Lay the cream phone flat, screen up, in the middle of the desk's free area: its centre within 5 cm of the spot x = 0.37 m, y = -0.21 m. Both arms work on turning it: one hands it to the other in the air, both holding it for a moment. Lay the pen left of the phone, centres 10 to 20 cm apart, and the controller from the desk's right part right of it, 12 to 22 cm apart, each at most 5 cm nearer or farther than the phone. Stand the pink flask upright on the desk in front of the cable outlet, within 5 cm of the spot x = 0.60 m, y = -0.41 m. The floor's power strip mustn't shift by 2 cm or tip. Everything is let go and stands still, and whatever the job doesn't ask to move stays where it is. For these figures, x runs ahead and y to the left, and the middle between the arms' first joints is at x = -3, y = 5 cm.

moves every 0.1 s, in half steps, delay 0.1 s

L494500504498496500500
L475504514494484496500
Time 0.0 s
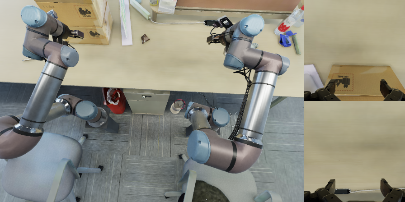C571 R598671396502587549400498507087 L393675407501588548400500503088

L446508531490464493500
L409514550485442487500
L364526568479418483500
L317540577473396476500
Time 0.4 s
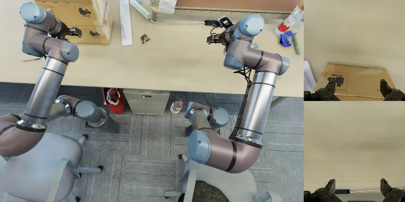C571 R598671396502587549400498507087 L388676410498590544401502490088

L269558578470378472500
L308552558477400477500
L275568546476392474500
L242586528476382472500
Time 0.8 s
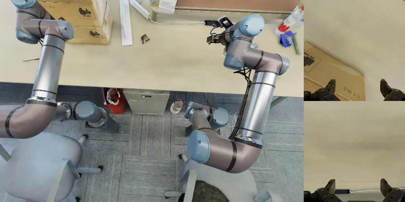C571 R598671396502587549400498507087 L365681419490595531415508447088

L289572517481406479500
L252592497479394477500
L229610473480386475500
L279590470485410479500
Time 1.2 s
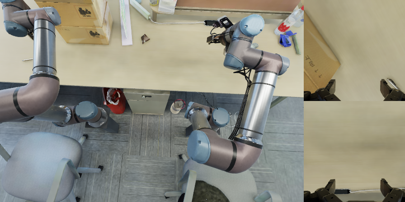C571 R598671396502587549400498507087 L337691422489598517447509416088

L261606447483402477500
L262612427485404477500
L314590436487424483500
L318594425489426483500
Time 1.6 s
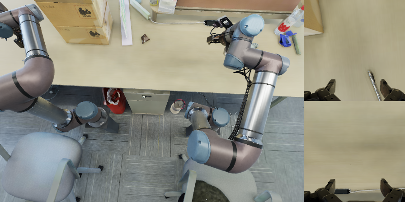C571 R598671396502587549400498507087 L305705416494600505491505401088

L342586424491434485500
L372572434493446488500
L409550450495462492500
L446532469496478494500
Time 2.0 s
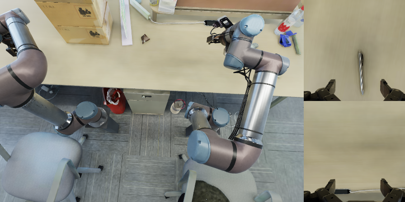C571 R598671396502587549400498507087 L287714407499600501516501401088

L471516484498488498500
L486508493
L492504498
L496502500
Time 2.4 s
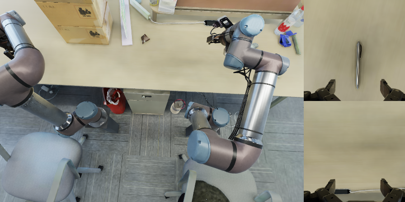C571 R598671396502587549400498507087 L284716405500600500521500402088

hold
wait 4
L516520503
L542560505500504500500
L558582504
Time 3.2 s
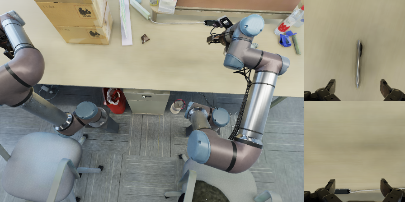C571 R598671396502587549400498507087 L284718406500600500521500402088

L552570501
L538550500
L524528499
L512512499
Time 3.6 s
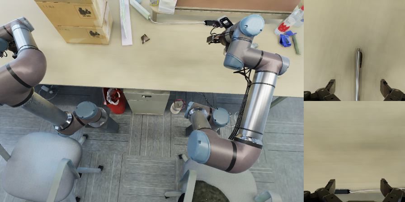C571 R598671396502587549400498507087 L289725406500600500520500402088

L506504498
hold
L498496500
L496494500
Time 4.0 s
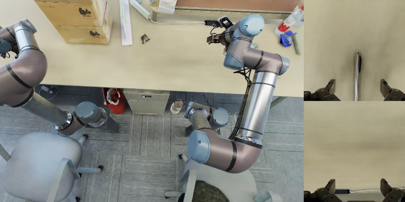C571 R598671396502587549400498507087 L291727406500600500520500402088

L496494500
L496494500
L496496500
hold
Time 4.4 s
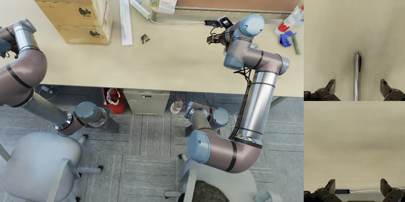C571 R598671396502587549400498507087 L291726406500600500520500402088

hold
hold
L502504500
L502504500
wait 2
L502504500500502500460
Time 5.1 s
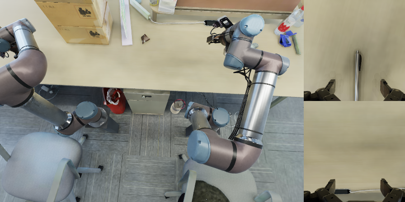C571 R598671396502587549400498507087 L290726406500600500520500402088

L502504502500502500460
L502506502500502500460
L500506502
L500506500500500500460
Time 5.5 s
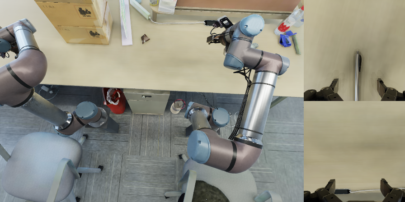C571 R598671396502587549400498507087 L291727406500600500519500402069

L500506500500500500465
L500506500500500500479
L500504500500500500479
L500504500500500500484
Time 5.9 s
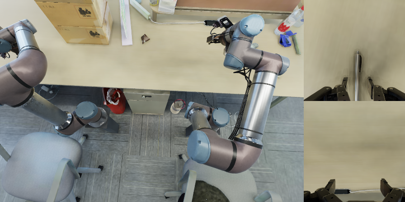C571 R598671396502587549400498507087 L291728406500600500519500402036

L500504500500500500495
hold
L498502500
L498502500
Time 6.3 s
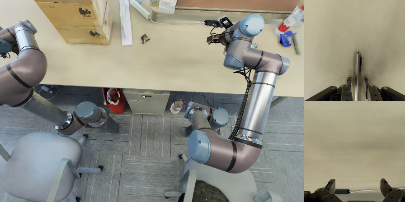C571 R598671396502587549400498507087 L291728406500600500519500402026

L498502500
L498504500
hold
L500504500
hold
L500504500
hold
L500504500
L500504500
L500500500
hold
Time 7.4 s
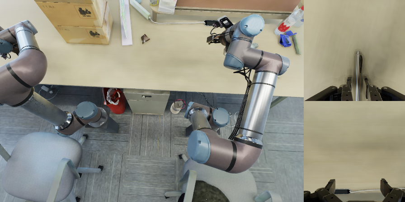C571 R598671396502587549400498507087 L291729406500600500519500402026

L500498500
L500496498
L500494498
L500494498
L500494498
L500494500
L500496500
L500496500
L500496500
hold
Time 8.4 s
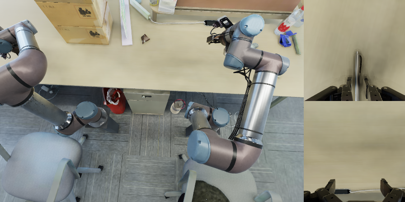C571 R598671396502587549400498507087 L291729406500600500519500402026

hold
hold
hold
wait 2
L500502500500500500474
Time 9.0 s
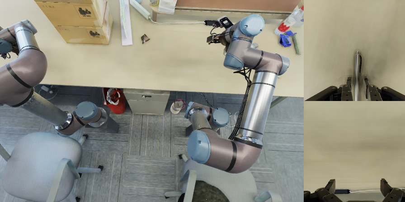C571 R598671396502587549400498507087 L291728406500600500519500402026

L500500500500500500474
L500500500500500500474
hold
L500500500500500500485
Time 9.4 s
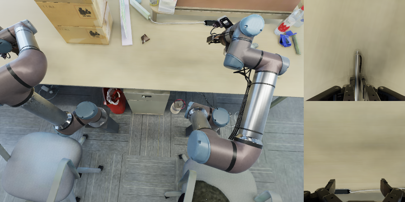C571 R598671396502587549400498507087 L291728406500600500519500402009

L500500500500500500492
L500500500500500500492
L500500500500500500492
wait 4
L500488500
L500476500
L490448497498500504492
L478422497498502508492
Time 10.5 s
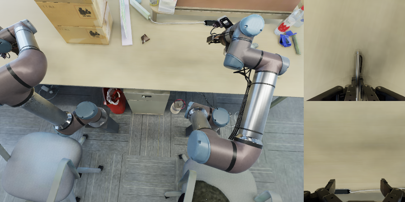C571 R598671396502587549400498507087 L291727406500600500519500402009

L449400489491504519492
L421384483486504529492
L395376475481506541492
L380374471477506549492
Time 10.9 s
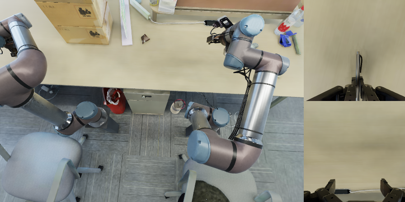C571 R598671396502587549400498507087 L285717405493600497518498402009

L370376468475506553492
L364376468473506554492
L364376468470506556492
L364374468470504556492
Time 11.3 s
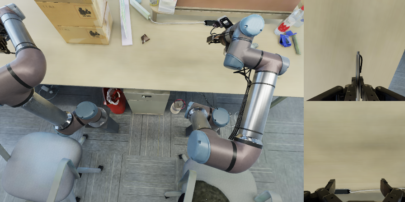C571 R598671396502587549400498507087 L270702401472595488517492402009

L368368468470504558492
L372364468470502558492
L378358468468500558492
L384354469468498558492
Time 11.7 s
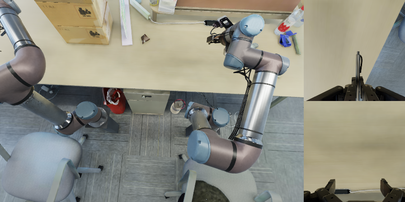C571 R598671396502587549400498507087 L252684396447581476519484403009

L394348469468498558492
L402344472468496558492
L429380480475496545492
L453418487484498529492
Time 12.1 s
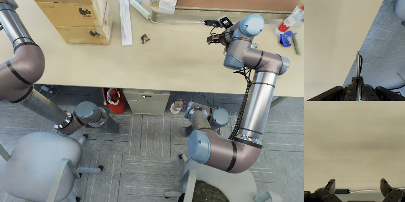C571 R598671396502587549400498507087 L239666392430563466525477406009

L474454494491498517492
L488478499496500508492
L494490502
L498496502
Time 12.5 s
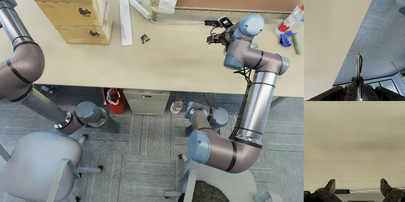C571 R598671396502587549400498507087 L236660391426556463527475407009

hold
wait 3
L496496500500500502492
L482478495498498508492
L461450490493494516492
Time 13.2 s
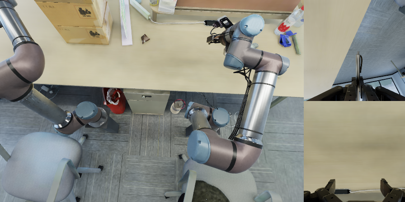C571 R598671396502587549400498507087 L236660392426556463527475407009

L437416482488490525492
L414380471484484537492
L398346462479480547492
L391314449474474557492
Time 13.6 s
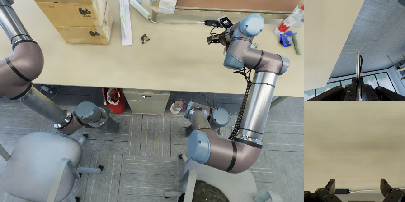C571 R598671396502587549400498507087 L227649390421545457534474410009

L392290437470470562492
L400270426466464568492
L419258417462458572492
L444254408459454576492
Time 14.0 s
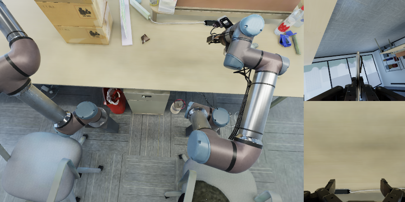C571 R598671396502587549400498507087 L216627384419521445550474417009

L472258404457448576492
L500268404457446576492
L530284406457442574492
L556306411460440570492
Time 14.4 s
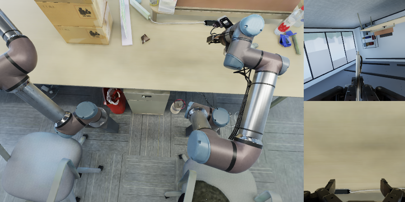C571 R598671396502587549400498507087 L210597373431485429572481434009

L577332419460440566492
L593358430464440560492
L602384440467444554492
L601410452471448548492
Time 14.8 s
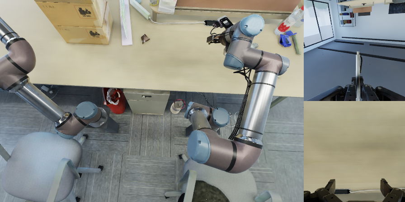C571 R598671396502587549400498507087 L219573362462454420591497459009

L595432462475454541492
L580452471480462533492
L561468480487472523492
L539482488491482515492
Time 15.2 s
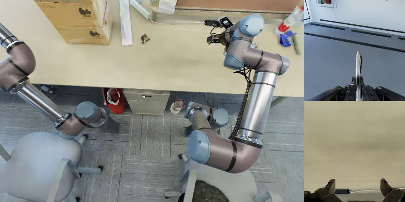C571 R598671396502587549400498507087 L230565358485442420597509476009

L522490493496490508492
L510496497498494504492
L504498496
hold
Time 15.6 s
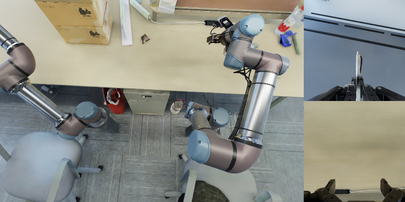C571 R598671396502587549400498507087 L233564357490440421597512479009

hold
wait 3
L507496490502500502492
L524484461507496508492
L555468415515490517492
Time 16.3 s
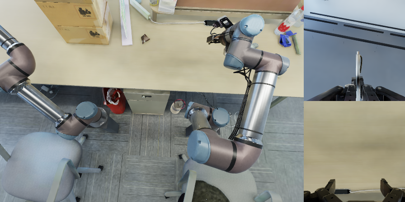C571 R598671396502587549400498507087 L233564356491440421597512480009

L597450358524484530492
L647432297535476542492
L631442326532480536492
L669446290539474545492
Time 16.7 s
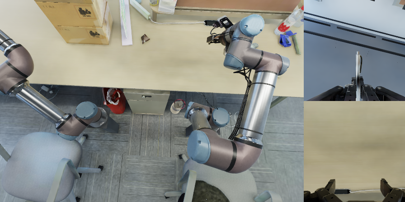C571 R598671396502587549400498507087 L245558339504448415596526489009

L632462342530480534492
L679468299539474547492
L642478344530480536492
L699488298543474551492
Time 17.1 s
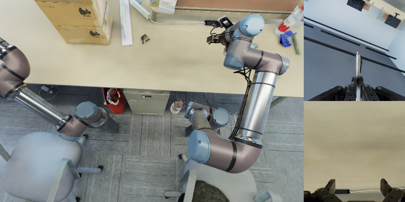C571 R598671396502587549400498507087 L263554317520463409591541503009

L660494344534480540492
L719512301547472555492
L674514346535478544492
L732540312548470561492
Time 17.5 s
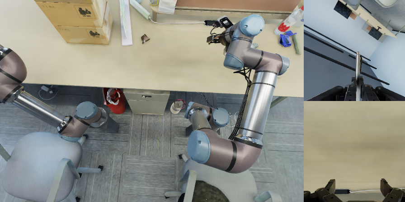C571 R598671396502587549400498507087 L284553295535483408580556520009

L683536357537478548492
L739568330548472567492
L686558373539478552492
L733596354550472571492
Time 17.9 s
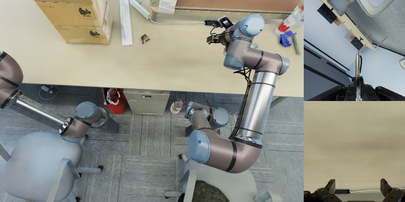C571 R598671396502587549400498507087 L309559276546509412562568539009

L679578393539480554492
L720618381547474575492
L668594412536482558492
L698634408545478579492
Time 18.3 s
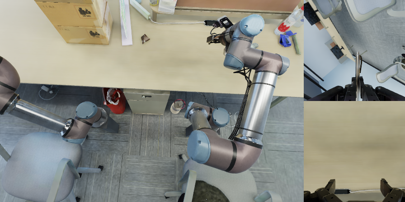C571 R598671396502587549400498507087 L331568263549533419542572555009

L710666413552476595492
L668640432543480581492
L668662442546480597492
L649668457545482607492
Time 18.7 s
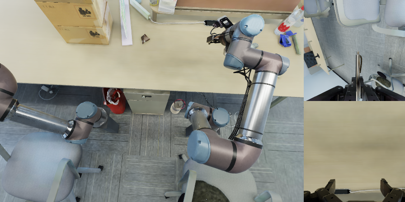C571 R598671396502587549400498507087 L354585252539563433512569572009

L636676466545482623492
L614666477540484635492
L583642485534486638492
L557608489524490638492
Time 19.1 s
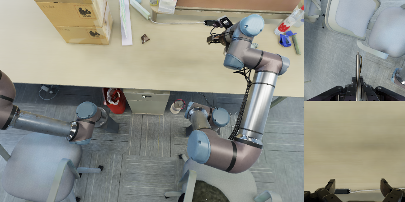C571 R598671396502587549400498507087 L371606248507586449476551583009

L535572492514492631492
L522536493504492623492
L516508493499492612492
L514488495494494598492
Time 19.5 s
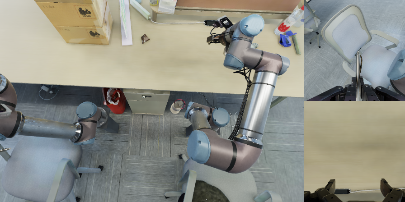C571 R598671396502587549400498507087 L377618247462581456451523584009

L512474495491494584492
L512470495490496566492
L510472497493496548492
L508480498494498530492
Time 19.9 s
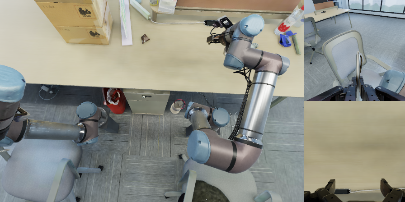C571 R598671396502587549400498507087 L378616246437561452444506583009

L506488498497498518492
L504492500497500510492
L504496500
L502498500
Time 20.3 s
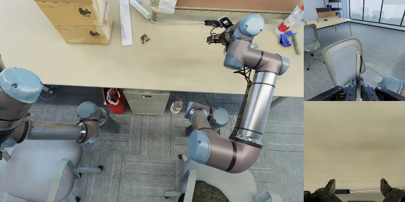C571 R598671396502587549400498507087 L379614246432554451443502582009

hold
hold
hold
hold
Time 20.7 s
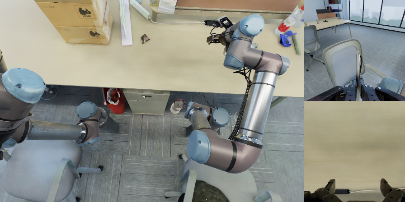C571 R598671396502587549400498507087 L379614246431553451443502582009

L506500500
L522506503502498498492
L550512507504496496492
L581520513506494492492
L619530521511492491492
L652542531513488489492
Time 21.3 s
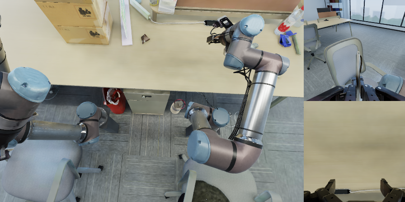C571 R598671396502587549400498507087 L386615247433555451442502581009

L686552544517486485492
L717564557519484483492
L742576573521482481492
L693562562517486485492
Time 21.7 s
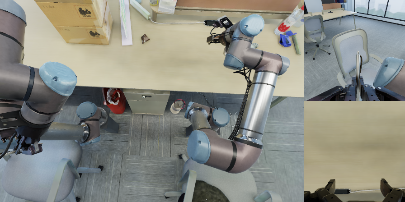C571 R598671396502587549400498507087 L405621251438561451438500578009

L708572577519484485492
L725582594521480483492
L679568579517484487492
L706582601521480485492
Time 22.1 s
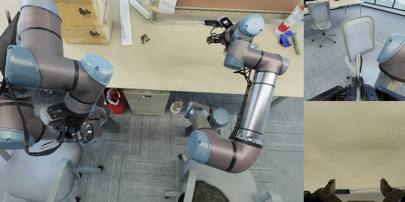C571 R598671396502587549400498507087 L434631261447570452432498573009

L727596624523478483492
L684580604519482487492
L708596631523478483492
L723612656527476484492
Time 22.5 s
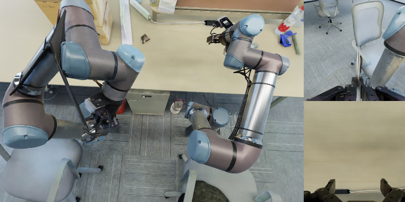C571 R598671396502587549400498507087 L459641274455577454426497567009

L678592631523480485492
L697608658525476484492
L643582621519482489492
L665600652523478487492
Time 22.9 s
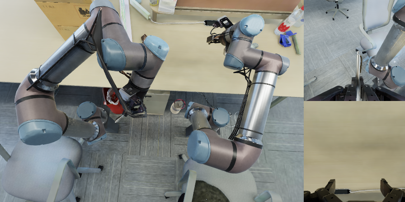C571 R598671396502587549400498507087 L482653291464584459420495560009

L681620686527474486492
L647600655523478487492
L659618686527474486492
L661630708529470484492
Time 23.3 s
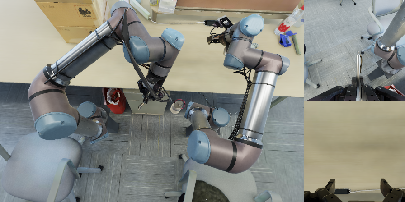C571 R598671396502587549400498507087 L502666310472589464415494552009

L626604670523476487492
L630618696527472488492
L625628714529470486492
L598604672523476489492
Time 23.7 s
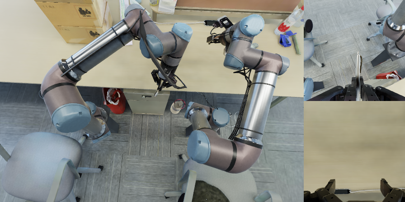C571 R598671396502587549400498507087 L517678330480593470410495543009

L596614692525472488492
L590622704527470488492
L568596665521476491492
L565604678523474491492
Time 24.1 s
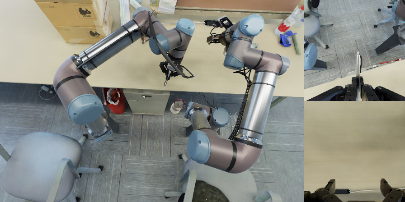C571 R598671396502587549400498507087 L529692353488597479405495532009

L557608684525474491492
L552614696527472490492
L544616697527470490492
L535610686525472490492
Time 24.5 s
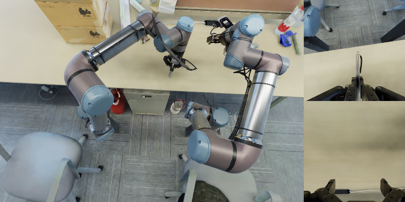C571 R598671396502587549400498507087 L537705375494599487402496521009

L526598668523474491492
L517582643518478493492
L509566613514482495492
L505546582510488497492
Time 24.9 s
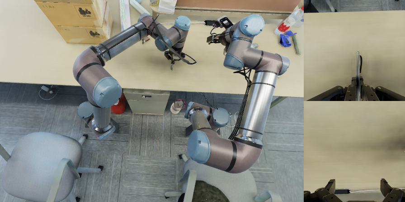C571 R598671396502587549400498507087 L541717395498600496401499510009

L501530552506492498492
L500516532504494498492
L499508518
L499504510
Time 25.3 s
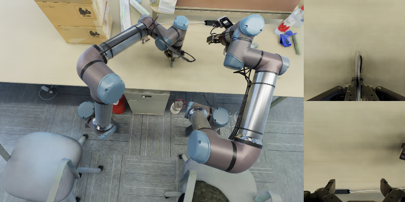C571 R598671396502587549400498507087 L541722402500600499400500506009

L498502506
L498500506
L498500504
hold
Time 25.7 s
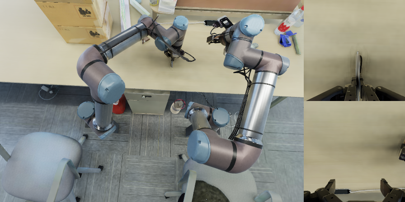C571 R598671396502587549400498507087 L541722403500600500400500505009

hold
hold
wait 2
R500500500500500500460 L500504500
R500500500500500500460 L500508500
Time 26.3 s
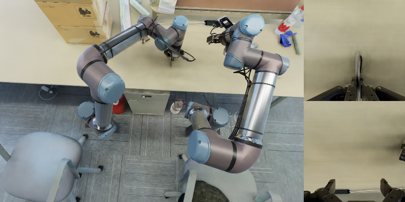C571 R598671396502587549400498507087 L541722403500600500400500505009

R500500500500500500460 L500512500
L502514500
R500500500500500500468 L502514500
R500500500500500500482 L502514500
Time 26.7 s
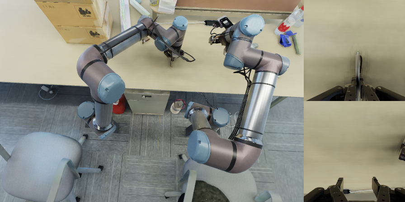C571 R598671396502587549400498507053 L541723403500600500400500505009

R500500500500500500494 L500512498
R500500500500500500494 L500512498
L500512498
L500512498
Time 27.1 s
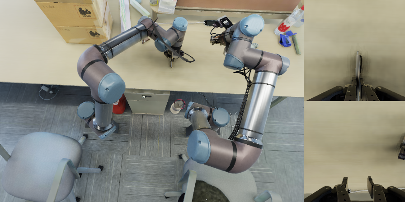C571 R598671396502587549400498507041 L541725403500600500400500505009

L500510500
L502510500
L502510500
L502510500
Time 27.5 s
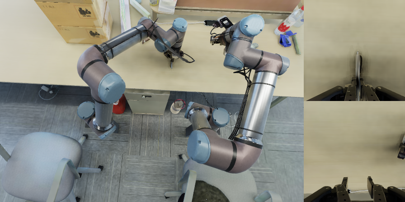C571 R598671396502587549400498507041 L541726403500600500400500505009

L500512500
L500512498
L500512498
L500510498
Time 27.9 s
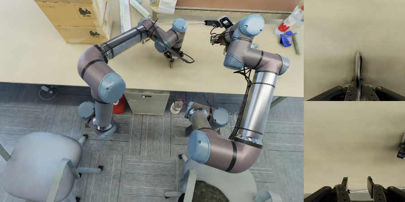C571 R598671396502587549400498507041 L541727403500600500400500505009

L502508500
L502506500
L502506500
L500504500
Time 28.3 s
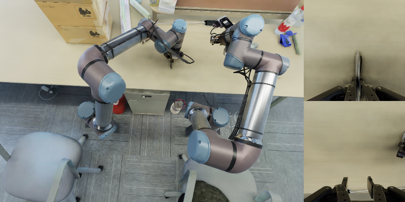C571 R598671396502587549400498507041 L541727404500600500400500505009

L500504500
L500504498
L500504498
L500504498
L500504498
L500504498500502500540
L500502498500502500540
L500502498500502500540
L500502498500500502540
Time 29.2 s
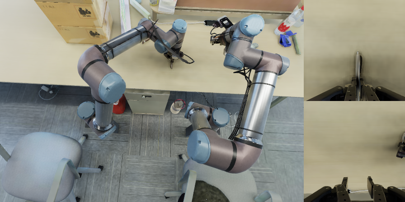C571 R598671396502587549400498507041 L541727404500600500400500505013

L500490498500500502540
L500478498500500500540
L502462500500500500540
L500450500500500500539
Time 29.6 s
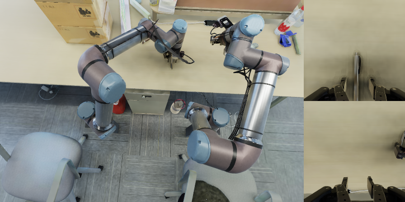C571 R598671396502587549400498507041 L541727403500600500400500505051

L502432500500500500535
L500418500500500500522
L500432500500500498507
L500450500
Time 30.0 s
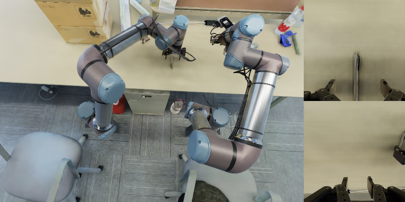C571 R598671396502587549400498507041 L541719403499600500400499505088

L500468500
L502482500
L500488500
L500492500
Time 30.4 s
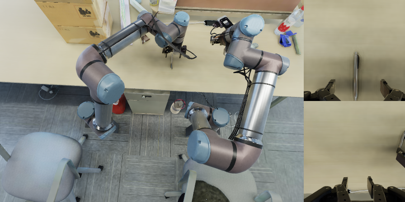C571 R598671396502587549400498507041 L541716403500600500400500505088

hold
hold
hold
hold
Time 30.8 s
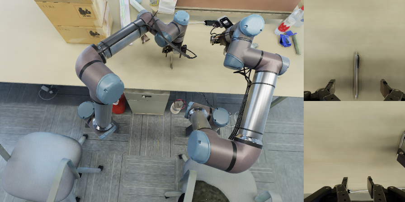C571 R598671396502587549400498507041 L541715403500600500400500505088

hold
L500504500
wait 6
R495496490
R479488459498502498500
R460476409496506496500
R441462348495510492500
R433452283495514490500
R441446222497518486500
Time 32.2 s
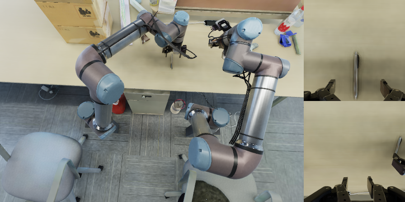C571 R592668383505588547400500510041 L541715403500600500400500505088

R460458269499514488500
R486462233501516486500
R524468205507518484500
R529476259507514486500
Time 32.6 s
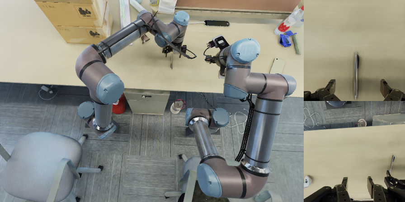C571 R587663352513588546402506516041 L541716403500600500400500505088

R567484232511516485500
R556492303509512489500
R596498277515512489500
R637508266521514487500
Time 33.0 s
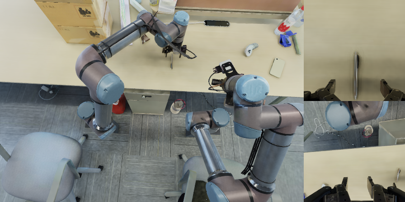C571 R594661323521585548403511523041 L541716403500600500400500505088

R622508311519510491500
R654518311525510491500
R673526328526510494500
R686532343528508494500
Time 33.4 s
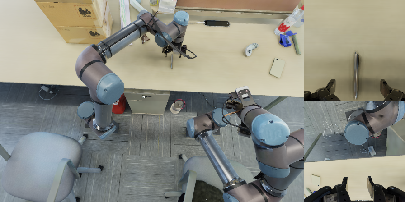C571 R610662298527580554405513528041 L541715403500600500400500505088

R676536371526508496500
R644530407522506497500
R598522442514504499500
R558514468510502501500
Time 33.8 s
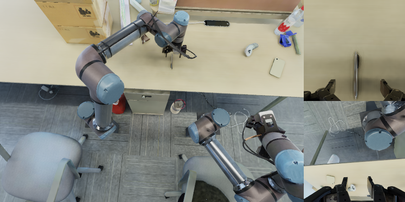C571 R629666283530573561406511532041 L541715403500600500400500505088

R531508484
R514504493
R508502497
R504500498
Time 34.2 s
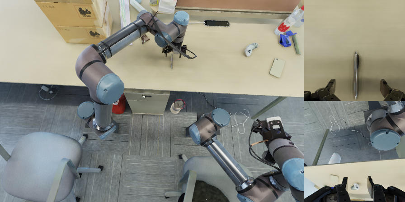C571 R633667281530572563406510533041 L541715403500600500400500505088

hold
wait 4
R500498496
R505494484500498504500
R514488467500494508500
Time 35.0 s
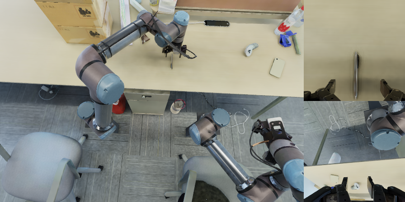C571 R633667281530572563406510533041 L541715403500600500400500505088

R526484443501490516500
R541480420503486522500
R556478397502482530500
R576482376502476536500
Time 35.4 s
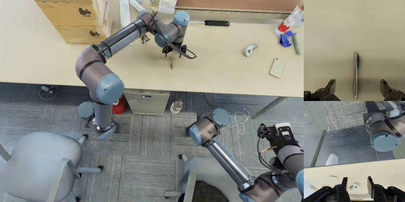C571 R637665273522573565404503529041 L541715403500600500400500505088

R597490358501472542500
R618502345499468548500
R640518336497466552500
R663540334493462556500
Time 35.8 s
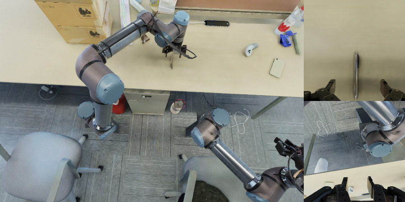C571 R647663258504575567403488519041 L541715403500600500400500505088

R682562337490460558500
R646558379491468544500
R655576387489466543500
R667598396485464545500
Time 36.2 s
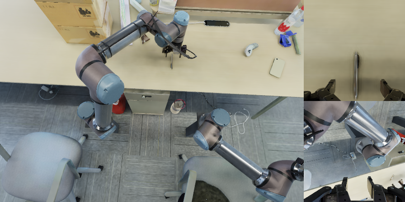C571 R666668239477574563406467505041 L541715403500600500400500505088

R689624399481460549500
R651606425484468539500
R660626436482464539500
R662644448480462539500
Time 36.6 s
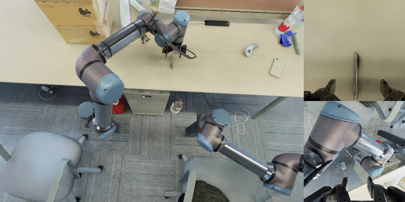C571 R686680228455572553414450494041 L541715403500600500400500505088

R671666458477458541500
R674686471473454542500
R631648482480464533500
R623654494478464531500
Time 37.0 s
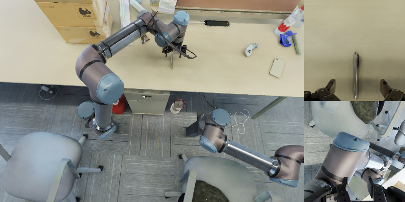C571 R706699222436567538425436486041 L541715403500600500400500505088

R610654505478464529500
R605662513476464527500
R597662518476464527500
R583652521479466523500
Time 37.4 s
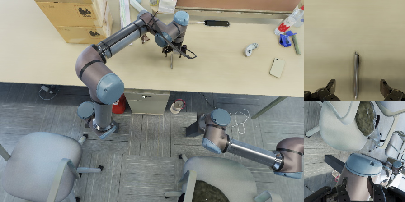C571 R722720222422560519437424481041 L541715403500600500400500505088

R565632522481470519500
R549604521483474513500
R533574516487480509500
R521548511492488505500
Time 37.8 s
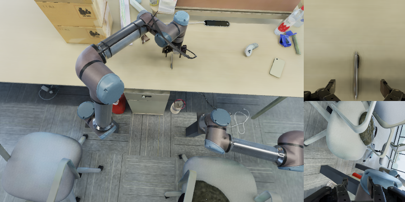C571 R730735225416555505446418480041 L541715403500600500400500505088

R512530507496492504500
R506516502
R502508500
R500504500
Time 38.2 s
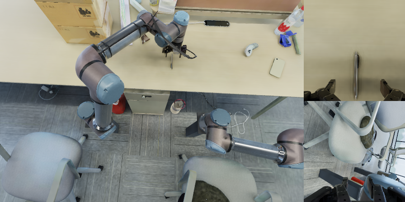C571 R731738226415553502447417480041 L541715403500600500400500505088

hold
hold
hold
hold
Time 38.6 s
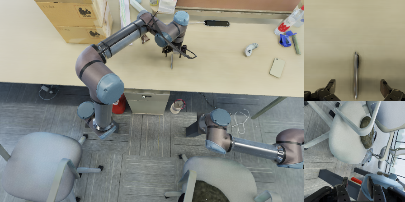C571 R731739226415553501448417480041 L541715403500600500400500505088

hold
R502502504500500504500
R503512514503500512500
R506524528504498528500
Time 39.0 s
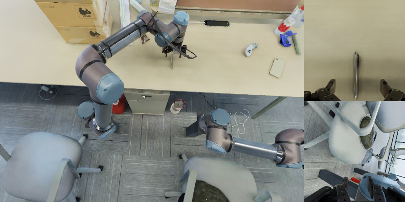C571 R731739226415552501449417480041 L541715403500600500400500505088

R509538549507496545500
R514552569510494565500
R519570589513492585500
R523584608512490605500
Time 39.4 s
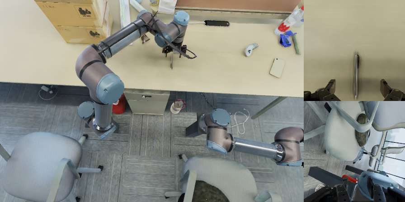C571 R732744232406534501467409476041 L541715403500600500400500505088

R530596624509488621500
R536610638506486635500
R543624649501482646500
R546640659494480654500
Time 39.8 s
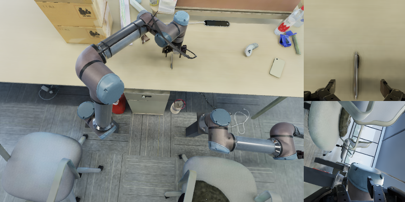C571 R735754245400491497510405471041 L541715403500600500400500505088

R546660667488476662500
R541680673482474665500
R528644634482478627500
R518662635478476627500
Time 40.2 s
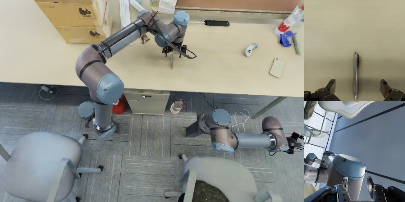C571 R741772264428432490569431478041 L541715403500600500400500505088

R502678634474474627500
R485706643470470636500
R481666613475474609500
R463680610471472610500
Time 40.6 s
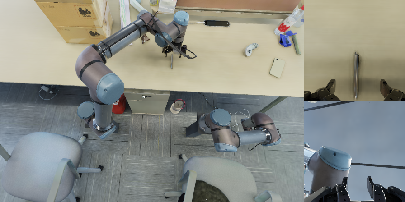C571 R743796283481402494598482494041 L541715403500600500400500505088

R443686605469472608500
R424696601467470612500
R406698594465470612500
R395684580468470604500
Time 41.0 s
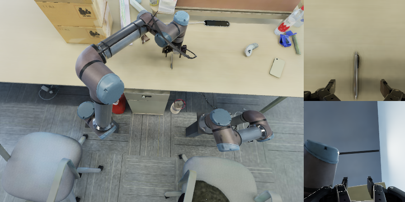C571 R738815294520402504598521503041 L541715403500600500400500505088

R394660564470474590500
R405628546475478575500
R424592531481484553500
R449556519488490533500
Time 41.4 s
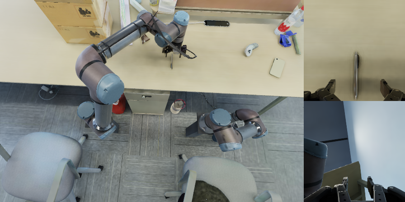C571 R725837302557421521580560509041 L541715403500600500400500505088

R469530510493494520500
R484512505497496510500
R492504503
R496498502
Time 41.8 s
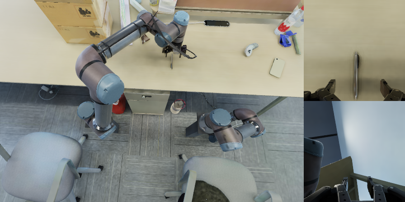C571 R721842304563426525574566509041 L541715403500600500400500505088

R496496502
R498496500
R498496500
R500496500
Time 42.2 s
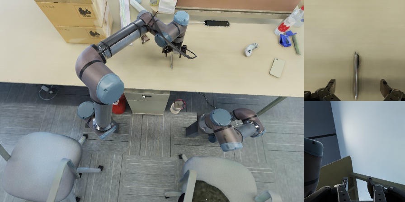C571 R721842304563427525574567509041 L541715403500600500400500505088

R502496500
hold
hold
hold
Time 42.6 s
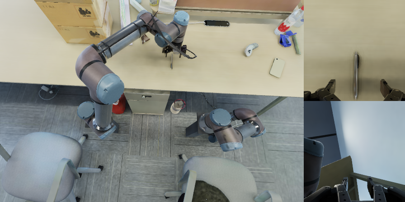C571 R721841304563427525574567509041 L541715403500600500400500505088

hold
R500502508498498500500
R496506536494488504500
R487514577488474505500
R472524627481458511500
R451536675475440514500
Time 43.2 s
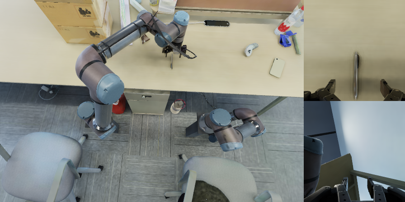C571 R720842308562428530573567511041 L541715403500600500400500505088

R420550718469422518500
R385564747462406524500
R400554696469422518500
R365564702465412522500
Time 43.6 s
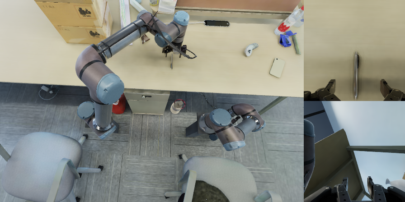C571 R713847332554437555563574523041 L541715403500600500400500505088

R327574702460402524500
R352562659469420520500
R310572661462408524500
R269580646458398527500
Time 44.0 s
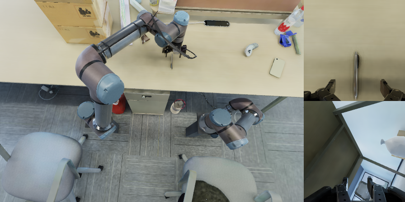C571 R693855358531452582544584532041 L541715403500600500400500505088

R307566610467416522500
R268572594460404526500
R239572566456396527500
R287558543465416522500
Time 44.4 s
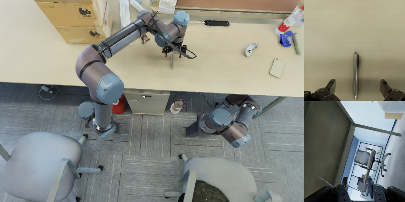C571 R667864372499468595522593531041 L541715403500600500400500505088

R260558517458408523500
R252554487456402525500
R238550456452396525500
R294536455461418520500
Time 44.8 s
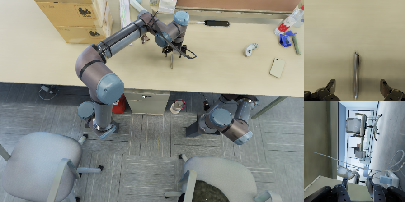C571 R642870375469481593504598521041 L541715403500600500400500505088

R306528434461420520500
R327520419463424518500
R341516412465428516500
R363510413469436514500
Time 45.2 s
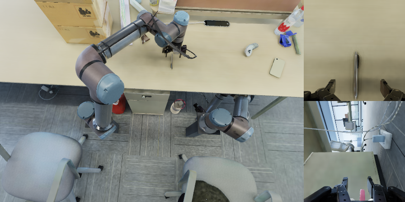C571 R614875367436493576491600501041 L541715403500600500400500505088

R398506428475452510500
R435502450484468507500
R462500470490482505500
R481500483494490504500
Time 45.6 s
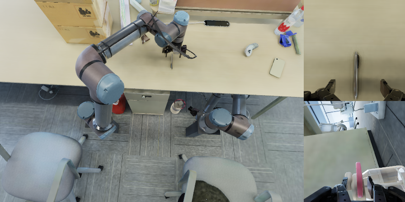C571 R604875360423496564487599491041 L541715403500600500400500505088

R491500491
R494500494
R496500496
R498500496
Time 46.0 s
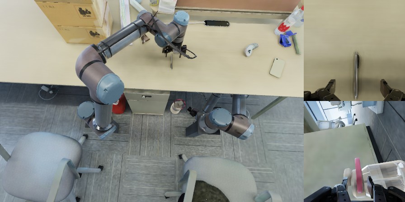C571 R602875358421497562487598489041 L541715403500600500400500505088

hold
hold
hold
hold
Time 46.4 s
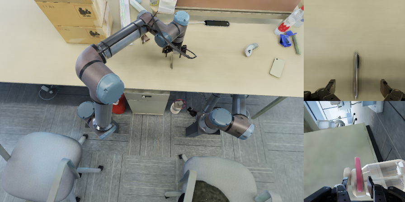C571 R602875358421497561487598488041 L541715403500600500400500505088

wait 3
R491498511502500498500
R483498519504498498500
R476496525506498496500
R474496528506496496500
R479498523506498498500
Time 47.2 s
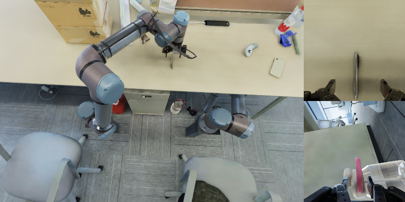C571 R600875360421496561488599490041 L541715403500600500400500505088

R479498521504498498500
R479500519504498498500
R477500519
R477500517504498496500
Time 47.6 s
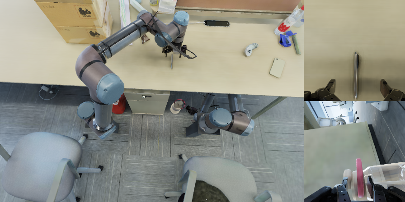C571 R598875362420496560488599491041 L541715403500600500400500505088

R479502515
R481502513
R481502513502498496500
R483500511
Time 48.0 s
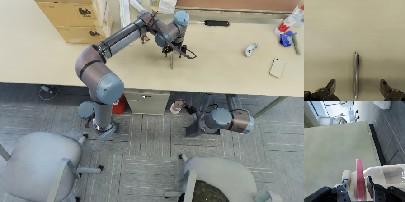C571 R595875364420496560490599493041 L541715403500600500400500505088

R485500509
R487500509
R489500509502498498500
R489500509
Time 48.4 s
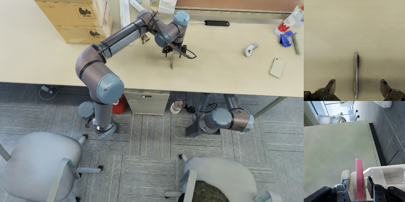C571 R593875365420497559491599493041 L541715403500600500400500505088

R490502507
R490502507
R492502507502500498500
R492502505
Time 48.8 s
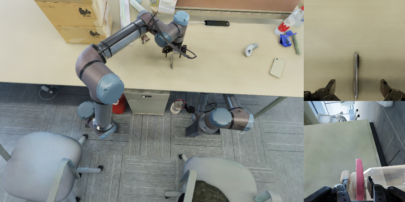C571 R592875366419497559491599494041 L541715403500600500400500505088

R492502505
R492502505
R492500503502498498500
R492500503
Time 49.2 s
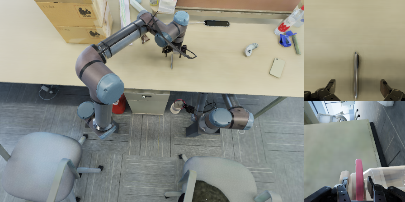C571 R591876367419497559492600494041 L541715403500600500400500505088

R492500503
R494500506
R494500506
R494500506
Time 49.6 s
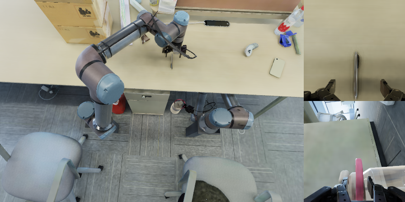C571 R590876367419497558492600495041 L541715403500600500400500505088

R496500504
R496500504
hold
hold
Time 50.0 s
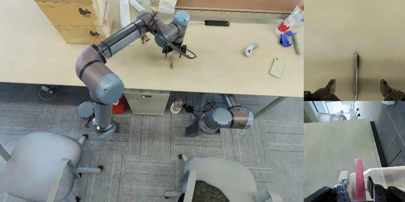C571 R590876367419497558492600495041 L541715403500600500400500505088

hold
hold
hold
hold
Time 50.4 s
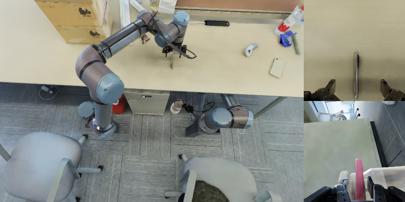C571 R589876367419497558492600495041 L541715403500600500400500505088

hold
R502500500500500500460
R502500500500500500460
R502500500500500500460
hold
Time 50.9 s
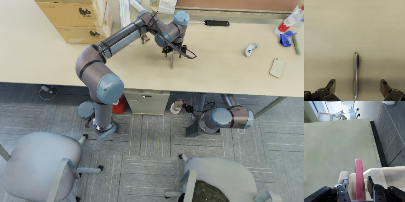C571 R590876367419497558492600495034 L541715403500600500400500505088

R500500500502500500473
R500500502502500500485
R500500502502500500485
R500500500500500500485
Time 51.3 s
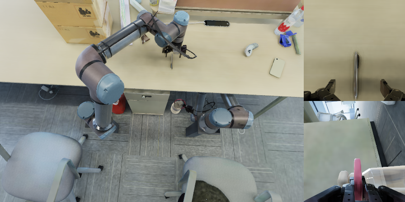C571 R590876367419496558493600496016 L541715403500600500400500505088

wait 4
R502496498
R504492498
R506480496
R508470495
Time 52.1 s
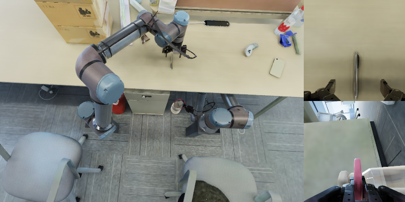C571 R590875367419497558493600495016 L541715403500600500400500505088

R506472496
R504478498
R504486500
R502492502
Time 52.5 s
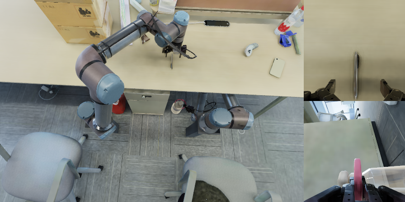C571 R591872366419497558492600495016 L541715403500600500400500505088

R502496502
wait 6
R506500502502504500490
R521496511502510500490
R549490521502522500490
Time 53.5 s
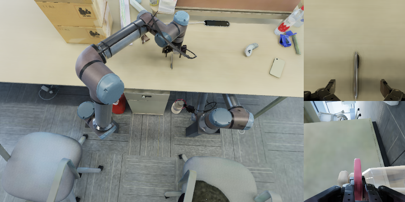C571 R591872367419496559493600496016 L541715403500600500400500505088

R582482531502536500490
R620474539502550500490
R658466542504562500490
R692460536504574500490
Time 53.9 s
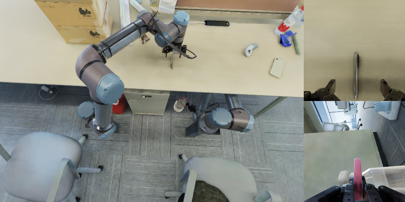C571 R602869371429496571492600498016 L541715403500600500400500505088

R721454522506582500490
R745448499506590500490
R758444474506596498490
R702456468504574498490
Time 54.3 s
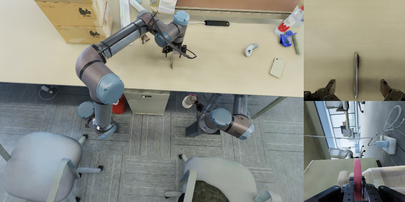C571 R629864373458494590492600503016 L541715403500600500400500505088

R704456446504576498490
R703456422504576498490
R711452397504582498490
R710448373504586498490
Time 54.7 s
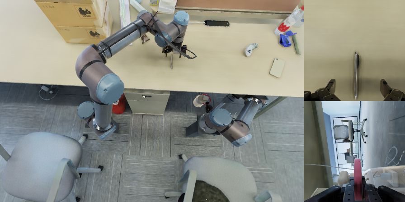C571 R654858367489492599495600507016 L541715403500600500400500505088

R695450358504584498490
R671452352504578498490
R641458360504568498490
R610466379502556498490
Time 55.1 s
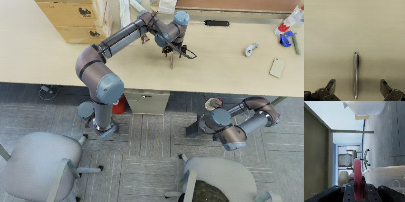C571 R675853353519491598498599510016 L541715403500600500400500505088

R576474407502542498490
R548484439500526498490
R526490464500516498490
R513496481500508500490
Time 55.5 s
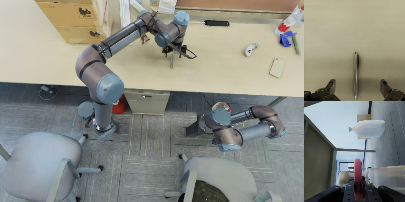C571 R685850340537490592501599511016 L541715403500600500400500505088

R507498490
R504500494
R502500498
hold
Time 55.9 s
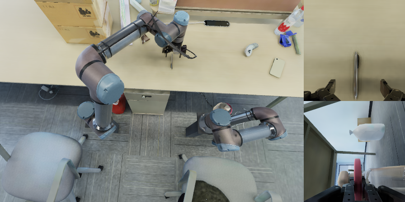C571 R687849339540490591501599511016 L541715403500600500400500505088

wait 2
R504478494500504502490
R511458487500506504490
R522416473498512508490
R533382460497518512490
R539354452495522514490
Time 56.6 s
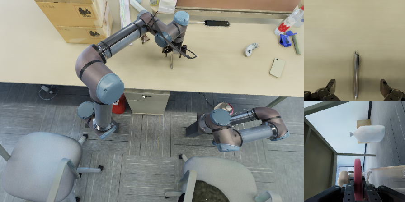C571 R689843337543491590499599510016 L541715403500600500400500505088

R541338446495524516490
R542328442495524514490
R531368456495518510490
R529366454495516510490
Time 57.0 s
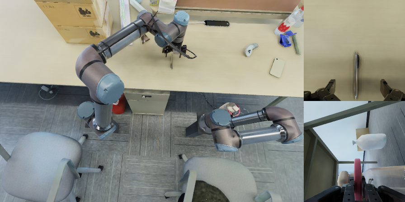C571 R693826331551495586494599509016 L541715403500600500400500505088

R527362454496516508490
R529348448496516508490
R530336444496514506490
R528328442496512504490
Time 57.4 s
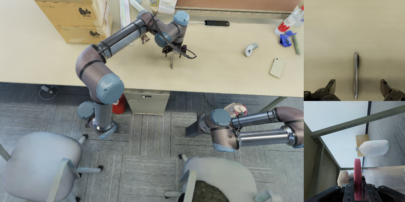C571 R697809325557499582491599508016 L541715403500600500400500505088

R519368455498508502490
R517364455498506500490
R517360453498506498490
R517346447498506498490
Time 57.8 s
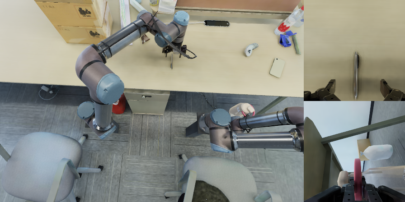C571 R701789319561500579490599507016 L541715403500600500400500505088

R520334443498506496490
R518326441496506496490
R511366455498504496490
R511362455498504496490
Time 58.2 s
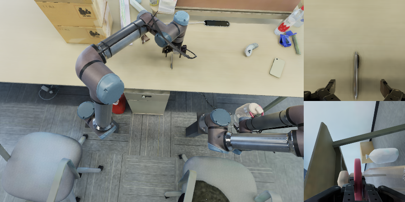C571 R703772313563500578492599506016 L541715403500600500400500505088

R509358454498506494490
R511342453498506494490
R511330451498508494490
R509320448498510494490
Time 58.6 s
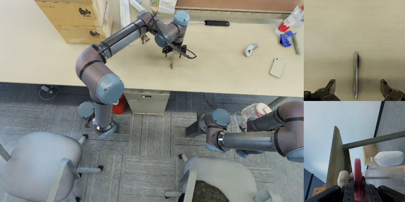C571 R705755307565500576494600506016 L541715403500600500400500505088

R506362460498508496490
R502358464498510496490
R500354466498514498490
R498338470498518498490
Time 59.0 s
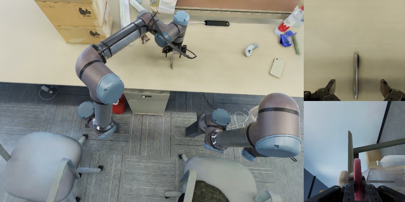C571 R706736302567499574496600506016 L541715403500600500400500505088

R496324472500522500490
R495360480500516500490
R489356491500516500490
R482352501500516502490
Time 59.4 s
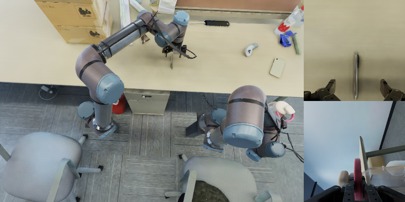C571 R705717298573499568496600506016 L541715403500600500400500505088

R475340516500514502490
R468328528500512502490
R459326546500506500490
R465366540
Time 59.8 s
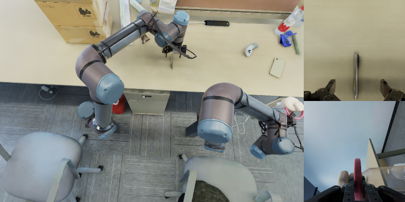C571 R703699300577500564495600506016 L541715403500600500400500505088

R463368548502498498490
R458368560502494498490
R454358571502490498490
R449348583502486498490
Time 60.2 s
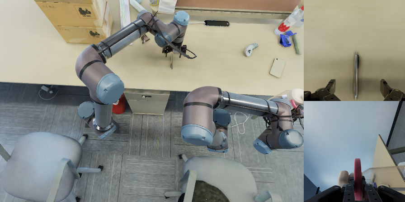C571 R699682306577499564496600506016 L541715403500600500400500505088

R458382566502488498490
R456380571502486498490
R451378575502484498490
R449366587502482498490
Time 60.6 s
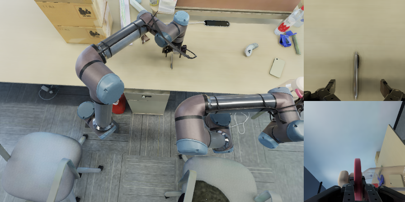C571 R693667315573498568496600507016 L541715403500600500400500505088

R458394570502486498490
R469424548502490498490
R480456527502494498490
R489476513
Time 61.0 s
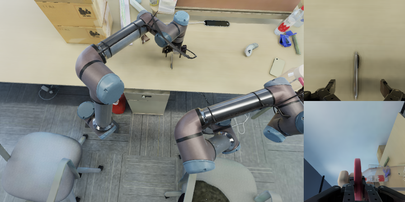C571 R688654323569497572496600507016 L541715403500600500400500505088

R496486506
R498492502
R500494502
hold
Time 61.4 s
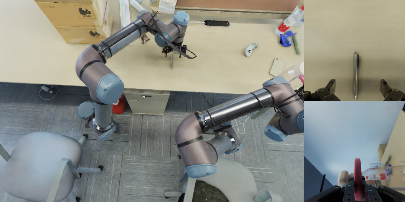C571 R687652324568497573496600508016 L541715403500600500400500505088

hold
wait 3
R505502510500496500490
R515500543500486500490
R530498596500470500490
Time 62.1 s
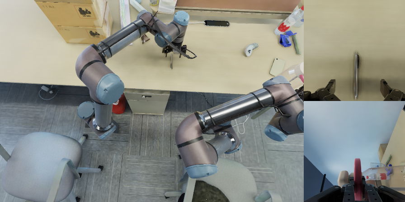C571 R688651325568496573497600508016 L541715403500600500400500505088

R540498663500452500490
R540502735500434500490
R530504702500444500490
R515516751498432500490
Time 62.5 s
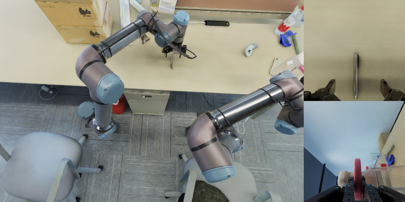C571 R693651345551496586495600507016 L541715403500600500400500505088

R485532800498420502490
R481530749498434500490
R446548795500422500490
R448540719500442500490
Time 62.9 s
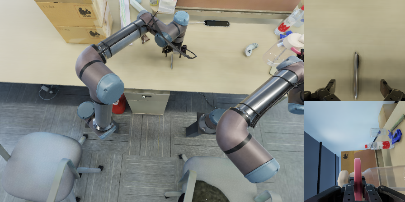C571 R693654373528497596493600505016 L541715403500600500400500505088

R409562765500430500490
R422550700500448500490
R379574743500434500490
R401558682500450500490
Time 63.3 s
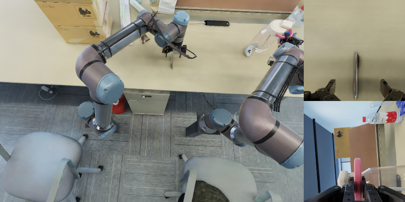C571 R683660405499497600492600503016 L541715403500600500400500505088

R357580714500440500490
R384564659500454500490
R349582679500446500490
R327592678498444500490
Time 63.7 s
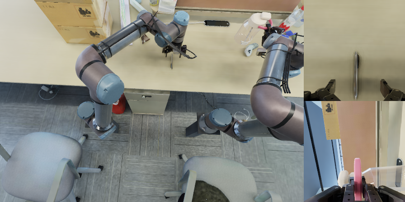C571 R669669428477497597492600501016 L541715403500600500400500505088

R357576639498454500490
R358574625498458500490
R386558591500468500490
R418542561500478500490
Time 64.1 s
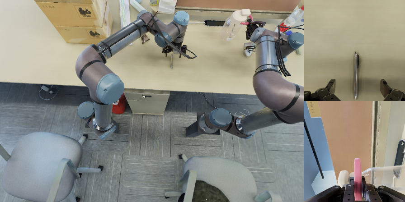C571 R651678445458498591491600499016 L541715403500600500400500505088

R448526537500486500490
R471514520500492500490
R485508509
R492504505
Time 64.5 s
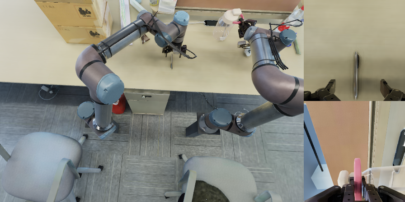C571 R645681450453498588492600498016 L541715403500600500400500505088

R496502502
hold
hold
hold
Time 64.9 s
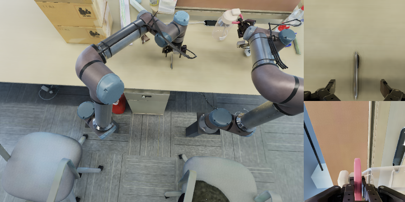C571 R645682450453497588492600498016 L541715403500600500400500505088

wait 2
R500506500
R500510500
R500514500
R500520500
R500520500
R500520500
R500518500
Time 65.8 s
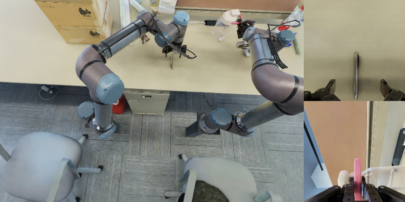C571 R645684450453497588492600498016 L541715403500600500400500505088

R502516500
R502514500
R502514500
R500512500
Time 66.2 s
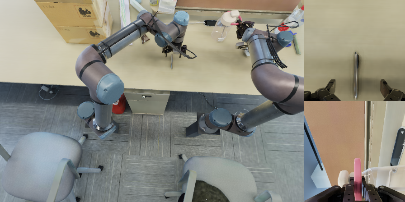C571 R645685450453497588492600498016 L541715403500600500400500505088

R500512500
R500512498
R500512498
R500512500
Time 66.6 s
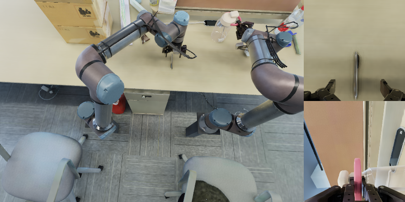C571 R645686450453497588492600498016 L541715403500600500400500505088

R502510500
R502510500
R502510500
R500512500
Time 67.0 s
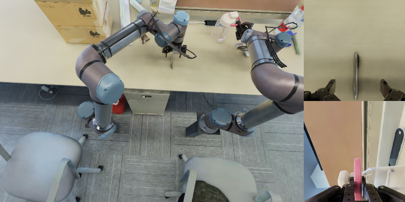C571 R645687450453497588492600498016 L541715403500600500400500505088

R500512498
R500510498
R500508498
R500506498
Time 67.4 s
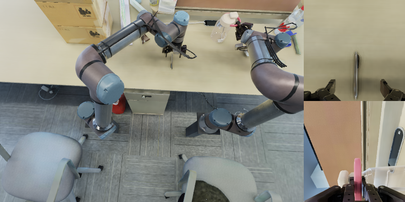C571 R645688450453497588492600499016 L541715403500600500400500505088

R500506500
R500506500
R502504500
R502504500
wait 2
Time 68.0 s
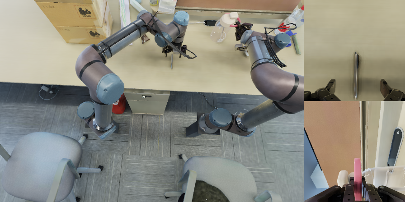C571 R645689450453497588492600498016 L541715403500600500400500505088

hold
hold
R500500500500500500526
R498498500500500500526
R498498500500500500526
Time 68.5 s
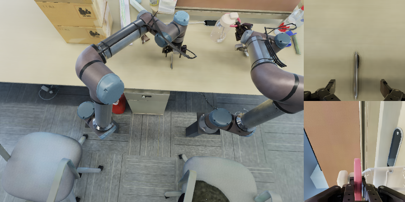C571 R645689450453498588492600498016 L541715403500600500400500505088

R498498500500500500526
R502498494500500500517
R505498488
R507496482
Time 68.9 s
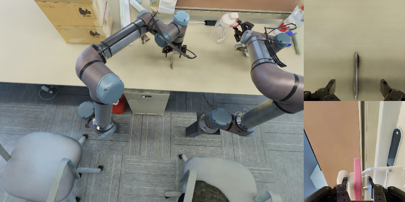C571 R645689450453498588491600498042 L541715403500600500400500505088

R509496479
R509498479
R509498479
R509498481
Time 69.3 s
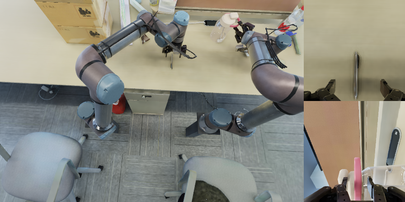C571 R646689448453498588491600498042 L541715403500600500400500505088

R507498482
R507498484
R507498486
R507498488
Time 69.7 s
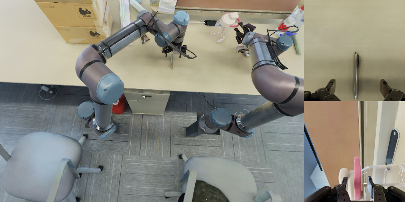C571 R647689446453498588491600498042 L541715403500600500400500505088

R505498488
R505498490
R505498490
R505498490
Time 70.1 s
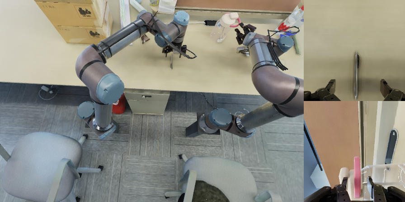C571 R647689444453498588491600498042 L541715403500600500400500505088

R505498490
R505498490
R504498492
R504498492
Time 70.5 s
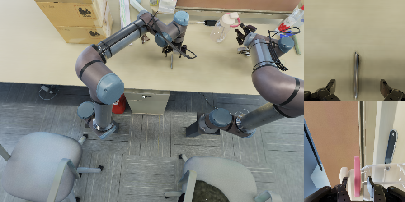C571 R648689443453498588491600498042 L541715403500600500400500505088

R504498492
R504498492
R505498490
R502498492
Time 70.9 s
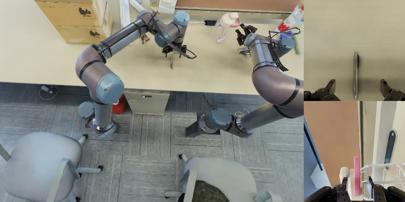C571 R648689443453498588491600498042 L541715403500600500400500505088

R502498494
R502498496
hold
hold
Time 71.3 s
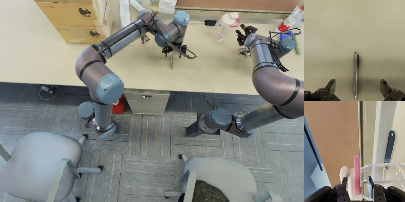C571 R648689442453498588491600498042 L541715403500600500400500505088

hold
R506498500496506506540
R512498503489514513540
R522500505483524523540
R526502506476532531540
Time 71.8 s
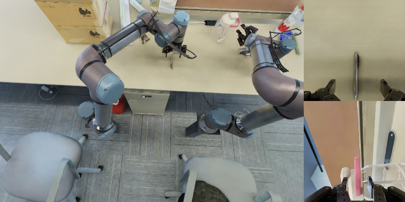C571 R649688442456498590488599496055 L541715403500600500400500505088

R532506504472538536533
R536510502470540538518
R538514500469542540506
R540518498469542540507
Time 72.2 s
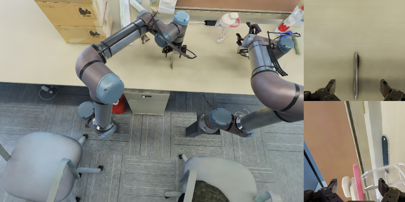C571 R653689442470504595472595488087 L541715403500600500400500505088

R540522496469542540500
R542524495467542540500
R543526493467540542500
R543528491467540542500
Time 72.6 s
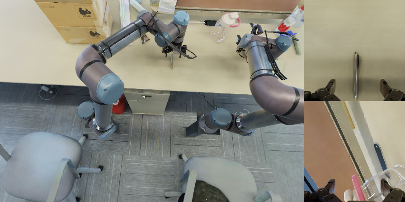C571 R658691442484511598456588483088 L541715403500600500400500505088

R543526491469542542500
R543528489469542540500
R541528488469542540500
R541528486469542540500
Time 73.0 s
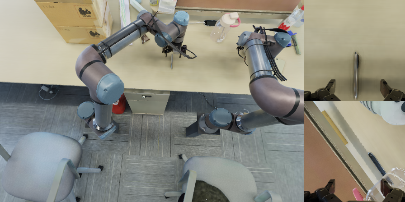C571 R663695441498523597438576481088 L541715403500600500400500505088

R539526486469542540500
R539526488467542540500
R537524488467544540500
R537522488468544538500
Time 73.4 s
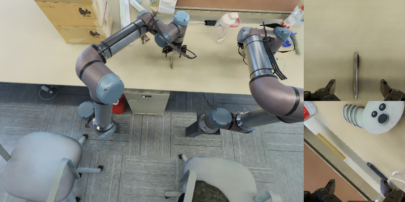C571 R668698439510536593423562484088 L541715403500600500400500505088

R535520490468544538500
R533518490468544536500
R531516492468544536500
R531514492468546536500
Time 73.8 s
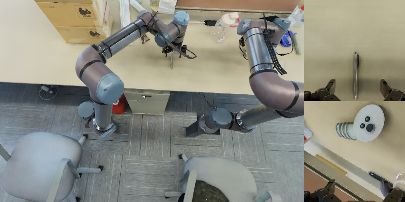C571 R672700438519551584412546492088 L541715403500600500400500505088

R528512494470546536500
R526510496470546536500
R526510498470548534500
R524508497468548534500
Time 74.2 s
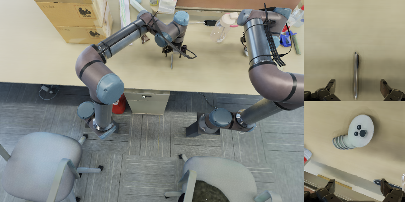C571 R676702437525564573405532504088 L541715403500600500400500505088

R524508499468548534500
R522506499468548534500
R522508499470548534500
R522508499470548532500
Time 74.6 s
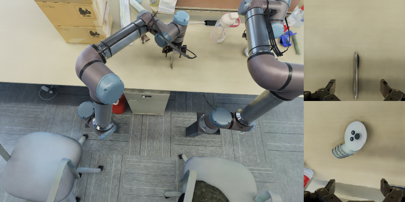C571 R679703437527578556404518522088 L541715403500600500400500505088

R522510497470548532500
R520512497470550532500
R520512495470550532500
R518514493470550532500
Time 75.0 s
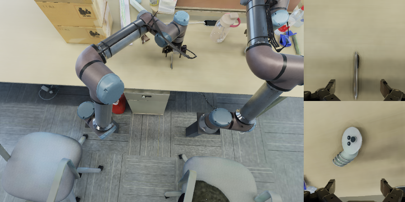C571 R681704437526587542408510538088 L541715403500600500400500505088

R519516491470550532500
R519518491472548532500
R515514491476538525500
R513514491481534523500
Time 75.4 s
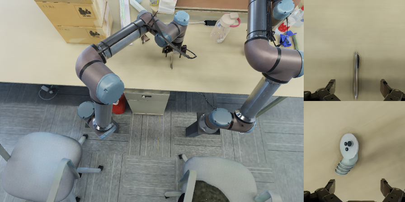C571 R683705436521594526417503555088 L541715403500600500400500505088

R513514491483530519500
R511514491483530519500
R510512493485524515500
R508512493487522515500
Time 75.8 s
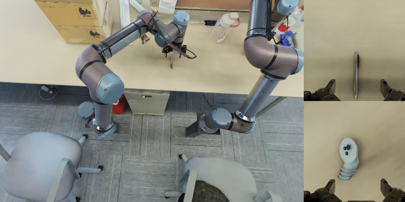C571 R685707434515597517425501566088 L541715403500600500400500505088

R508510493489520513500
R506510492489520513500
R506510492489518511500
R506508494489518511500
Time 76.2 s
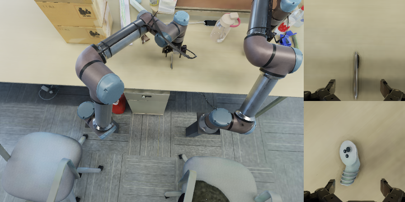C571 R686708433510599510432500573088 L541715403500600500400500505088

R506508494491516509500
R504506496494512508500
R504506496494510506500
R502506496494510506500
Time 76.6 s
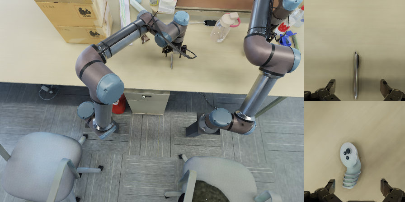C571 R687709433507600506436500577088 L541715403500600500400500505088

R502506494494510506500
R504508494494510506500
R504508494496510508500
R504508494496510508500
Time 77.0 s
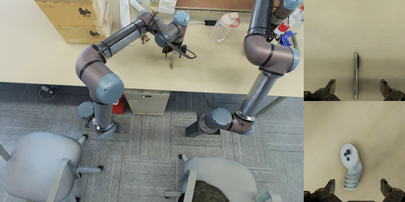C571 R687709432505600504439500579088 L541715403500600500400500505088

R504506494496510508500
R504506494494510508500
R504506496494510508500
R502506496494510506500
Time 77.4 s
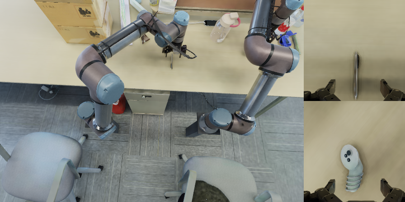C571 R688710431502600502443499582088 L541715403500600500400500505088

R502506498496508504500
R500504498498504502500
hold
hold
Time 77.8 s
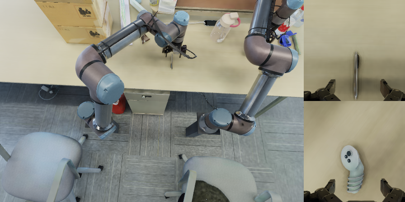C571 R688710431500600501446500584088 L541715403500600500400500505088

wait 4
R502512500500504500500
R504524502
R504534502500508500500
R504538502500510500500
R504530500500508500500
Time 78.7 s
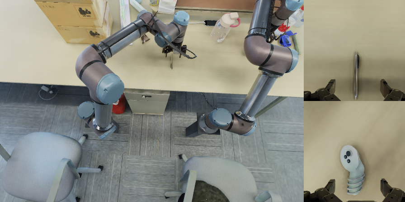C571 R688714431500600500448500585088 L541715403500600500400500505088

R502528500500506500500
R502528500
R502528500500504500500
R502528500
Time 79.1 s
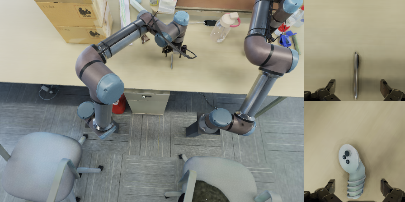C571 R688717431500600500450500586088 L541715403500600500400500505088

R502526500500504500500
R502524500
R502518500
R500516500
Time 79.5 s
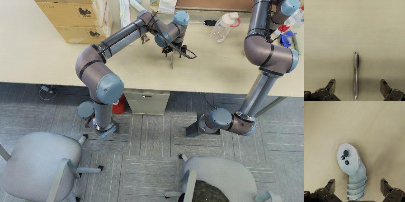C571 R689721431500600500451500587088 L541715403500600500400500505088

R500514500
R500514500
R500512500
R500512500
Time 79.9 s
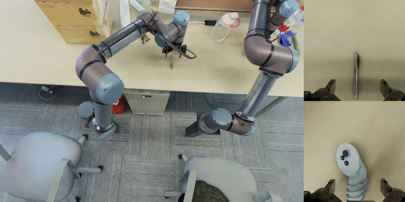C571 R689723431500600500451500587088 L541715403500600500400500505088

R500510500
R500510500
R500508500
R500506500
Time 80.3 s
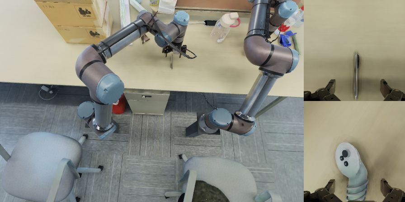C571 R689725431500600500451500587088 L541715403500600500400500505088

R500504500
R500504500
R500504500
R500504500
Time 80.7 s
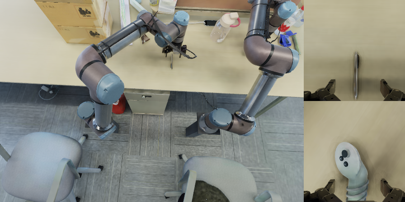C571 R689726431500600500451500587088 L541715403500600500400500505088

R500506500
R500506500
R500506498
R500506500
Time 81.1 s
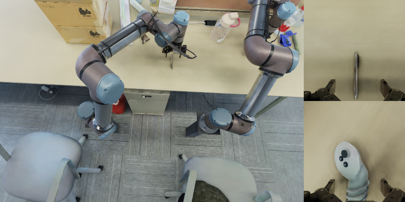C571 R689727431500600500451500587088 L541715403500600500400500505088

R500504500
R500504500
hold
hold
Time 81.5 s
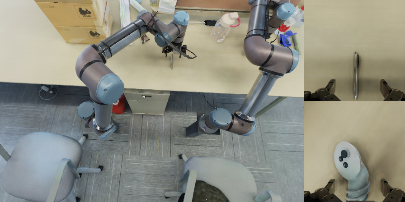C571 R689727431500600500451500587088 L541715403500600500400500505088

hold
hold
hold
R500498500500502500460
R500498500500502500460
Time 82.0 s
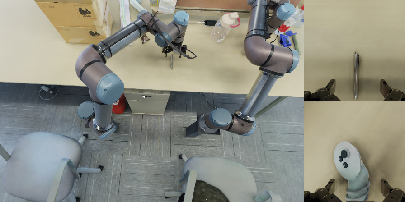C571 R689727431500600500451500587088 L541715403500600500400500505088

R500500500500502500460
hold
R500500500500500500460
R500500500500500500460
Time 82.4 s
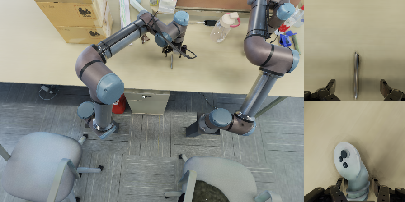C571 R689727431500600500452500588053 L541715403500600500400500505088

R500500500500500500460
R500500500500500500460
R500500500500500500460
R500500500500500500460
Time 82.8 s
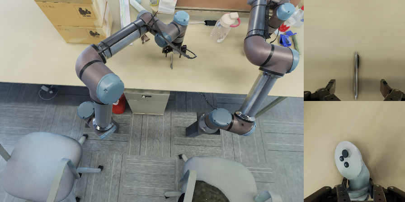C571 R689727431500600500452500588041 L541715403500600500400500505088

R500500500500500500460
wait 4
R500488500
R500476500
R500458500
R500446500
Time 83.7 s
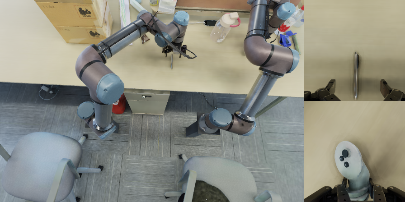C571 R689726431500600500452500588041 L541715403500600500400500505088

R500430500
R500418500
R500436500
R500454500
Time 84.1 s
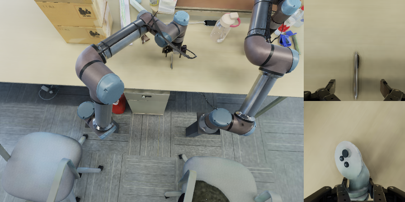C571 R689718431500600500452500588041 L541715403500600500400500505088

R500476500
R500490500
hold
hold
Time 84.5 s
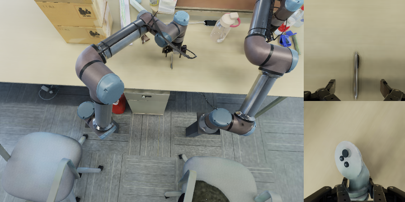C571 R689713431500600500452500588041 L541715403500600500400500505088

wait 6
R494498500
R474496498500494500490
R446492495500488500490
R411484488502480500490
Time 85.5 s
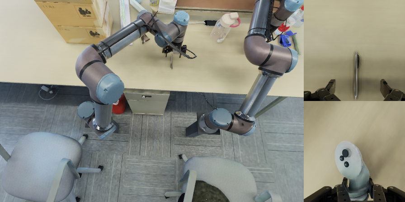C571 R688714431500600499451501587041 L541715403500600500400500505088

R377482476502472500490
R348482463502464500490
R325486441500458500490
R313494418500454500490
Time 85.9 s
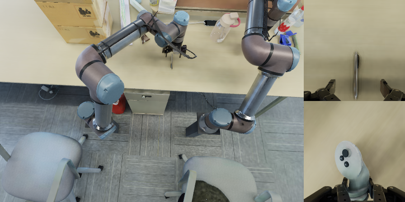C571 R672712428500600500441500581041 L541715403500600500400500505088

R310504396500452500490
R317514376500452500490
R330524359500452500490
R351532351502454500490
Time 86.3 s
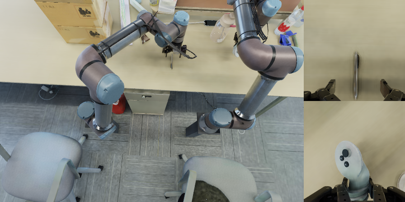C571 R652712418500600499428500569041 L541715403500600500400500505088

R373538352502456500490
R398540361502462500490
R423538381500468500490
R448530409500476500490
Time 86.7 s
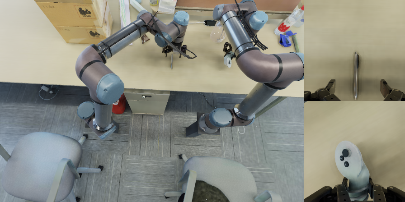C571 R634717399500600500416500554041 L541715403500600500400500505088

R468520440500484500490
R482512465500490500490
R491504481
R495502492
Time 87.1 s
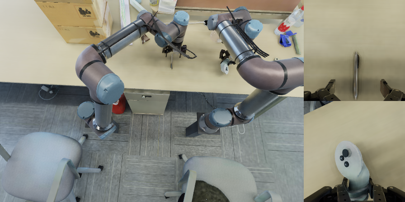C571 R630720392500600500412500548041 L541715403500600500400500505088

R498500496
hold
hold
hold
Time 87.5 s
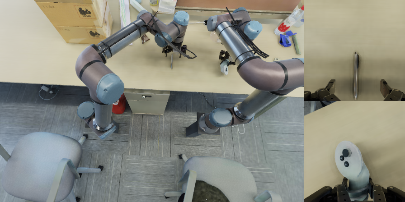C571 R630720391500600500412500547040 L541715403500600500400500505088

R491502509
R485504519
R478506527
R476508533
R480508525
R482508525
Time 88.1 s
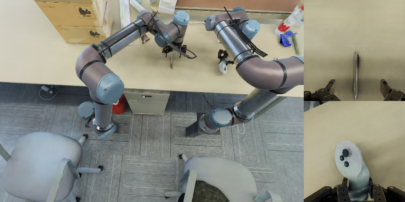C571 R628720394500600500412500547040 L541715403500600500400500505088

R482508525
R482508525
R482508525
R483506523
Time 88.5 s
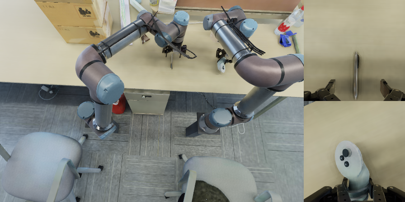C571 R626721396500600500412500547040 L541715403500600500400500505088

R485506521
R487506517
R489508515
R491510513
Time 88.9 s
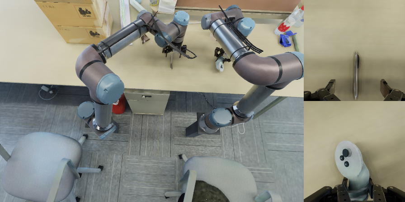C571 R624722399500600500412500547040 L541715403500600500400500505088

R491510513
R493510512
R493510512
R493510510
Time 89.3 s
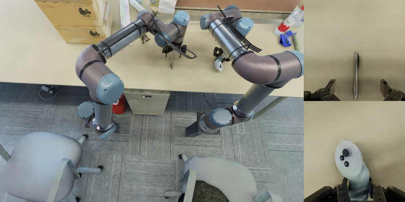C571 R623723400500600500412500547040 L541715403500600500400500505088

R495510510
R496508508
R496506506
R498506506
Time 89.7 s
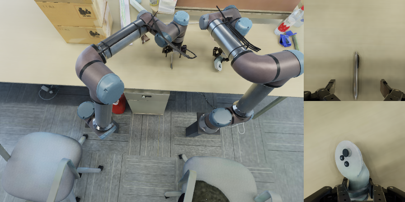C571 R622724401500600500412500547040 L541715403500600500400500505088

R498508504
R498508504
R498510504
R500510502
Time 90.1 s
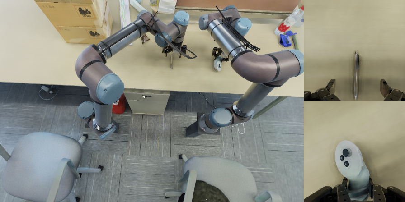C571 R622724402500600500412500547040 L541715403500600500400500505088

R500510502
R500510502
R500510502
R500510502
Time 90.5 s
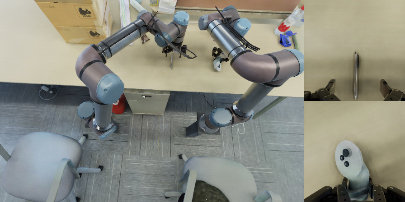C571 R622725402500600500412500547040 L541715403500600500400500505088

R500510500
R500508500
R500506500
R500504500
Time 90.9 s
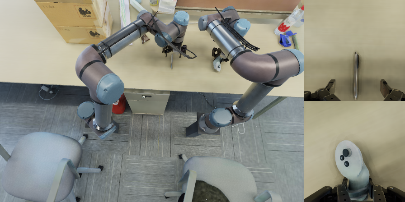C571 R622726402500600500412500547040 L541715403500600500400500505088

hold
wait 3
R500500500500500500540
R500500500500500500540
R500498500500500500540
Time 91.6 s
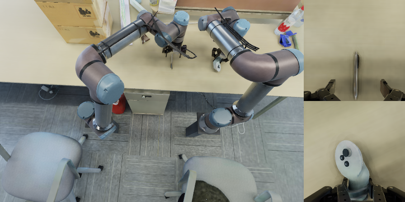C571 R622727402500600500412500547040 L541715403500600500400500505088

R500498500500500500540
R500486500500500500540
R500476500500500500526
R500454502500500500512
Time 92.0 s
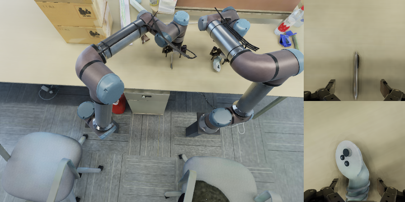C571 R622726402500600499412500547078 L541715403500600500400500505088

R500436502502500500508
R500412500
R500394500
R500412500
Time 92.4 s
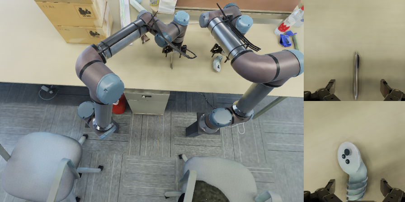C571 R622718402500600500412500547087 L541715403500600500400500505088

R500436500
R500462500
R500480500
R500490500
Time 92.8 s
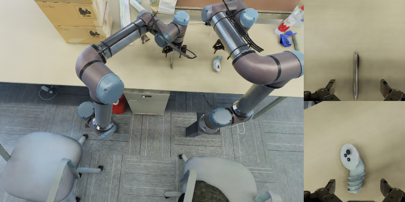C571 R622711402500600500412500547087 L541715403500600500400500505088

R500496500
hold
hold
hold
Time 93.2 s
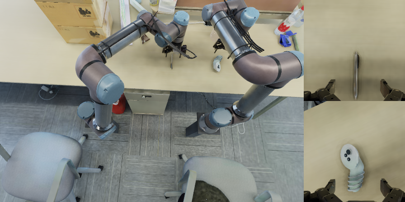C571 R622710402500600500412500547087 L541715403500600500400500505088

hold
R508502506
R533498520
R570494540
R618490563
R673488579
R729488582
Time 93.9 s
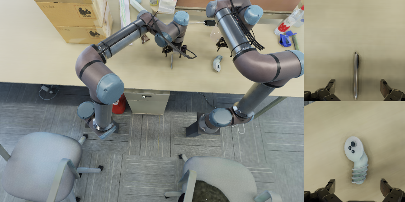C571 R631709407500600501412500547087 L541715403500600500400500505088

R695492562
R733498548
R769506527
R722506514
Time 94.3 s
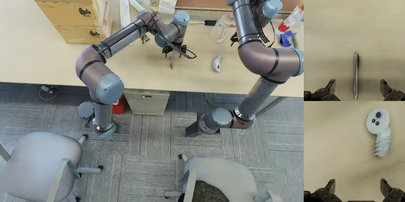C571 R654708415500600501412500547087 L541715403500600500400500505088

R759514492
R783522461
R729520462
R749526433
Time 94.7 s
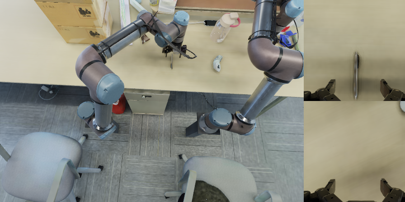C571 R689709415500600501412500548087 L541715403500600500400500505088

R746530411
R693524424
R688528411
R662526412
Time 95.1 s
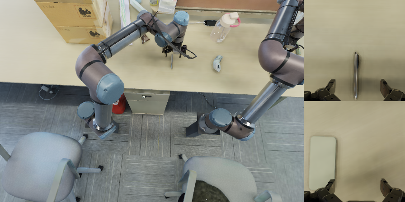C571 R715712406500600501412500548087 L541715403500600500400500505088

R631524422
R592518442
R554512463
R529506480
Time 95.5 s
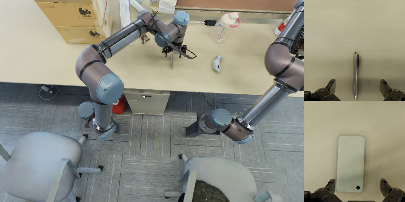C571 R730715397500600500412500548087 L541715403500600500400500505088

R513504489
R506502494
R502502496
hold
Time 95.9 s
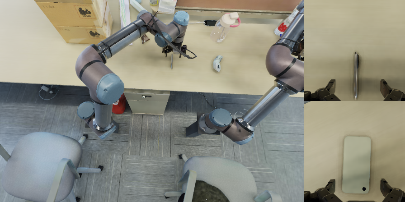C571 R732715396500600500412500547087 L541715403500600500400500505088

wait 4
R498512500500502500500
R498524498500504500500
R496532496
R496532496500506500500
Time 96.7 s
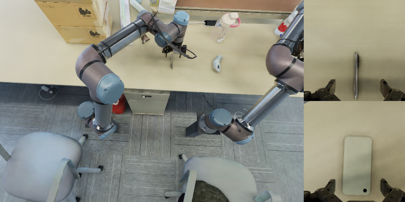C571 R732717396500600500412500548087 L541715403500600500400500505088

R496530496
R496530496
R498528496
R498524496500504498500
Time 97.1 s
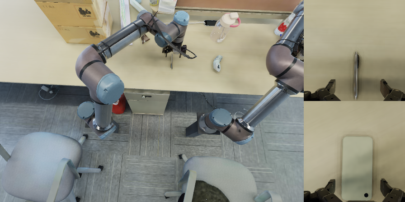C571 R731721395499600500413500549087 L541715403500600500400500505088

R498522496
R498520498
R498514498
R498512500
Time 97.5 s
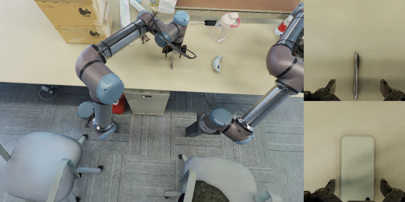C571 R731724395500600499414500551087 L541715403500600500400500505088

R500512500
R500512500
R500510500
R500510500
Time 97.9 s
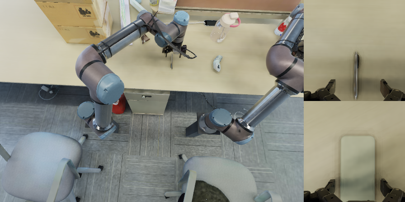C571 R731726395500600499414500551087 L541715403500600500400500505088

R500508500
R500508500
R500506500
R500504500
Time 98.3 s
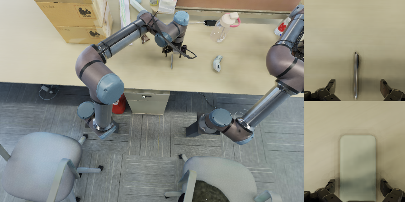C571 R731728395500600499414500551087 L541715403500600500400500505088

R500504500
R500504500
R500504500
R500504500
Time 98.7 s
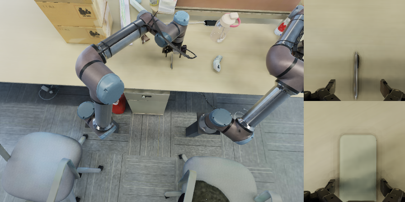C571 R731729395500600499414500551087 L541715403500600500400500505088

R500504500
R500504500
R500504500
R500506500
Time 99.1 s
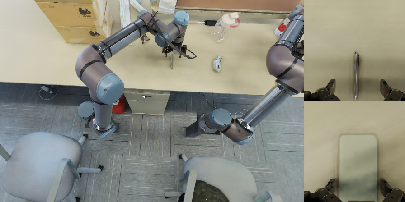C571 R731730395500600499414500551087 L541715403500600500400500505088

R500506500
hold
hold
hold
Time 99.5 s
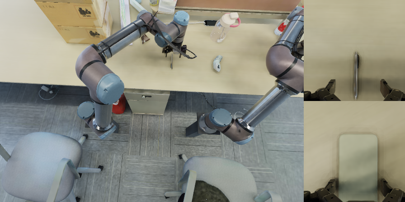C571 R731731395500600499414500551087 L541715403500600500400500505088

hold
hold
hold
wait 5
R500500500500500502460
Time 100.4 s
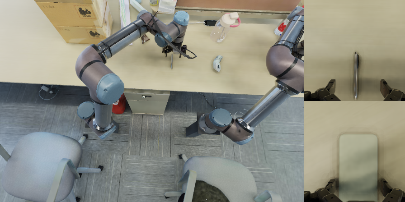C571 R731730395500600500414501551087 L541715403500600500400500505088

R500500500500500502460
R500500500500500502460
hold
R500504500500500500460
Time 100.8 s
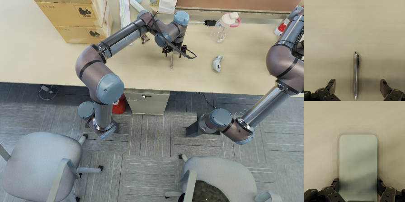C571 R731730395500600500414500551074 L541715403500600500400500505088

R500504500500500500460
R500504500500500500460
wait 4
R500490500
R500478500
R482458501
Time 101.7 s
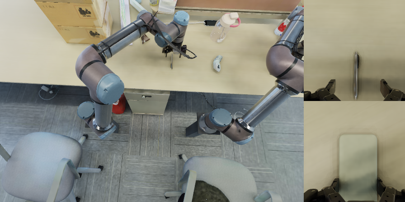C571 R731730395500600500414500551073 L541715403500600500400500505088

R464440502
R438420504
R418400505
R405392506
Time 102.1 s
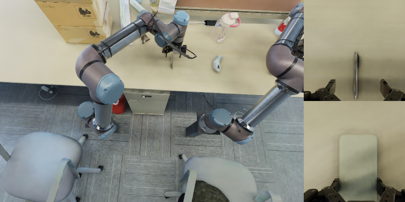C571 R726722395500600500414500551073 L541715403500600500400500505088

R397384506
R420410503
R444438501
R468464500
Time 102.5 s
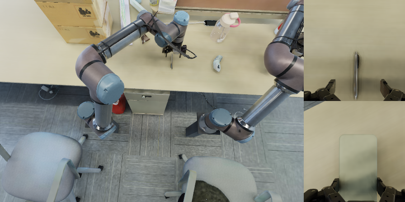C571 R716710396500600500414500551073 L541715403500600500400500505088

R484482499
R492490500
R496494500
R496496500
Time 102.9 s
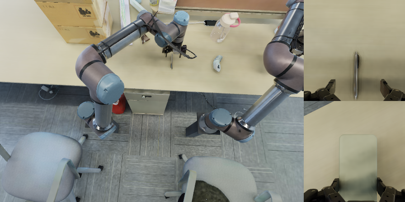C571 R714708396500600500414500551073 L541715403500600500400500505088

hold
hold
hold
hold
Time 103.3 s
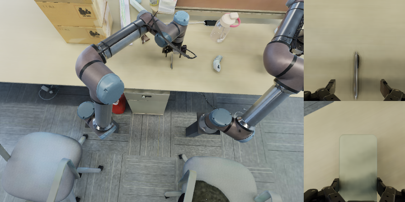C571 R713708396500600500414500551073 L541715403500600500400500505088

hold
R500500504
R491498511506498496490
R478494527510494495490
R461486544519490491490
R440480560527486490490
R421472575535482486490
R400464588543478485490
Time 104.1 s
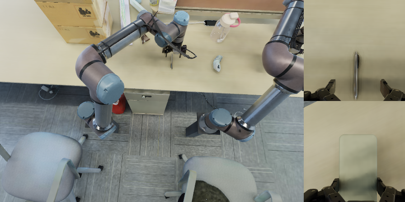C571 R709706400503600507412499548073 L541715403500600500400500505088

R378456599551476483490
R357448603559472484490
R337440606567468484490
R317432603573464486490
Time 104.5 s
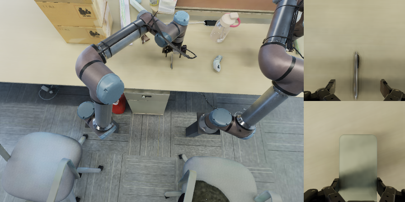C571 R696701412508596527408497539073 L541715403500600500400500505088

R300424594577460489490
R285416581581456491490
R272410564584454495490
R261406543586452497490
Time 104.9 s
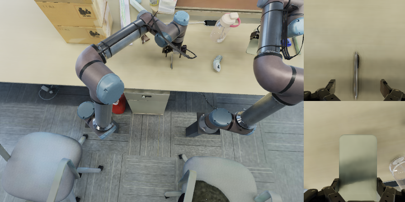C571 R672693424506582557403493521073 L541715403500600500400500505088

R256404521588450501490
R254402497590448506490
R257404471590446510490
R265406447589444514490
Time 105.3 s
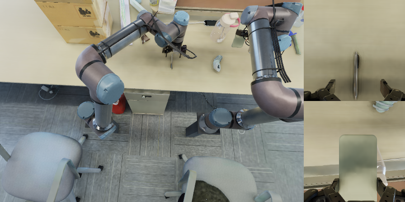C571 R640680428489552585401489494073 L541715403500600500400500505088

R276410424587444517490
R291418405583444519490
R309426388579446521490
R327434375575448523490
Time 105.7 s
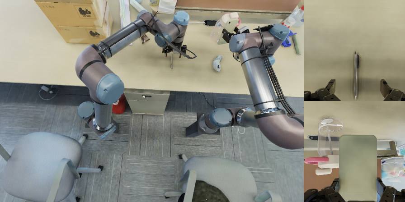C571 R616670420469522593405489471073 L541715403500600500400500505088

R348444368571450524490
R370454366565452524490
R392462367559456524490
R412472374553460521490
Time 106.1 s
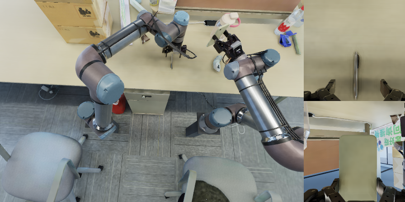C571 R597663405449490586415493449073 L541715403500600500400500505088

R429478385545466521490
R446486400539470518490
R459490419529476514490
R472494442521484511490
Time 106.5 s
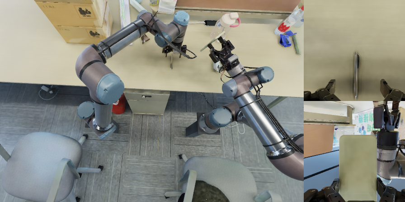C571 R587660390438468572425498434073 L541715403500600500400500505088

R482496463514490507490
R491498479508494504490
R497498490
R498500496
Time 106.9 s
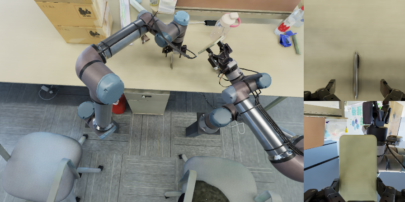C571 R585659385436462567427500431073 L541715403500600500400500505088

hold
hold
hold
hold
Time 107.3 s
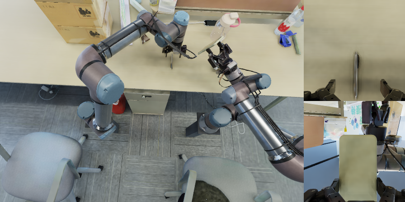C571 R584659385436462567428500431073 L541715403500600500400500505088

hold
L504500498498500500500
L511496491490496497500
L519492479480492493500
L532484466469484488500
L545474455455478483500
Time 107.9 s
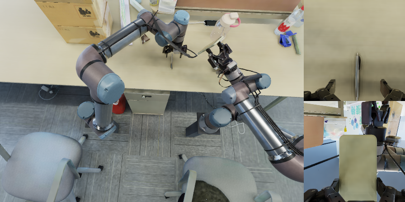C571 R584659385436462567428500431073 L542715402502600495400502503088

L557458445443470478500
L570438440431464476500
L580418439424458473500
L588394443418452471500
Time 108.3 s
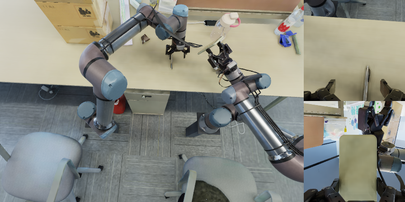C571 R584659385436462567428500431073 L549709395513595472401510489088

L593374452414448471500
L594354468412444470500
L595342484412444470500
L590336504414444473500
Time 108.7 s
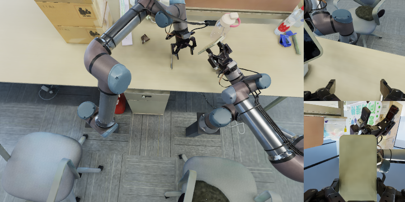C571 R584659385436462567428500431073 L559697389530580448407514467088

L583336519419446475500
L574346533427448477500
L564362542437454482500
L549386543447462485500
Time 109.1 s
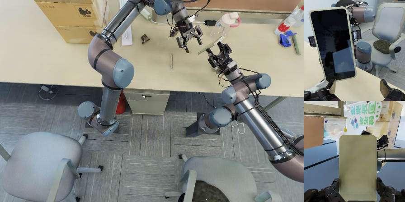C571 R584659385436462567428500431073 L569677390551555434418508443088

L536416536461472490500
L522446525474482492500
L513470517486490495500
L505484510492494498500
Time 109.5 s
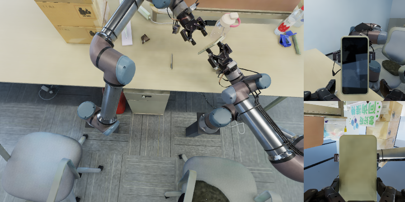C571 R584659385436462567428500431073 L574666394562540433427501432088

L504494506
L502498504
hold
hold
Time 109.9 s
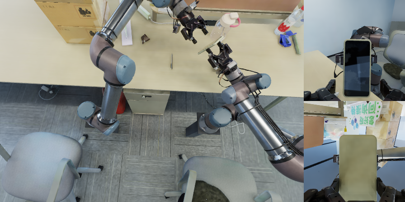C571 R584659385436462567428500431073 L575664395564538433428500431088

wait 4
L507504490
L513510483
L520512475
L522512471
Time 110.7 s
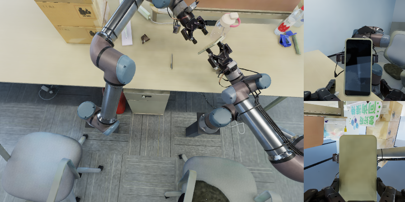C571 R584659385436462567428500431073 L576666395564538433428499430088

L522510471
L522510471
L520508473
L520506475
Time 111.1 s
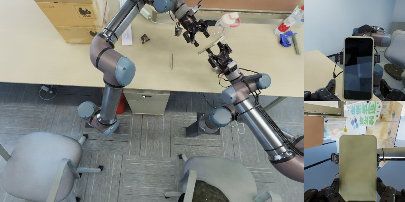C571 R584659385436462567428500431073 L578667392564538433428499431088

L517506477502502498500
L515504479
L511502483
L511502485
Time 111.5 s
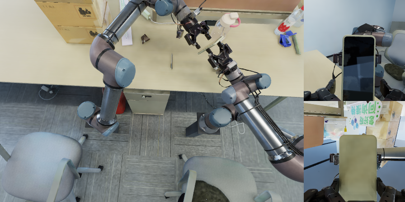C571 R584659385436462567428500431073 L581669389564538433428500431088

L511502485
L511502487
L509500487
L509500487
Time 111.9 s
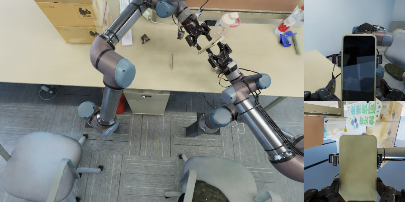C571 R584659385436462567428500431073 L582670388564538433428500431088

L507500486
L507500488
L507498488
L505498490
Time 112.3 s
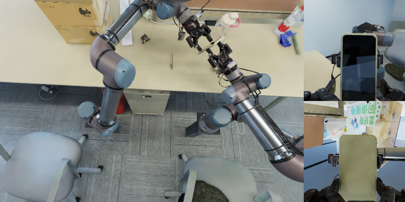C571 R584659385436462567428500431073 L583670387564538433428500431088

L505498490
L505498490
L505498490
L505498490
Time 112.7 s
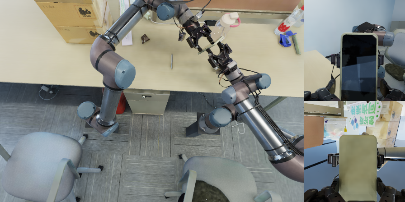C571 R584659385436462567428500431073 L583671386564538433428500431088

L505498490
L504498492
L504498492
L507498490
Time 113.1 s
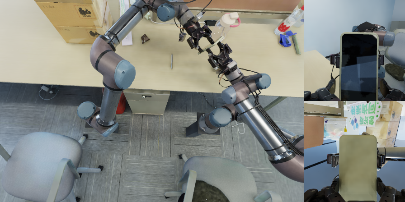C571 R584659385436462567428500431073 L584671386564538433428500431088

L507498490
L504498492
L502496492
L502496494
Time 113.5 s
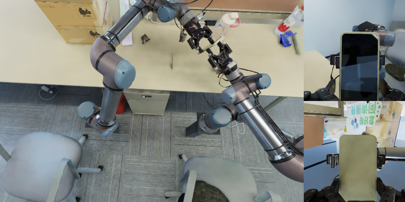C571 R584659385436462567428500431073 L585671385564538433428500431088

L500496494
L500494496
L500496496
L500496498
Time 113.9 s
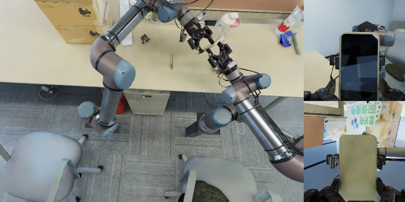C571 R584659385436462567428500431073 L585671385564538433428500431088

hold
hold
hold
hold
L500500500500500500460
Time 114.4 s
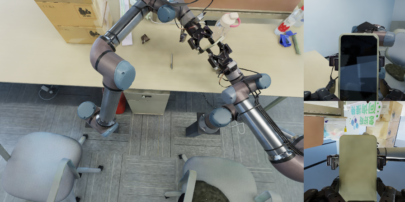C571 R584659385436462567428500431073 L585671384564538433427500431088

L500500500500500500460
L500500500500500500460
hold
L500500500500500500460
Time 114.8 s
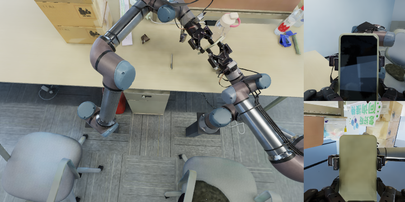C571 R584659385436462567428500431073 L585671384564538433427500431075

L500500500500500500460
L500500500500500500460
L500500500500500500460
hold
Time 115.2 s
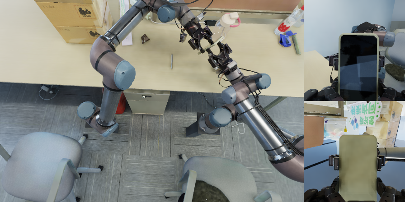C571 R584659385436462567428500431073 L585671384564538433427500431075

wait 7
R500500500500500500515
R500500500500500500515
R500500498500500500515
R502500498500500500515
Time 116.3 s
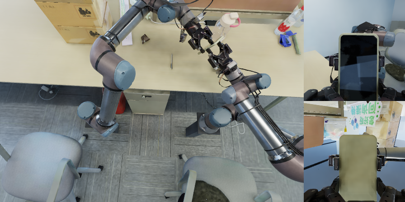C571 R584659385436462567428500431075 L585671384564538433427500431075

R511500491500500500512
R517498481
R517498483
R524482475
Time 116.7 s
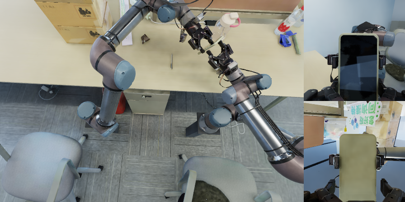C571 R585659384436462567428500431088 L585671384564538433427500431075

R528466472
R539442460
R547422451
R553410445
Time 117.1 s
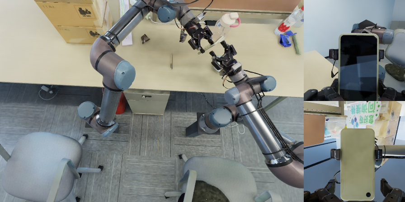C571 R589656381436462567428500431088 L585671384564538433427500431075

R558404439
R545426453
R530448468
R517470481
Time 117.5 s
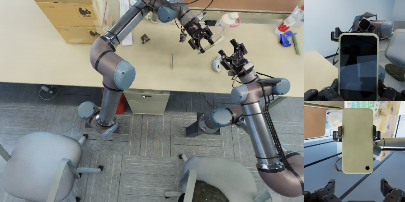C571 R595644374436462567428500431088 L585671384564538433427500431075

R509484491
R504492496
R502496498
hold
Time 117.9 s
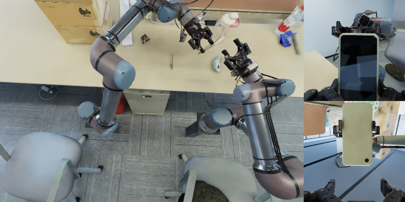C571 R596643373436462567428500431088 L585671384564538433427500431075

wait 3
L500506500502500502490
L498522496510506505490
L497548492520512507490
L493580488533520512490
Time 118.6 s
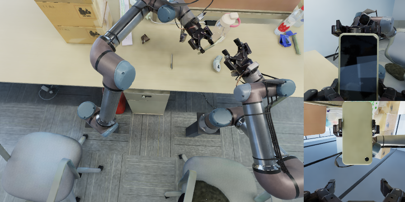C571 R596642372436462567428500431088 L585671384563539433427501432075

L491612489545530517490
L486638493557538520490
L484656503567544524490
L481668519574550527490
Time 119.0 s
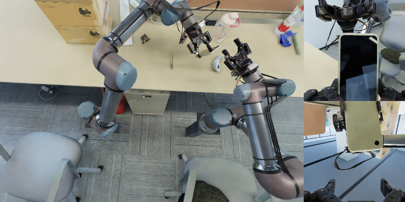C571 R596642373436462567428500431088 L583685382551557435418508443075

L478672535582552529490
L479668553586554529490
L480658569588556532490
L483642583586554531490
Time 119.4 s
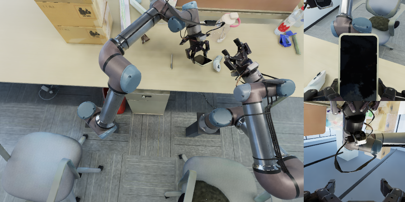C571 R596642373436462567428500431088 L581706386530582451407514467075

L486622591584552531490
L492598596578548531490
L496578592570542528490
L499556584561536524490
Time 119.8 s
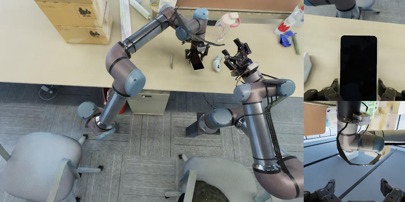C571 R597642373436462567428500431088 L579718396512596474401510489075

L502540570551528519490
L503526552537520514490
L502518534523512509490
L501512520514508507490
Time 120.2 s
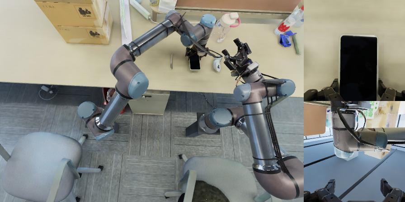C571 R596642373436462567428500431088 L579724405502600497400502504075

L501508510506504504490
L500506506
L500504502
L500504502
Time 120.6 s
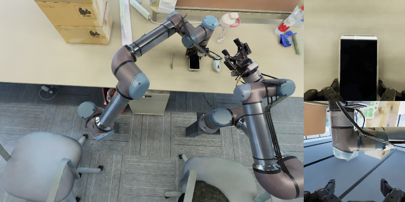C571 R596642373436462567428500431088 L579724406500600500400500505075

L500504500
hold
hold
hold
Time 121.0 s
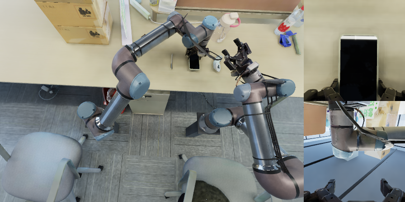C571 R596642373436462567428500431088 L579725406500600500400500506075

L500504500
L500508500
L500512500
L500514500
L500514500
L500512500
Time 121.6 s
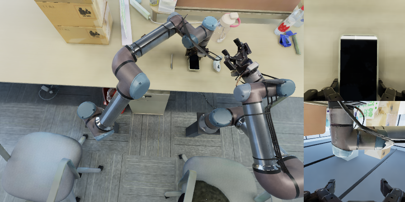C571 R596642373436462567428500431088 L579726406500600500400500506075

L500510500
L500510500
L498510500
L498510500
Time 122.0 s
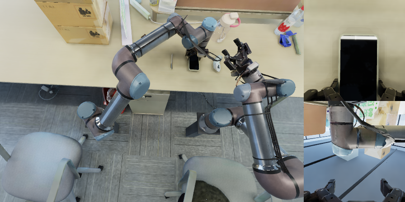C571 R596642373436462567428500431088 L579727406500600500400500506075

L498510500
L500508500
L500508500
L500506500
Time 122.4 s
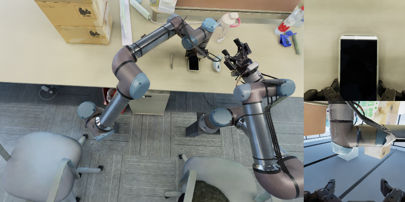C571 R596642373436462567428500431088 L579729406499600500400499506075

L500508500
L500508500
L500508500
L500508500
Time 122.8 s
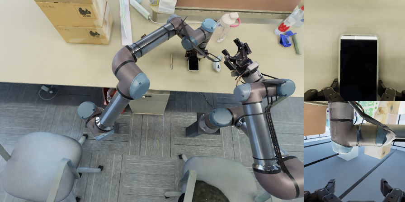C571 R596642373436462567428500431088 L579729406500600500400500506075

L500506500
L500506500
L498504500
hold
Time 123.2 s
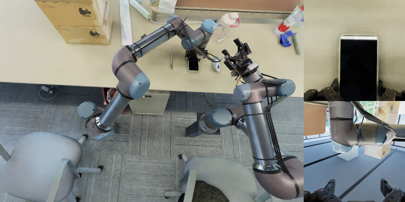C571 R596642373436462567428500431088 L579730406500600500400500506075

hold
hold
L500498500500500500514
L500498500500500500513
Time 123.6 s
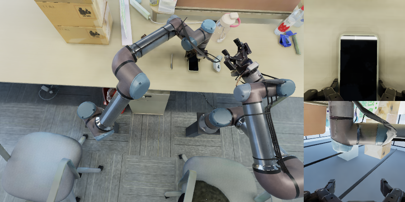C571 R596642373436462567428500431088 L579730406500600500400500506075

L500498500500500500513
L500496500500500500513
L500486500500500500513
L500474500
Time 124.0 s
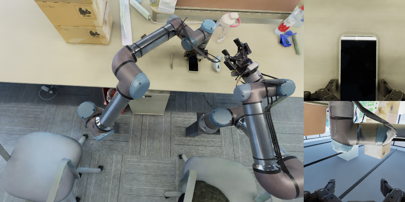C571 R596642373436462567428500431088 L579730406500600500400500506088

L500456500
L500440500
L500420500
L500404500
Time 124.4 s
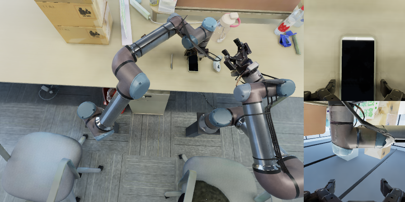C571 R596642373436462567428500431088 L579726406500600500400500506088

L500422500
L500446500
L500468500
L500484500
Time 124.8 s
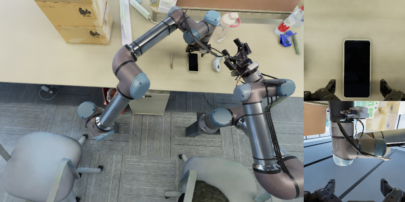C571 R596642373436462567428500431088 L579716406500600500400500506088

L500494500
hold
L500504500
L500506500
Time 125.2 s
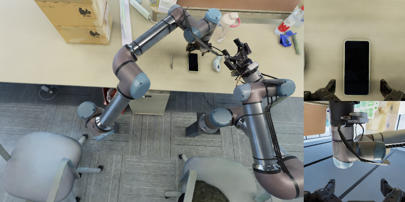C571 R596642373436462567428500431088 L579714406500600500400500506088

L500506500
L500506500
L500504500
hold
hold
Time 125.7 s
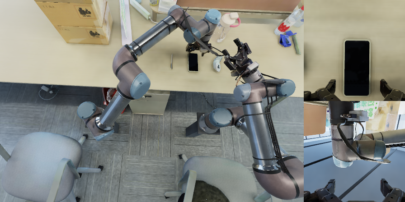C571 R596642373436462567428500431088 L579716406500600500400500506088

hold
hold
hold
hold
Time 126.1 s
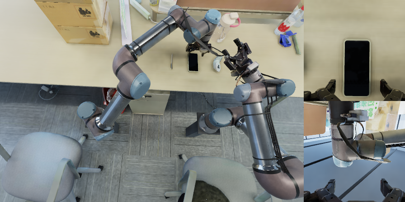C571 R596642373436462567428500431088 L579716406500600500400500506088

hold
hold
hold
hold
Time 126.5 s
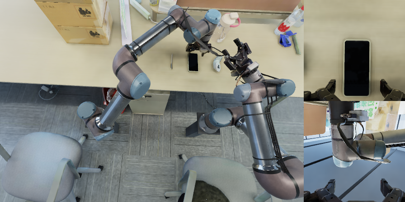C571 R596642373436462567428500431088 L579715406500600500400500506088

hold
hold
hold
hold
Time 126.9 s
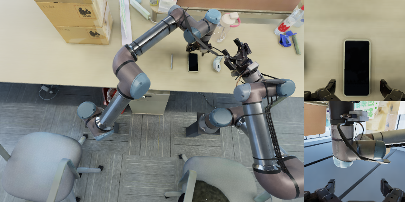C571 R596642373436462567428500431088 L579715406500600500400500506088

done
